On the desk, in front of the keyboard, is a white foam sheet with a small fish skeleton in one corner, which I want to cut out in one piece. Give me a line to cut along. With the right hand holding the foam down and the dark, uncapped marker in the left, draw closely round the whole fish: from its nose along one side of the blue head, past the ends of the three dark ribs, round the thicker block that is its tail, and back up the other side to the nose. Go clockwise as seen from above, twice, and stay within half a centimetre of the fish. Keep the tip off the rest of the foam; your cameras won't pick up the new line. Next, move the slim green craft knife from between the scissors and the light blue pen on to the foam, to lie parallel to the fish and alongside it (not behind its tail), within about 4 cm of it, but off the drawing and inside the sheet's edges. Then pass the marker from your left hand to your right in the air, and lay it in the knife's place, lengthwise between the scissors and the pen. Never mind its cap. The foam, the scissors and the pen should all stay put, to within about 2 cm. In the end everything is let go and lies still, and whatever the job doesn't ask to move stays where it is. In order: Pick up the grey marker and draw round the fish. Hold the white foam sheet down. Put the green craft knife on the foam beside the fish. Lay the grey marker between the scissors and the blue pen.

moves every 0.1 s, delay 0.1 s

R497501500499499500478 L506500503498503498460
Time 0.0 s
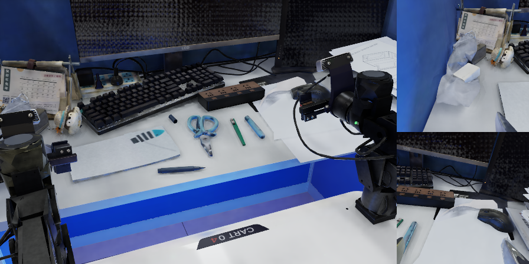C532 R570606463473511596594483528088 L419611406451518585587512548088

R494503499497497500478 L513500505495507497460
R487505498494493500488 L528499511489515495460
R480506496491490500500 L541500517484522492472
R476507496490488500500 L547503519482526493484
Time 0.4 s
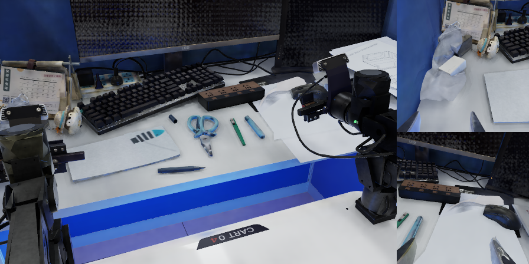C532 R565608462467519592592484537067 L428612410468533589595511530032

R476508496490488500500 L548504518482527494495
R476507496490488500500 L547505517482528496500
R475504496491488500500 L546505517482529498500
R476504496491488499500 L546507516483529501500
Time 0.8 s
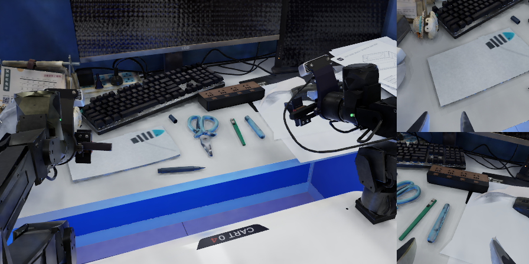C532 R557613461454534582585489552067 L446614416502557582599507492027

R476504496491488499500 L545508515484530502500
R476505496492487498500 L544509514486531504500
R476505496492487497500 L543509514487531504500
R476504496492487497500 L542510513488532506500
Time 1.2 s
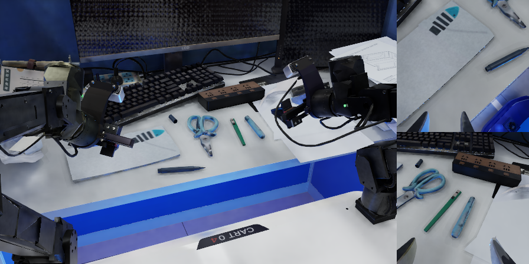C532 R548617459444546569575494566067 L463619422528574562589504454027

R476505496492487497500 L542512513489532507500
R479506495493488496500 L540514511490533508500
R480506495493488496500 L539514511491533508500
R486504496495491497500 L538515510493534508500
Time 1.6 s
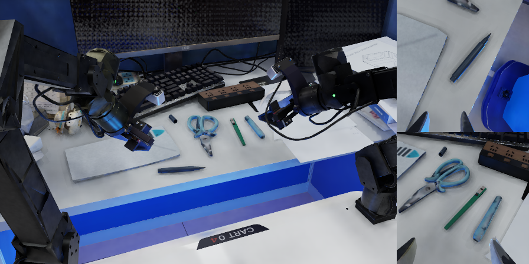C532 R540620458437556554564498577067 L478624428541584535562503422027

R490502497497494498500 L537517508494534508500
R495500498499497499500 L534516507495532507500
R497499499 L531515506496530507500
R498498499 L521510503497522505500
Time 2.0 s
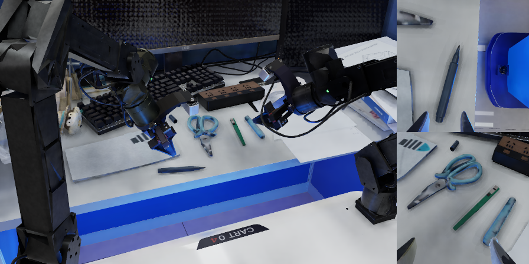C532 R538621457436559550561499579067 L491631433541590512526501403027

R498498499 L513506500498515504500
R499498500 L505501499499507502500
hold
L499498498
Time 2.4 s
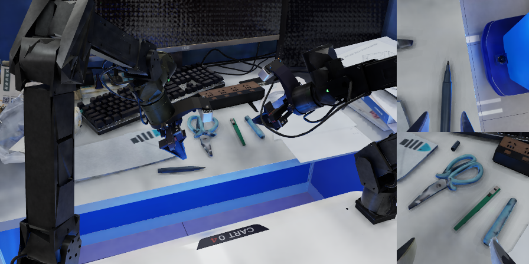C532 R538621457436559549560499580067 L494633433540592506514501401027

L499498498
L499498498
L500498499
hold
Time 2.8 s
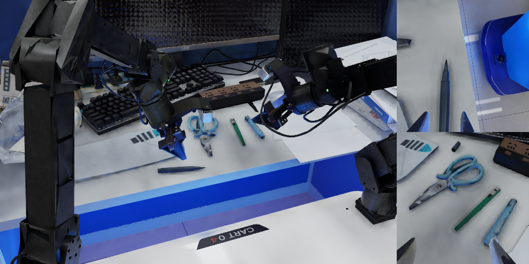C532 R538620457435559549560499580067 L494633433539592505513500401027

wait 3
L503505502500501499500
L505511504500501498500
L507517505500502497500
L506519504500502497500
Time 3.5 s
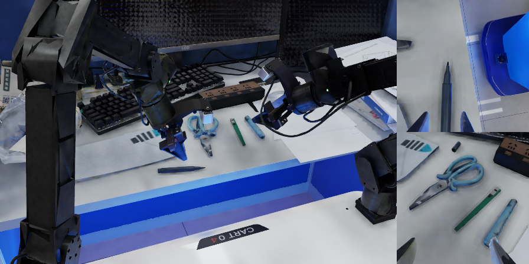C532 R538620457435559549560499580067 L495636434541591505512500401027

L505517503
L504511502
L503510501
L502510500
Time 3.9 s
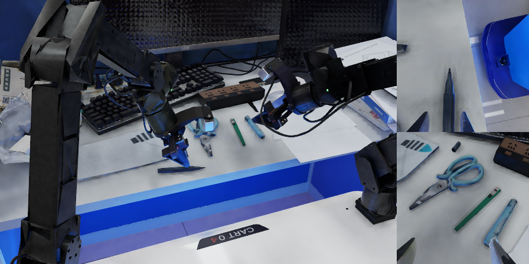C532 R538620457435559549560499580067 L496640435542591505511501401027

L502511499
L502510499
L501509499
L501508499
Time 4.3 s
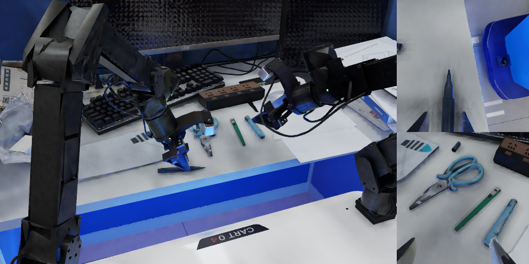C532 R538620457435559549560499580067 L496643435541591505511500401027

L501509499
L502507499
L502504499
L501502499
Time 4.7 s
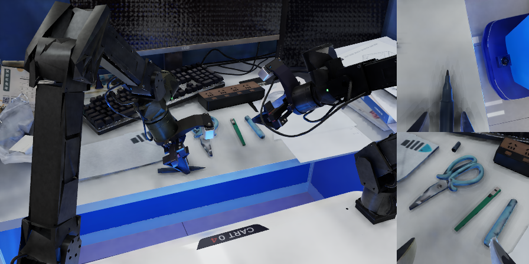C532 R538620457435559549560499580067 L496645435542591505511501401027

L501502499
L501503499
L501503499
L501502499
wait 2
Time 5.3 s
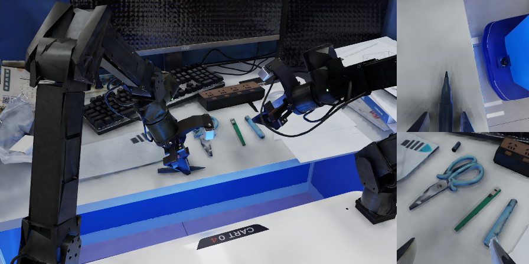C532 R538620457435559549560499580067 L497645435542591505511500401027

hold
L500502500500500499494
L500504500500500499494
L500503499500500500475
L499503499499500501477
L498503497498500501489
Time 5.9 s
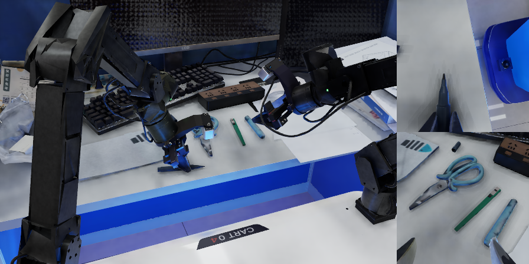C532 R538620457435559549560499580067 L497645436544590506511501401011

L498503497498500502489
L498503497499500502489
L498499497499496503490
L497494498499491504490
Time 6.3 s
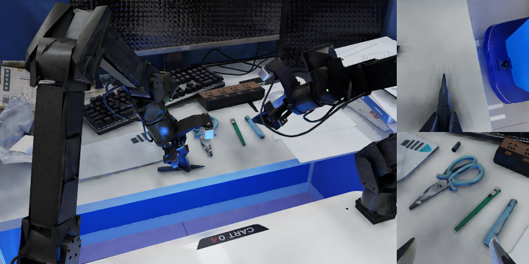C532 R538620457435559549560499580067 L497645436543590506512501401011

L496482500498480506490
L495471505498471507490
L496467509498462508490
L495470510497456509490
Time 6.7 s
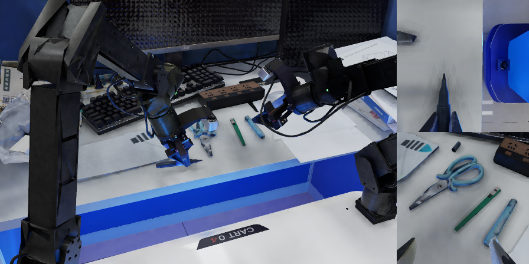C532 R538620457435559549560499580067 L496638436531594514541500409011

L494480509496453509490
L492487509495452509490
L492492509494452508490
L492494508493452507490
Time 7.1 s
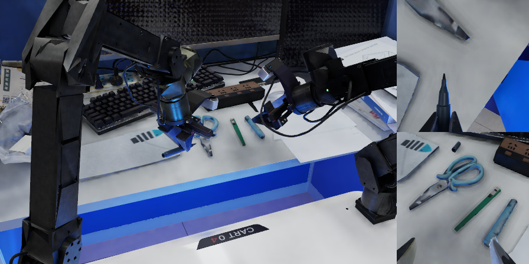C532 R538620457435559549560499580067 L495633439510598519583502445011

L492494507492452506490
L492493506492452506490
L492494505491452504490
L492494505491452503490
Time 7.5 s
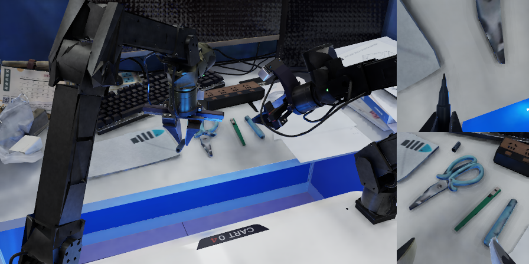C532 R538620457435559549560499580067 L494631441494600508600506499011

L492494505490452501490
L493493504490453500490
L493493504490453498490
L494494504490453497490
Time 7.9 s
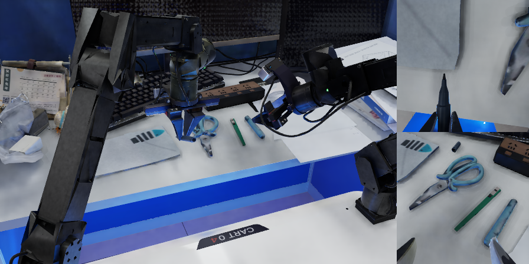C532 R538620457435559549560499580067 L494630445495600492584509553011

L494495509491453496490
L494495512491453495490
R492502497500502500500 L492496517492453494490
R485504494500504500500 L492497520493453493490
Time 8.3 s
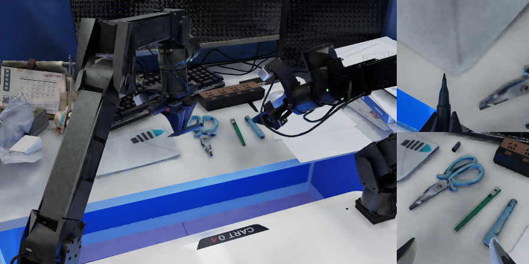C532 R537621456436559549560499580067 L492629450510598482542513590011

R467508490501511501500 L492498525495454492490
R453512486501517502500 L492499529496454491490
R447512488502522503500 L492500536498454490490
R446508492503524504500 L491500540499453489490
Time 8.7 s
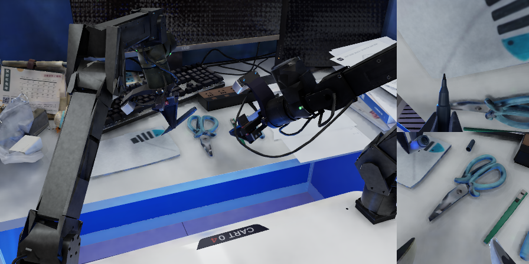C532 R520627449443560556569497573067 L488630461529595487488517598011

R444508494503523505500 L490501545501453489490
R445510495503522505500 L489502548502454489490
R445512497502521504500 L489500545504459491490
R446514498502520503500 L491500539504464492490
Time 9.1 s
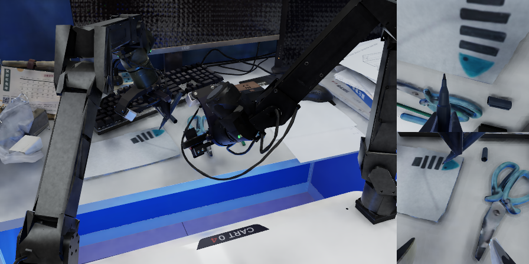C532 R496631446456557570584498554067 L482633477541591509439520576011

R456514500502517501500 L493497528504474494490
R464513502502514500500 L496491521504482496490
R478509503501510499500 L497489513503491498490
R488506503501507499500 L497490507503496499490
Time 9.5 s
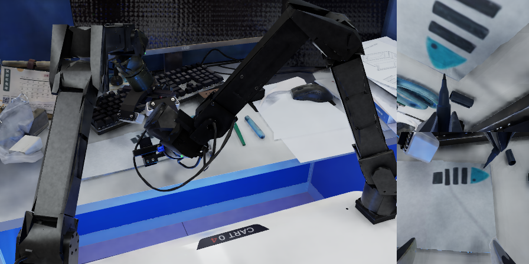C532 R479637446467556576591499541067 L481634484542588520424523560011

R497502502502505499500 L498492504502498500490
R502500502502503499500 L499493503
R504499501 L499492503
R504499501 L498493503
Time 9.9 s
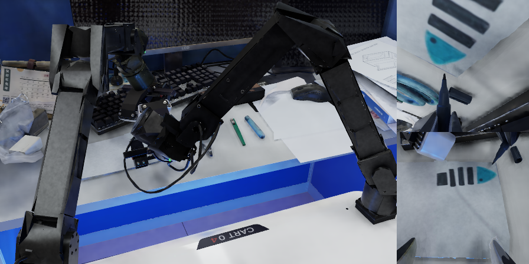C532 R477637446469557577592498538067 L481634484542588521423523560011

R504499502 L498493503
R504499502 L499495502
R503499501 L500497501
R502500500
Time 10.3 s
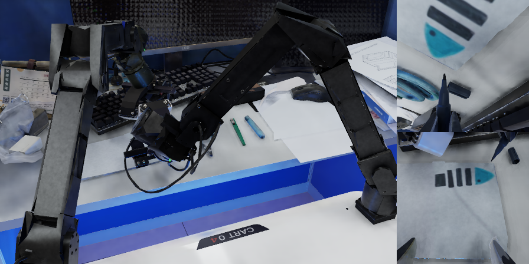C532 R478637446471556578593497537067 L481632485542588522423522559011

hold
hold
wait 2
R500505501
R499509502
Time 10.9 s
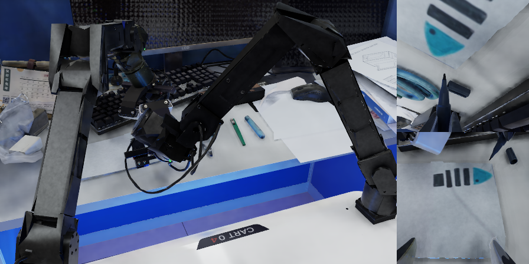C532 R478637446471556578593497537067 L481632485542588522423522559011

R498512503
R498510503
R498508503
R498508502
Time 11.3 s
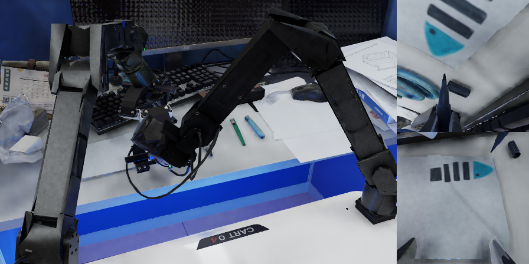C532 R478641447471555578593497536067 L481632485542588522423522559011

R498508501
R498508500
R499506501
R499505500
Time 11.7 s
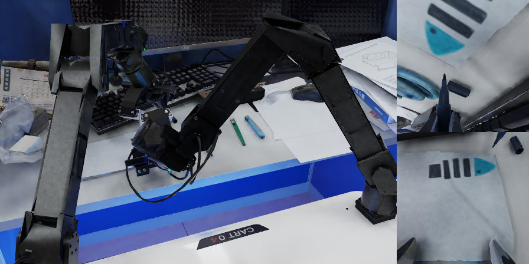C532 R478643447471555579593498536067 L481632485542588522423522559011

R499505500
R500504500
R500504500
R500504500
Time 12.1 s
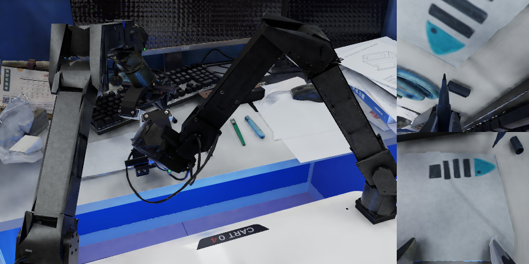C532 R477643447471554579593498536067 L481632485542588522423522559011

R500504500
R500504500
R500504499
R500503499
R500503499
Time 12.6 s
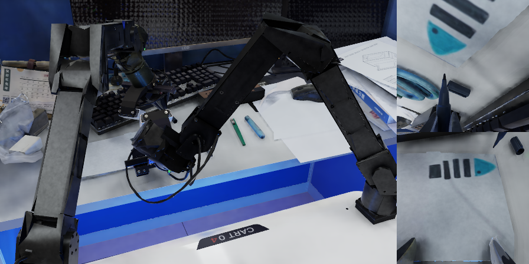C532 R477644448471554579593498536067 L481632485542588522423522559011

R500503499
R500503498
R500502499
R500502499
R500502499
R500502499 L503504499
R500502499 L505507498499501500490
R500502499 L505508498
R500502499 L504508499499501500490
R500502499 L503509499
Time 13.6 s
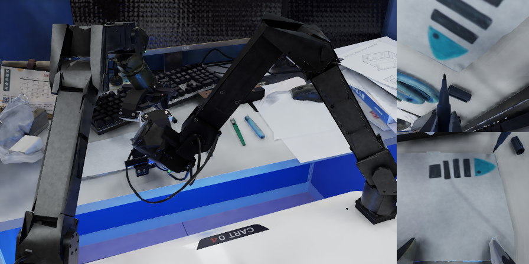C532 R477644448471554579593498536067 L481634484542588521423522559011

R500502499 L501507500499501500490
R500502500 L501506501
L501507500499501500490
R500502499 L501506500
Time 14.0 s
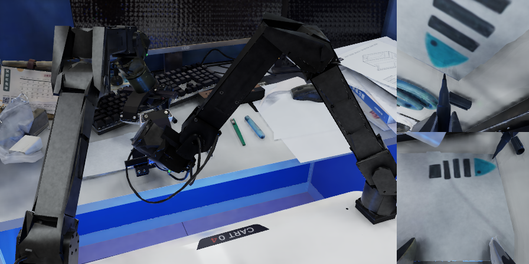C532 R477644448471554579593498536067 L481637484542589520423523559011

R500502499 L501505500499500500490
R500502499 L501503500
R500502499 L500502500
R500502499 L501502499
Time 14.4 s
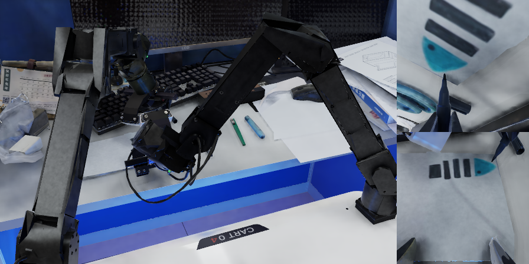C532 R477644448471554579593498536066 L482638484542589519423523559011

R500502499 L501502499
R500502499 L500502499
R500502499 L500502499
R500502499
R500502499
R501502499
R501502499 L503501498499501500490
R500502499 L505501497
R501502499 L506501496499502500490
R501502499 L507501495
R501502499 L505501493498502500490
R501502499 L504501492
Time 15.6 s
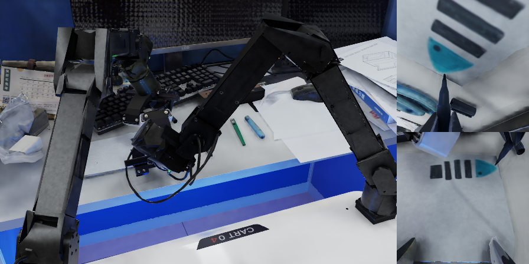C532 R477644448471554579593498536066 L483638484542589519423523560011

R501502499 L502501489497501500490
R501502499 L500501488497501500490
R501502499 L495501487496500501490
R501502499 L491501488496499501490
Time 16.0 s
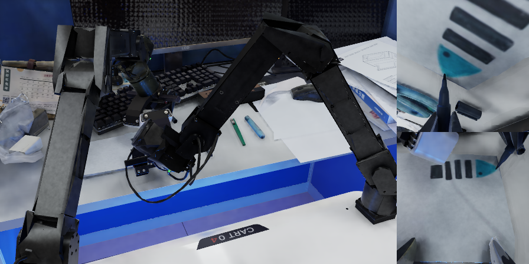C532 R477644448471554579593498536066 L484638481542589517424525560011

R501502499 L488502488496498501490
L489502487496498502490
L487502489497498502490
L486501491497498502490
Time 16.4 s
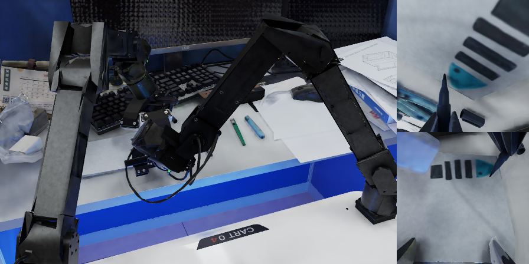C532 R477644448471555579593498536066 L482638477543589514424527559011

L485501493497497502490
L485502493497497502490
L488501495498498503490
L489501496498498503490
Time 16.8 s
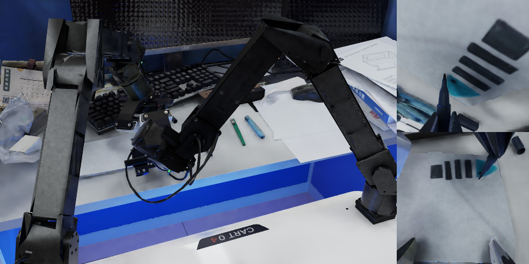C532 R477644448471555579593498536066 L479638475543589513422529556011

L488501495498498503490
L486501495498498503490
L486502495498498503490
L487502494498498503490
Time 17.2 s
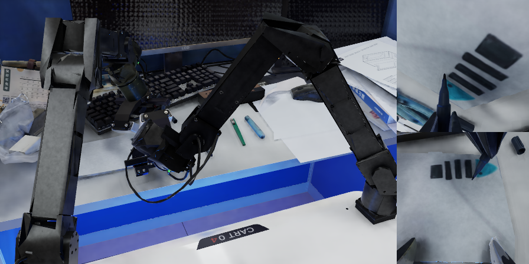C532 R477644448471555579593498536066 L477638474542590512422530554011

L489501495499498503490
L492501497
R501502499 L493501499
R501502499 L494501499
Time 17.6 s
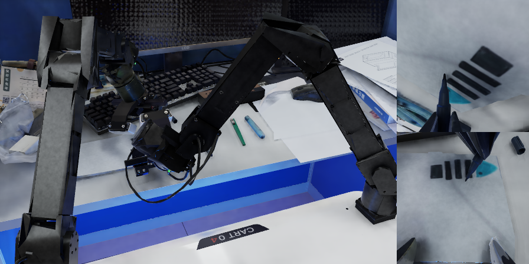C532 R477644448471555579593498536066 L476639473542590512421530554011

L494501499
L494501499
L494501500
L495501500
L496501500
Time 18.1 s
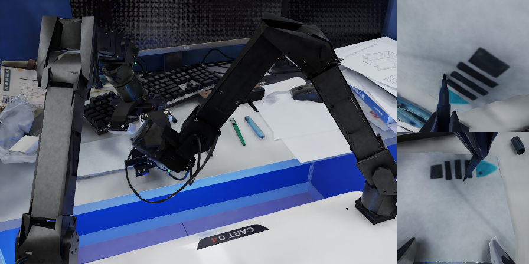C532 R477644448471555579593498536066 L475639473541590512420529553011

L497501500
hold
hold
hold
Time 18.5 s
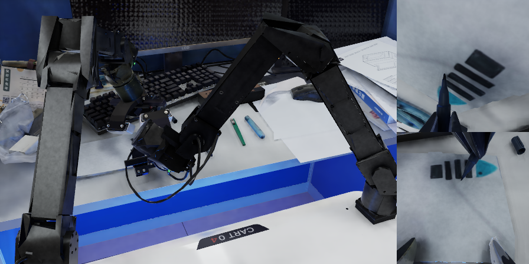C532 R477644448471555579593498536066 L474639473540591512420528553011

L496500499
L493500498499499500490
L491500496
L492500495499498500490
L493500496
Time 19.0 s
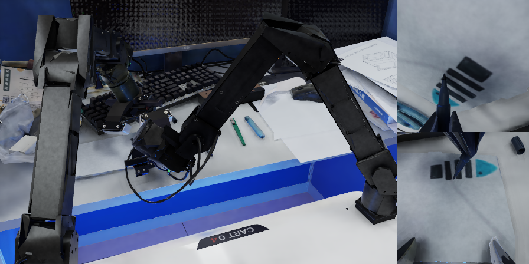C532 R477644448471555579593498536066 L471639472539591512418528551011

L494500497499499499490
L493500498499498499490
L492500498
L493500497499498499490
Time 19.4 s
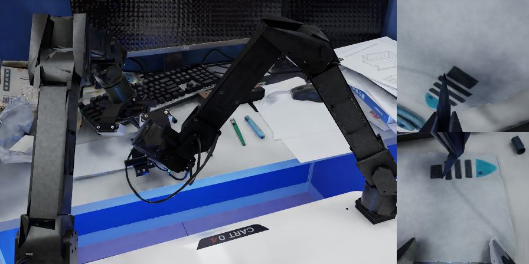C532 R477644448471555578593498536066 L467639471538591512417528548011

L494500496
L496500497499499499490
L497500498
L498500500500499499490
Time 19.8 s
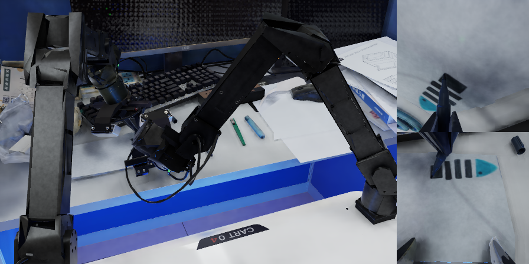C532 R477644448471555578593498536066 L464639470538592512416529546011

L498500502
L497500506501499499490
L497499508
L499499510502499498490
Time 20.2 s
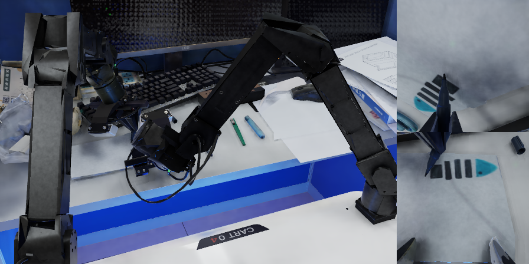C532 R477644448471555578593498536066 L462639471537592512415528544011

L499499511503499498490
L500499511503500498490
L502499511503500498490
L506499510503501498490
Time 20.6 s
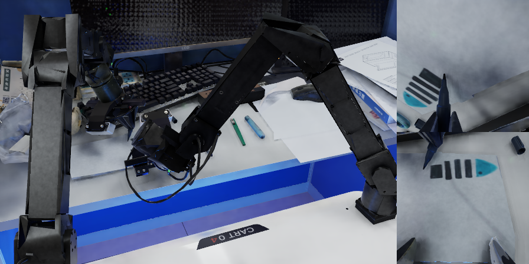C532 R477644448471555578593498536066 L460639473536592514414527543011

L509499509502501497490
L513499508503502497490
L516499508503503497490
L516498510503503497490
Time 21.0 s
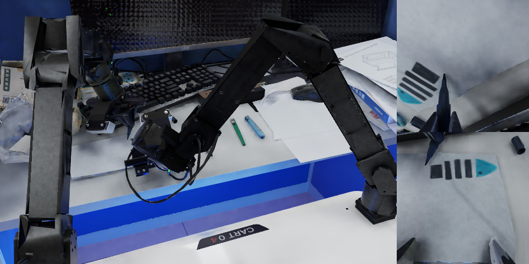C532 R477644448471555578593498536066 L460639475535592515414526544011

L517498512504503496490
L515499510503503496490
L515498510503503496490
L516498509503503496490
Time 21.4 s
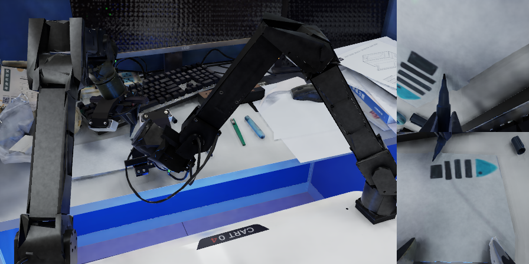C532 R477644448471555578593498536066 L462639478535592517414524546011

L517499507503503496490
L516499505502503496490
L516499506502503495490
L517498507502503495490
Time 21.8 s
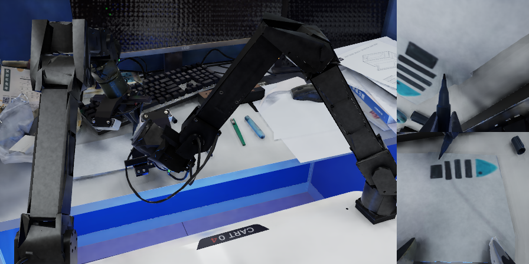C532 R477644448471555578593498536066 L463639479535592518415523547011

L516498506502503495490
L515499504502503495490
L513499502501503495490
L513499502501502495490
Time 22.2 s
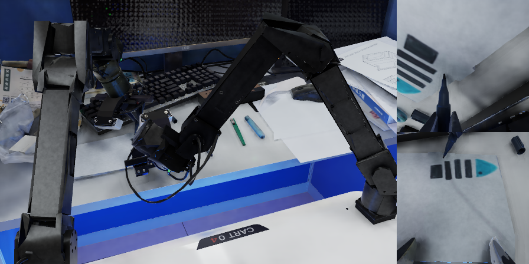C532 R477644448471555578593498536066 L464639480535592518415523548011

L513499502501502495490
L513499502501502495490
L511499501501502496490
L507499500500501497490
L504500500
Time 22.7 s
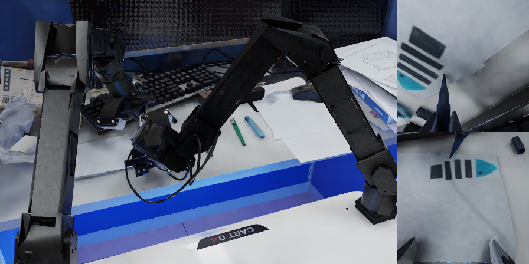C532 R477644448471555578593498536066 L467638481538591518417525549011

hold
hold
hold
L502499501500501500490
L504499502
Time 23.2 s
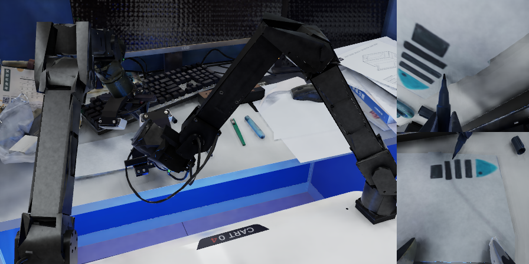C532 R477644448471555578593498536066 L467639481539590518417526550011

L507499503501502500490
L509499504
L510499504502502500490
L511499505503502500490
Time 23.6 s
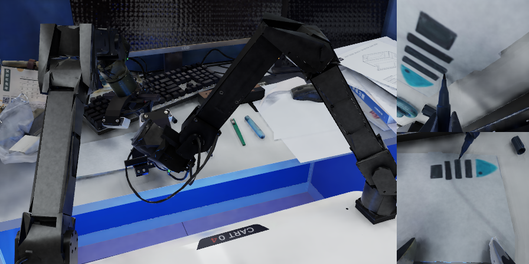C532 R477644448471555578593498536066 L471638482540590518418526552011

L511498506503502500490
L511498507503502500490
L509499506
L507499506502501500490
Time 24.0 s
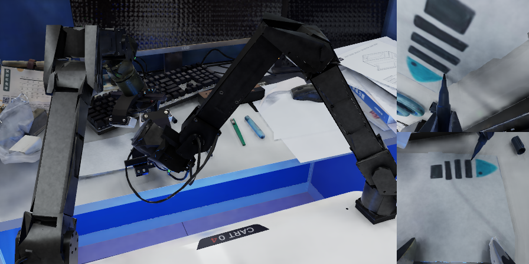C532 R477644448471555578593498536066 L475638483540590519420525555011

L508498505502502500490
L509499504
L511499501501503500490
L512499500501503500490
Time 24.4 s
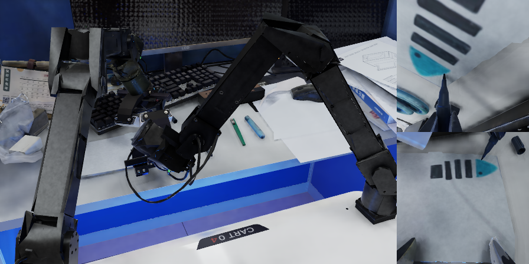C532 R477644448471555578593498536066 L479638484541589519422524557011

L512499498
L511499498501503500490
L509499497
L507499496
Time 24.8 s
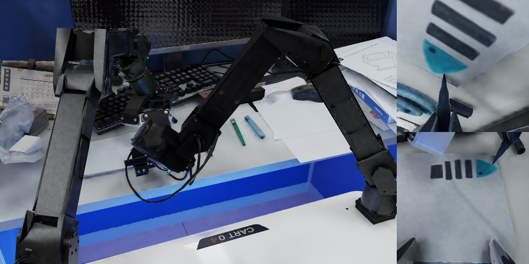C532 R477644448471555578593499536066 L483638484542589518423524560011

R501502499 L505498495499501501490
L504499493
R501502499 L501499492498501501490
R501502499 L497499492
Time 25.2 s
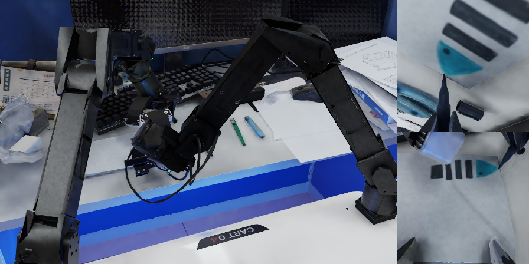C532 R477644448471555578593499536066 L485638482542589517424524561011

R501501499 L492500490497499501490
L487500490497498501490
R501502500 L485500489496497502490
R501502499 L485500489497497502490
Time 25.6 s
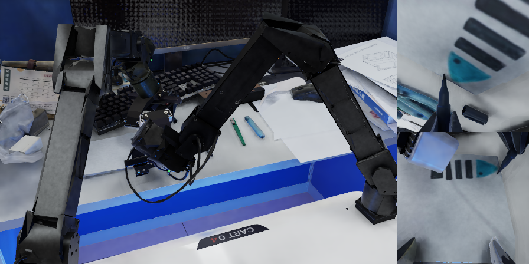C532 R477644448471555578593499536066 L484638479544589515425527560011

R501502499 L483500490497497503490
R501502500 L482500493497497503490
R501501499 L482500494498497503490
R501502499 L482500493498497503490
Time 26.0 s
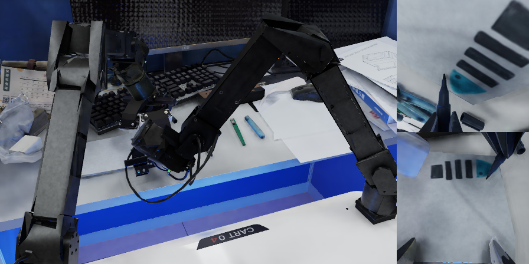C532 R477644448471555578593499536066 L481639476544589513424530557011

R501502500 L482500494499497504490
L482500495499497504490
R501502499 L481500496499497504490
R501501499 L481500496499497504490
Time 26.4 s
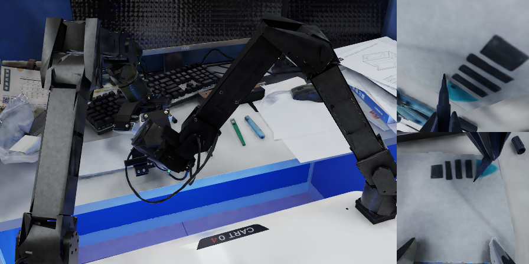C532 R477644448471555578593499536066 L477639474543589512422531555011

L481500495499496504490
R501502499 L481500494498496504490
L482500495499497504490
R501502499 L482500496499497504490
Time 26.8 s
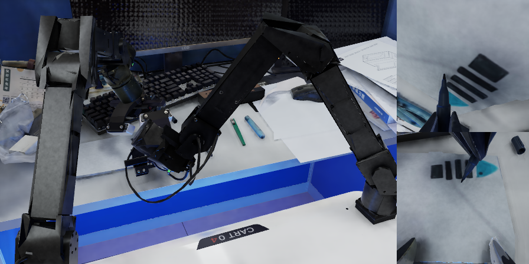C532 R477644448471555578593499536066 L474639472543590511420532552011

R501501499 L482500497499497504490
L481500498499497504490
R501502500 L481500497499497504490
R501501499 L481500497499496504490
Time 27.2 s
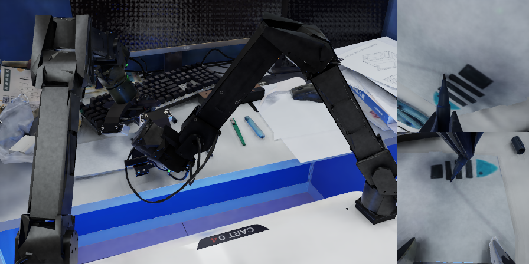C532 R477644448471555578593499536066 L470639471542590511419532549011

R501501499 L482500496500497504490
L483500496500497504490
L484500499500497504490
L486500500500498504490
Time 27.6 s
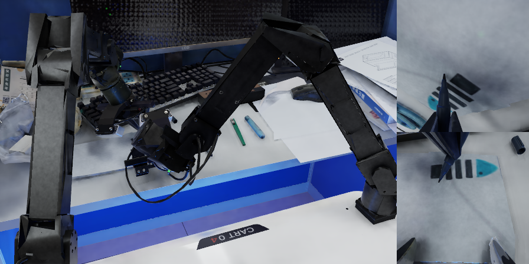C532 R477644448471555578593499536066 L467639470542590511418533547011

L486500503500498504490
L486499505501498504490
L487500507502498503490
L489500508502498503490
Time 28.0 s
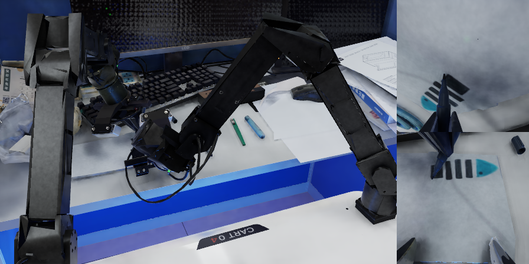C532 R477644448471555578593499536066 L465639470540591511417532545011

L491499507502499503490
L492499504502499503490
L493500502
L493500503
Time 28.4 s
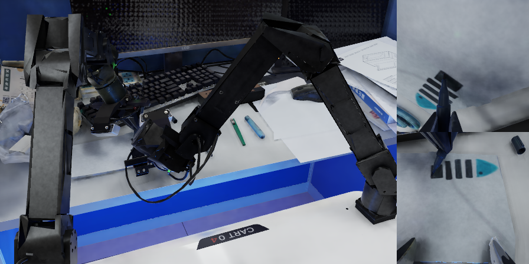C532 R477644448471555578593499536066 L464639471540591512416531545011

L493499503
L493499502
L494499502
L494499502
L496500501
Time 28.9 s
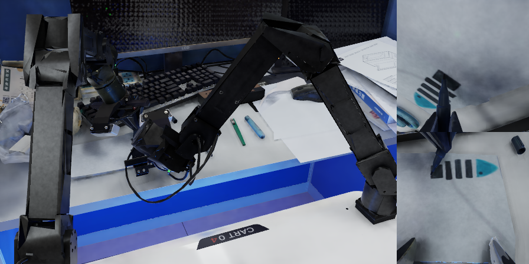C532 R477644448471555578593499536066 L463639472539591513416530545011

L498500500
L499500500
hold
L499499502
L497499504
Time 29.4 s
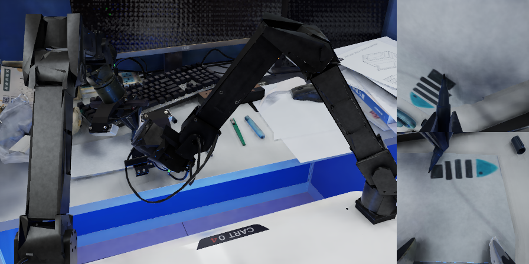C532 R477644448471555578593499536066 L462639472538592514415528545011

L498500506500499499490
L501500505
L505500504501500497490
L506500503501501497490
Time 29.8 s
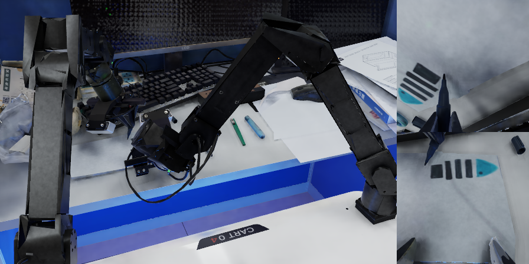C532 R477644448471555578593499536066 L460639474536592515414526544011

L511499504501502497490
L515499505501503497490
L515499505501503497490
L516500505501503497490
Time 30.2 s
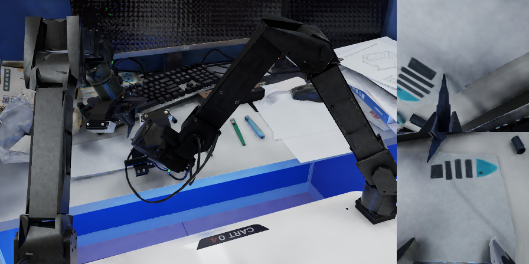C532 R477644448471555578593498536066 L461639476536592517414525545011

L514499506501503497490
L512499507501502497490
L512500505501502497490
L512500503501502497490
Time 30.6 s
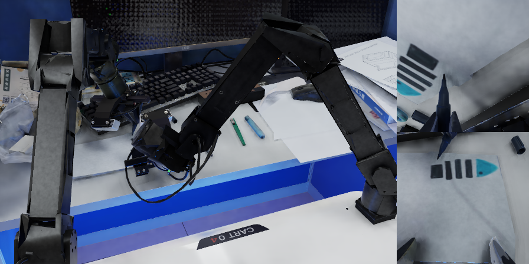C532 R477644448471555578593498536066 L463639479536592518415524547011

L514499504501503497490
L516499506501503497490
L516500505501503497490
L515500504501503497490
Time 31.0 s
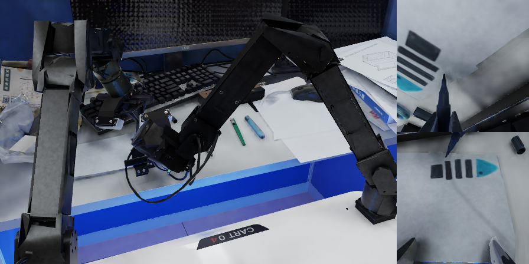C532 R477644448471555578593498536066 L466638481537591519416523549011

L515500504501503497490
L517499504501503497490
L519499504501503497490
L520499504501504497490
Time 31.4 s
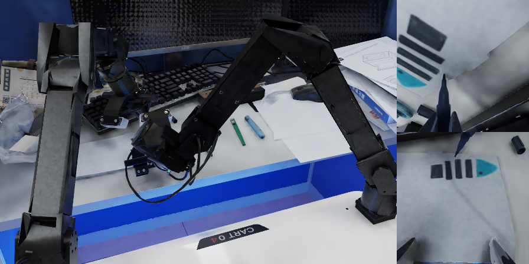C532 R477644448471555578593498536066 L469638482537591520417523552011

L519500504501504497490
L518500503501503497490
L516500502501503497490
L516499503501503497490
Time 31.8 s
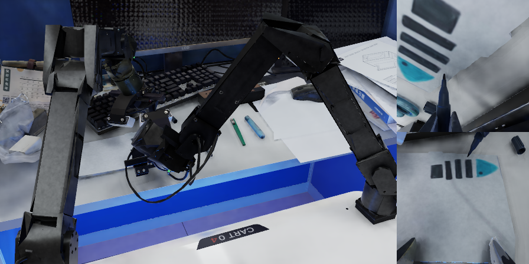C532 R477644448471555578593498536066 L473638484538590520419522555011

L517500502500503497490
L518500500500504497490
L520500497499504497490
L521500497499504497490
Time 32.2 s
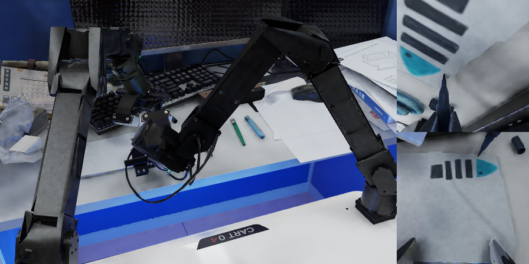C532 R477644448471555578593498536066 L477638485538590521421521557011

L520500495499504497490
L518500494499503497490
L515500494499503497490
L515499493498503497490
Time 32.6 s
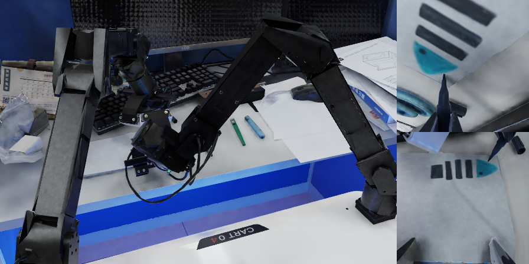C532 R477644448471555578593498536066 L481638484539590520422521559011

L514499491498503497490
L512499489497502497490
L508499488497502497490
L506500488496501497490
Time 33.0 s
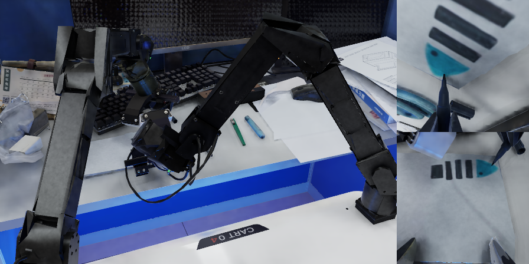C532 R477644448471555578593498536066 L482638482539590518423521560011

L506500491497501497490
L506499494497501497490
L506499495498501497490
L506499495498501497490
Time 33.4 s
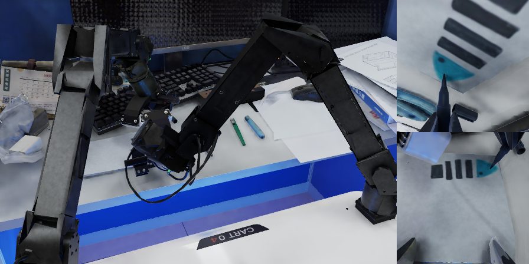C532 R477644448471555578593498536066 L482638481539590517423522560011

L506499497498501497490
L506499496498501497490
L506499497499501497490
L505500499
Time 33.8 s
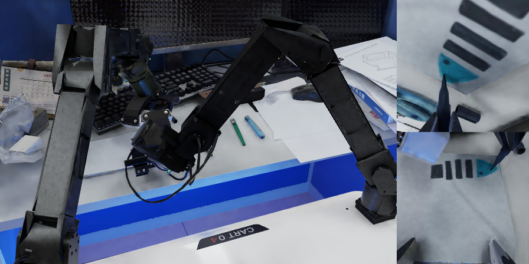C532 R477644448471555578593498536066 L483638480541590516424524560011

L503499500
L503499500
hold
hold
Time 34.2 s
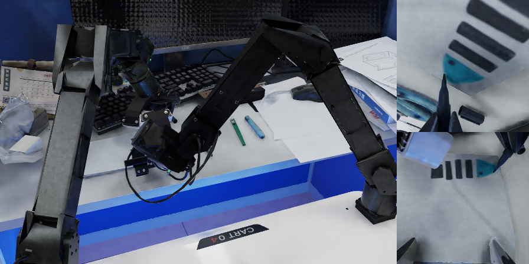C532 R477644448471555578593498536066 L484638480542590515424525560011

hold
hold
L499493501
L499486501
R505493498 L499480500
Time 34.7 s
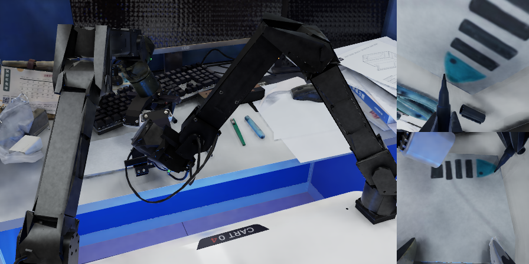C532 R477644448471555578593498536066 L484636480542589516424525560011

R508483497 L499478499
R525473502498502499500 L496477498
R538464510497505500500 L492477498
R546462521496508502460 L477472488504500499490
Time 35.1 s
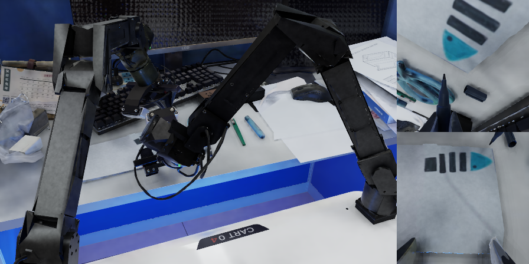C532 R487640446474562574592493538066 L484629480542589515424525560011

R548467527495509503460 L464466479509500497490
R549476531493509502475 L453466472516499495490
R548480532492509501494 L454474467520499495490
R546486535490509500500 L466482457521501495490
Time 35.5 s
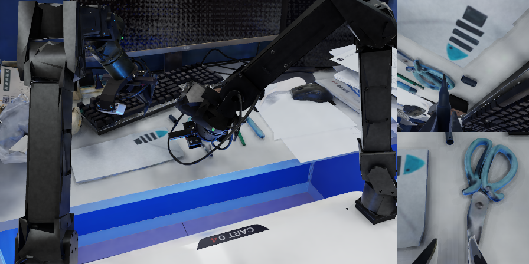C532 R508634456483573566596496529028 L468618467546584528424522561011

R545491538488509499500 L474485452521502496490
R540496538487508499500 L486488446520503496490
R535498537487508499500 L491491444519503497490
R521495529492505501500 L495494449517503498490
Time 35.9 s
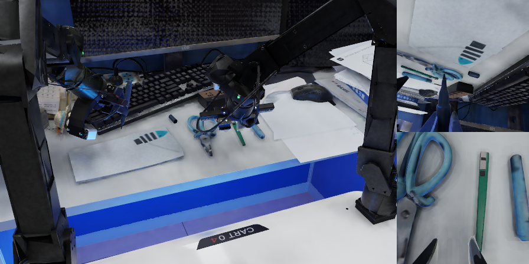C532 R526636467494588548598497519027 L461614444552573545426512566011

R512494522497503501500 L497495454515503498490
R503492515 L499496469511503499490
R498490513505502501500 L499497481507502500490
R496489512506502502500 L499498493504501500490
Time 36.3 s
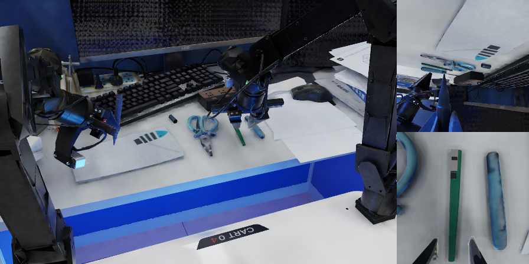C532 R530638470495592540598497518027 L460613430554565553428504569011

R496488512507502502500
R496488512507502502500 L499499502
R496488513507502502500 L499500502
R496489511506502502500 L499500502
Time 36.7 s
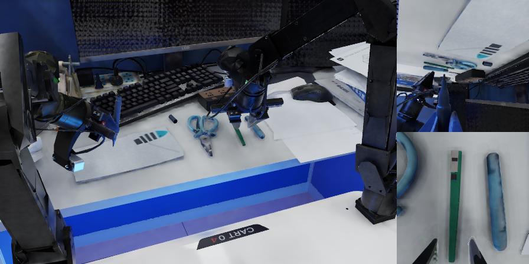C532 R530637471495591542598497517027 L460613429555564554428504569011

R498492507504501502500
R500496504
R500499502
hold
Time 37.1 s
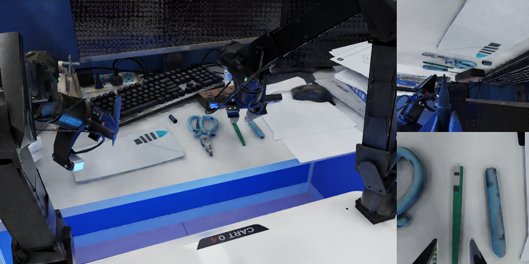C532 R529635473494589545599498516027 L460613429555564554428503569011

hold
hold
R500506500
R499511500
R499515501
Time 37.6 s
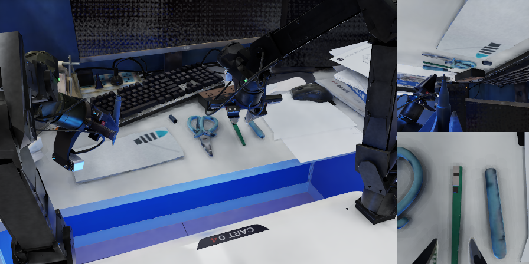C532 R529637473494589545599498516027 L460613429555564554428503569011

R499515501
R499514501500501500500
R499509500
R499508500
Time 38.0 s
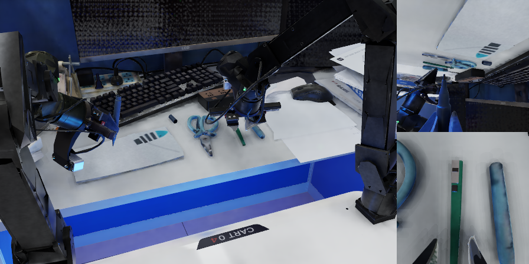C532 R529641473494589545599498516027 L460613429555564554428503569011

R499508500
R500509499
R500508500
R499507500
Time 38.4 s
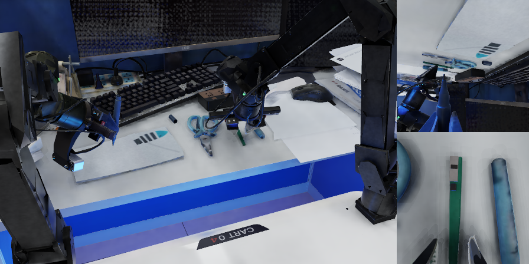C532 R529644473494589545599498516027 L460613429555564554428503569011

R499507500
R500505499500500500472
R500502499500500500472
R500502499500500499487
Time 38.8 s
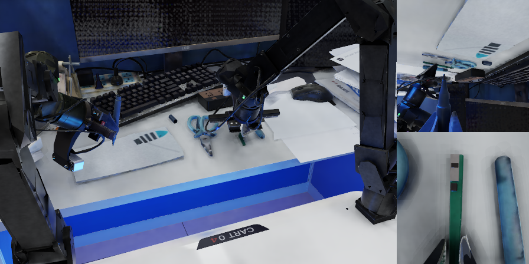C532 R529645473494589546599498516009 L460613429555564554428503569011

R501502499499500499491
R501501499499500499491
R501501499499500500491
hold
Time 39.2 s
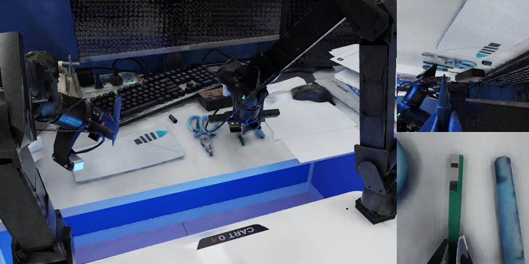C532 R529645473494589546599498516009 L460613429555564554428503569011

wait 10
R500492499
R500484499
R493463499501494499491
R485446501503488500491
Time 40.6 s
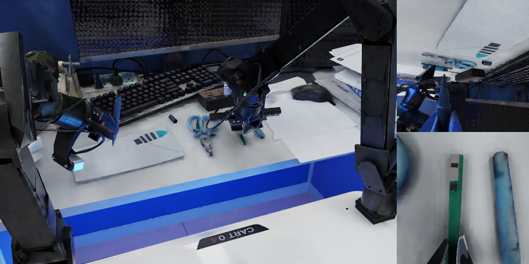C532 R528640472494590543598498518009 L460613429555564554428503569011

R474459498503478501491
R469480495502471499491
R466493493501467499491
R463493496502466500491
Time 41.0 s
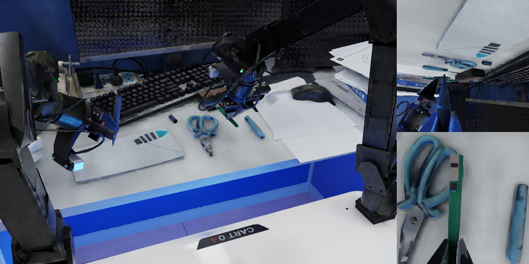C532 R518631469479590539588499548009 L460613429555564554428503569011

R462493497503466501491
R460494496504465502491
R461495496504465502491
R461496496503465502491
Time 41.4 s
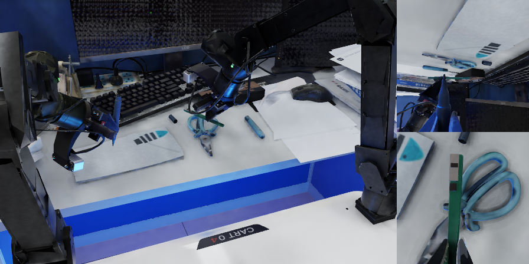C532 R505631467464590526559500581009 L460613429555564554428503569011

R461497495503466502491
R462500493502466502491
R463501492502465502491
R464502492502465502491
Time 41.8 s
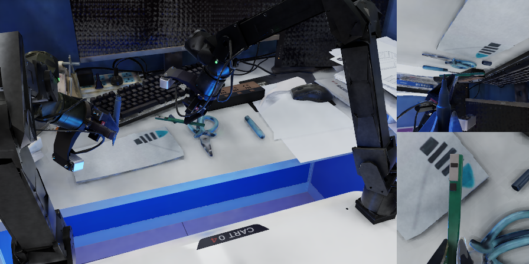C532 R491632465455589509521501598009 L460613429555564554428503569011

R464502491502465502491
R465503491502465502491
R468503491501467501491
R470504491501469501491
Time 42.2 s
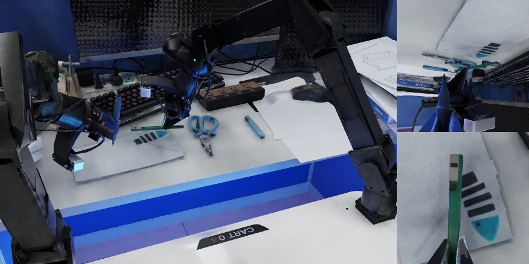C532 R478634463454588489479501598009 L460613429555564554428503569011

R480502491501477501491
R487500493500484501491
R493497497501492501491
R496497498501496501491
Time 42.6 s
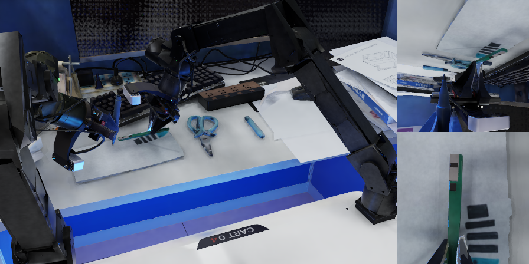C532 R473636461457588479458501591009 L460613429555564554428503569011

R497496499
R497496500
R497496500
R497496500
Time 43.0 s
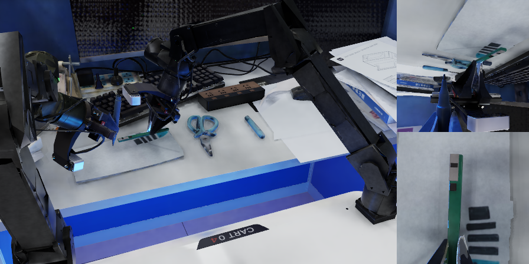C532 R473636460458588479457501590009 L460613429555564554428503569011

R497497499
R498498499
hold
hold
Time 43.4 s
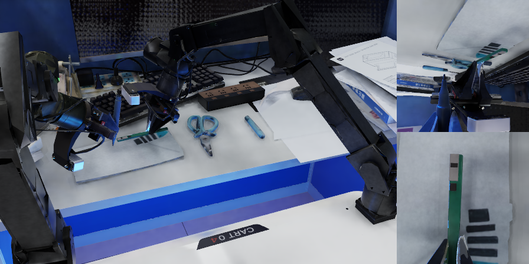C532 R472636460457588479457501590009 L460613429555564554428503569011

hold
R503505499501498499491
R505509497502496497491
R505509498502497497491
R504510499501498497491
R504512500
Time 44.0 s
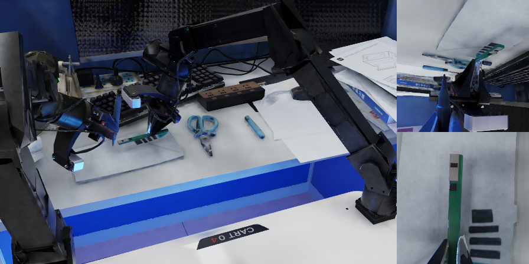C532 R473637459459589479453500588009 L460613429555564554428503569011

R504513500
R503511501
R502509501
R502509502
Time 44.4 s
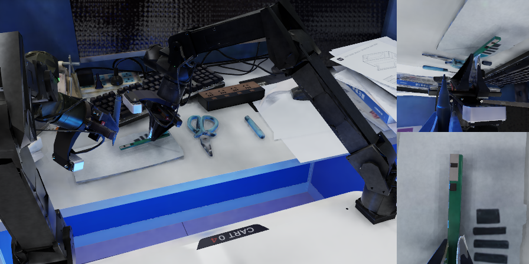C532 R473640459460589478453501588009 L460613429555564554428503569011

R501510502
R501508502501500499515
R502505501501500498515
R502503501501500498512
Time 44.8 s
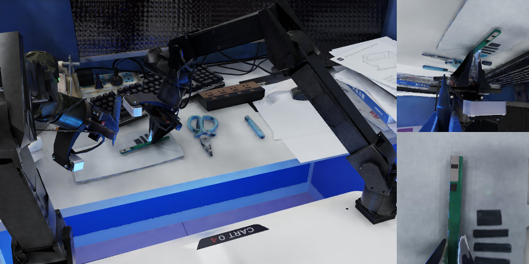C532 R473642459460589478453500588021 L460613429555564554428503569011

R502503501
R503504500
R503504500
R502503500
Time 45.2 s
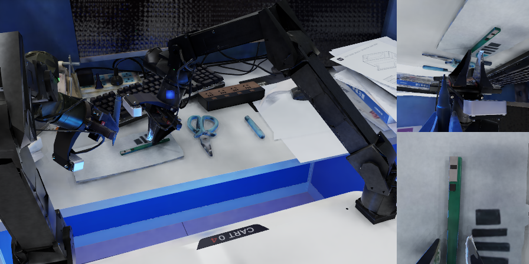C532 R474642459461590479453500588023 L460613429555564554428503569011

R501502500
hold
hold
hold
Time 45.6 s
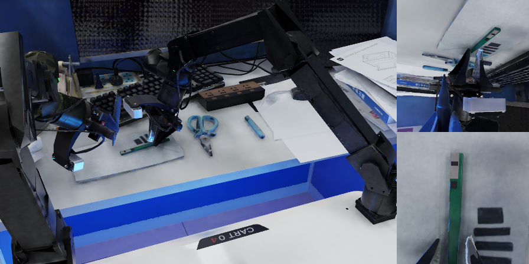C532 R474643459462590479453501588023 L460613429555564554428503569011

hold
R502489501
R504477502
R515463504496506509500
R525453506492511518500
R526456506490515527516
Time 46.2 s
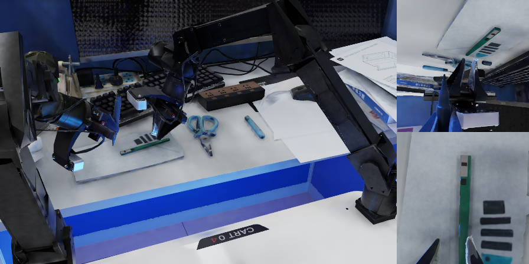C532 R480632459454586477457502590023 L460613429555564554428503569011

R523465504490516530516
R517468495491516531509
R514465490493517532500
R511462485496519532500 L508500504502501499490
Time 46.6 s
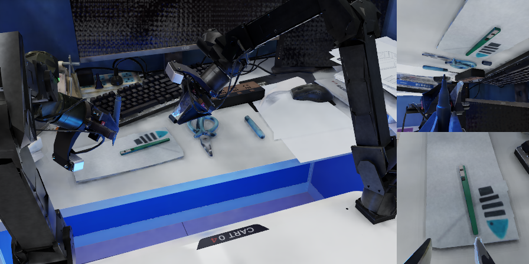C532 R491622457423562482478501598039 L460613429555564554428503569011

R509461483497520532500 L516500508503501498490
R508459479499520532500 L536499518506501495490
R508458477500521531500 L550499527508500492490
R508460478502521529500 L553497531509499491490
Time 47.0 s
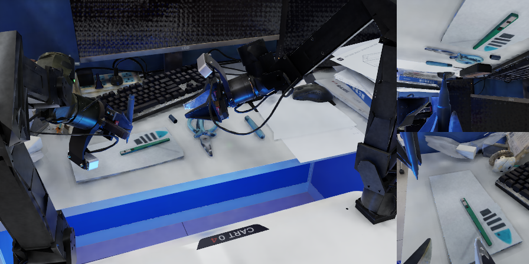C532 R495612447405530503503500600039 L473614435560558555431502572011

R508462481503520528500 L549495532510498491490
R507469489503515521500 L534495524508498493490
R506475495503511516500 L522495517506498495490
R503484500502507509500 L509496509503498497490
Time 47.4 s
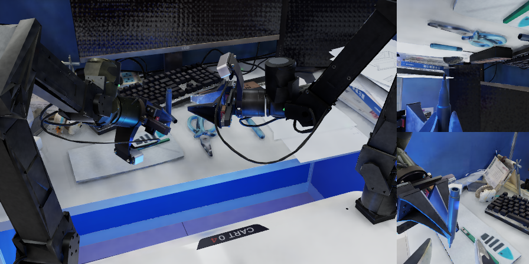C532 R498602440402506521521499598039 L488613443565547559432502573011

R502491501501504505500 L502497505
R501495502500502503500 L499497503
R501495502 L499498503
R501495502 L500498502
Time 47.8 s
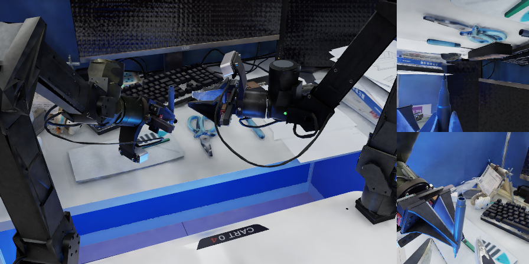C532 R498601440403503523523499597039 L488613444565546561431502572011

R501496501 L500498502
R501497501
R501498501
hold
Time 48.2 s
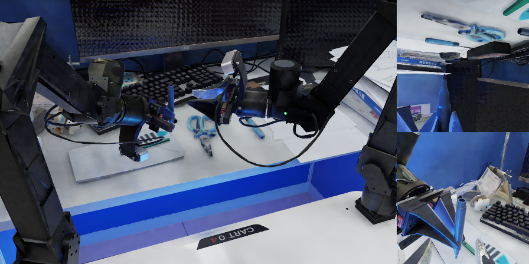C532 R498600440403502524524500597039 L488613444564546561430502572011

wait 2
R492500504498500503500
R485500506497500505500
R488498505497500504500
R489496503499500504500
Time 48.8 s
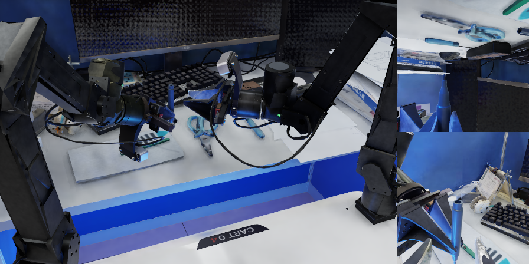C532 R494601442403499524524503597039 L488613444564546561430502572011

R488497503499500503500
R488499502
R490498502499500502500
R491500502
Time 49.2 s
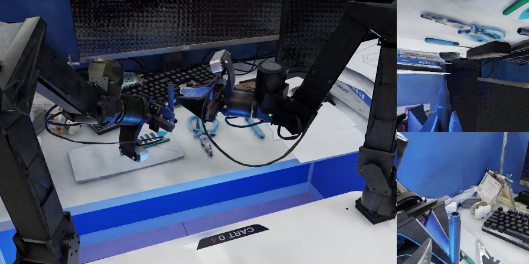C532 R490600443403496525524505597039 L488613444564546561430502572011

R492500501
R492499501
R492499501
R493500501
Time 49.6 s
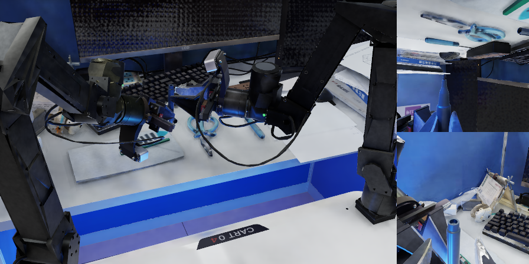C532 R488600444403495525525506597039 L488613444564546561430502572011

R496501500499499500461
R498502499499499500461
R499501499500499500476
R499501499500500500489
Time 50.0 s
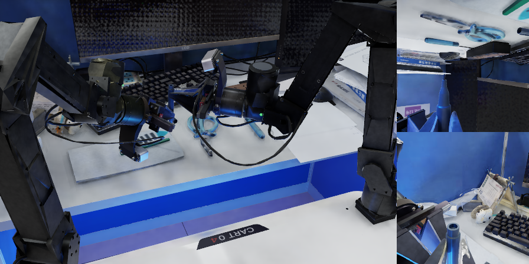C532 R487600444403495525524506597012 L488613444564546561430502572011

R499501499500500499489
R499501500500500499489
hold
hold
hold
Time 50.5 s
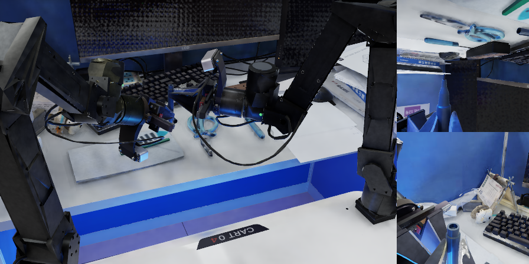C532 R487600444403495525524506597012 L488613444564546562430502571011

hold
L500500499500500500529
L500500499500500500530
L500500500500500500522
R501498500 L500500500500500500505
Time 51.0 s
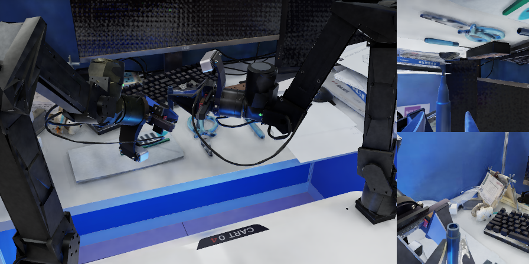C532 R487601444403497524524506597012 L488613444564546562430502572038

R501498500
R501498500
R500498500
L494496494
L488492488
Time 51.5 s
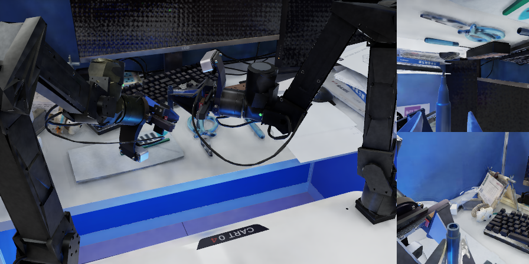C532 R487600444403496524524506597012 L488612444565545562430502572039

R509500499499502498490 L482489480
R517502498498504494490 L478489476
R523510507496510485490 L477489474
R525519517493516476490 L477490473
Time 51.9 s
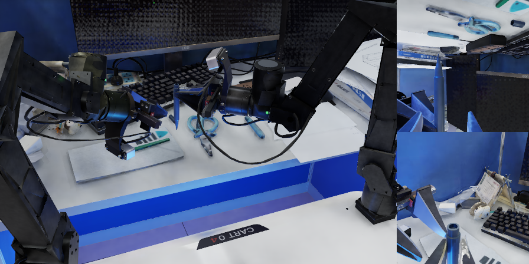C532 R492599444404502530530506595012 L480605436565544563430501571039

R524527525490519472490 L478491474
R523530528488519471490 L480491475
R523531528485518471490 L487495482
R523528526484518473490 L492497488
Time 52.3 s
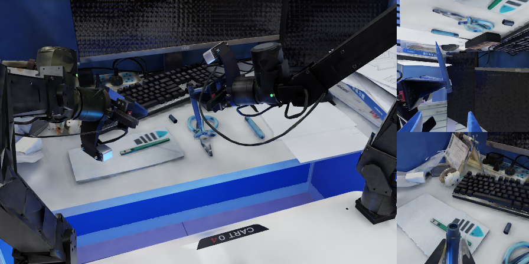C532 R500606454420536548553504585012 L472600428565544562430502571039

R524527525482519475490 L497500494
R525527525481519476490 L499501497
R525527524480519477490
R526526523479520478490
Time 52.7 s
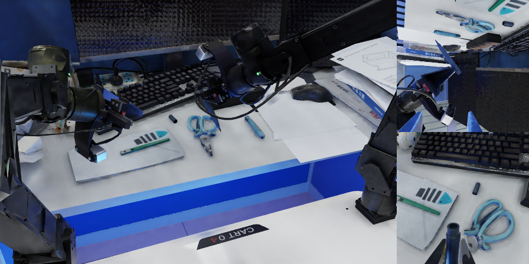C532 R507613464447567552572503570012 L472600427565545562430502572039

R526525522477520480490
R526523521476520481490
R526522519475519483490
R526522518474519484490
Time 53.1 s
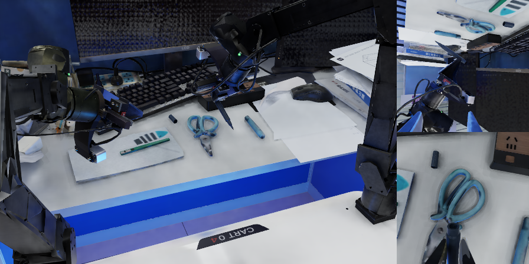C532 R515621475476588541587501549012 L472600427565545561431502572039

R526522516473519486490
R526521515472520488490
R524529513473519490490
R523539511474517492490
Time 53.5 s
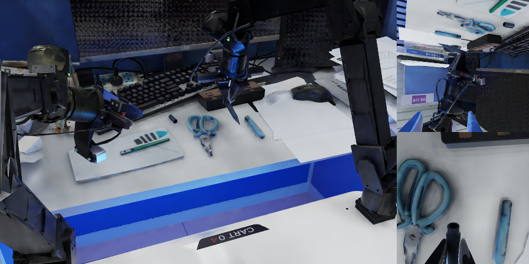C532 R522629485496599514597500526012 L472600427565545561431503572039

R515539502482511494490
R508531495491505497490
R501519493496501499490
R500515496
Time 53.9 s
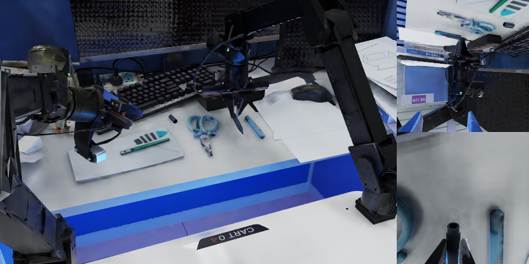C532 R526641486501600500599498516012 L472600427565545561431503572039

R501512496
R502509496
R502506495
R502503495
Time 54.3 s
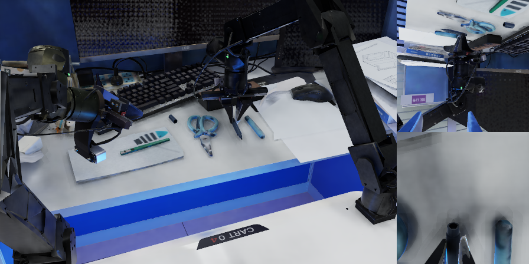C532 R526644486501600501599499516012 L472600427565545561431503572039

R502502495
R502502495
R502502495
R502502495
R502501495
R502501496
R502501497
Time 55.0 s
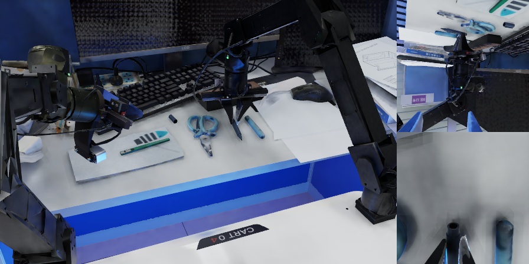C532 R526644486502600500599499516012 L472600427565545561431503572039

R501501498
R501501498
R501501498
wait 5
R501501499500500500515
R501501499500500500515
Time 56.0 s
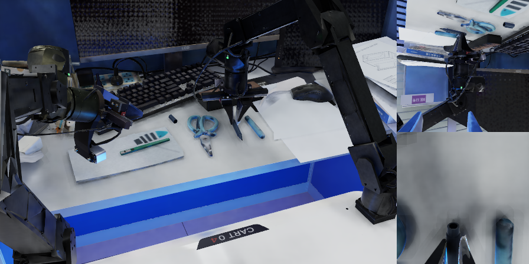C532 R526645485502600499599498516014 L472600427565545561431503572039

R500500500500500500511
R497496505
R497497505
R498498504
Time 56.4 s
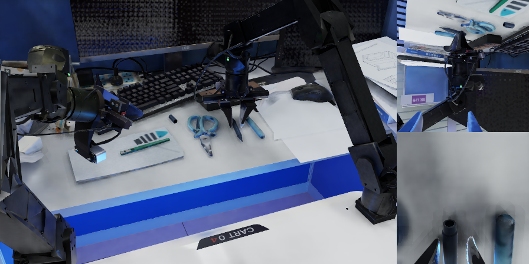C532 R527645484503600497599498516025 L472600427565545561431503572039

R498498504
R499490503
R500483502
R506465497504500500500
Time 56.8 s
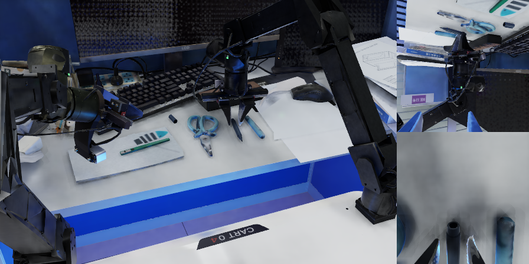C532 R526643485502600498599499516025 L472600427565545561431503572039

R510450494507500501500
R520449488515500502500
R529459482521500502500
R530467483524500503500
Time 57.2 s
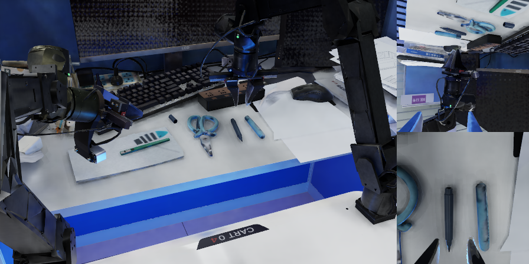C532 R533625480499599514599499516025 L472600427565545561431503572039

R526470488525500504500
R518479494519500503500
R511486498514500501500
R505494501507500500500
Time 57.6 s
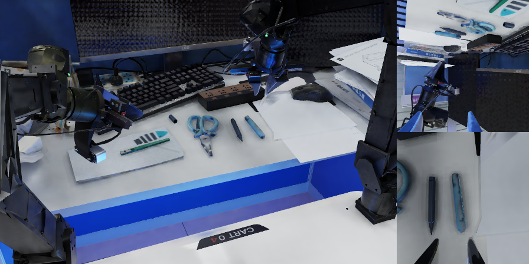C532 R541616475495592538599499516025 L472600427565545561431503572039

R502498502503500500500
R501500503
R501500503
R501499502
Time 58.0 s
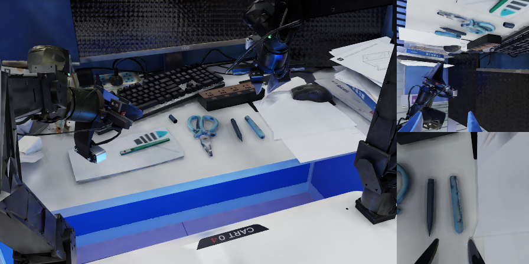C532 R541616475495592540599499516025 L472600427565545561431503572039

R500500502
hold
hold
hold
hold
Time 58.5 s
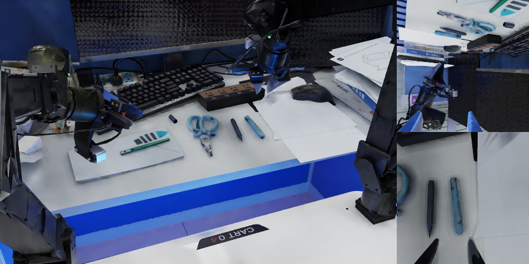C532 R541615476495591540599499516025 L472600427565545561431503572039

hold
hold
hold
hold
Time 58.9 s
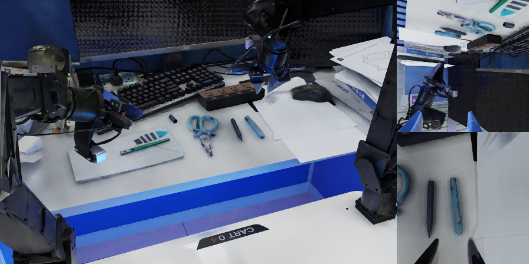C532 R541615476495591541599499516025 L472600427565545561431503572039

hold
hold
hold
hold
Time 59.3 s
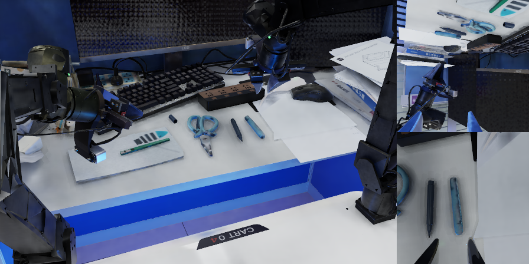C532 R541615476495591541599499516025 L472600427565545561431503572039

hold
hold
hold
hold
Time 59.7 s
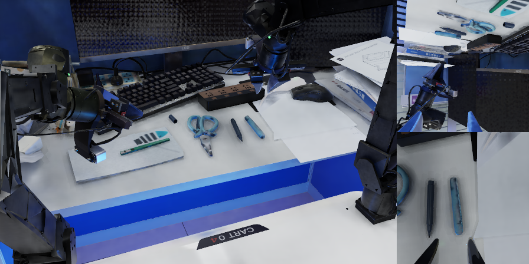C532 R541615476495591541599499516025 L472600427565545561431503572039

done
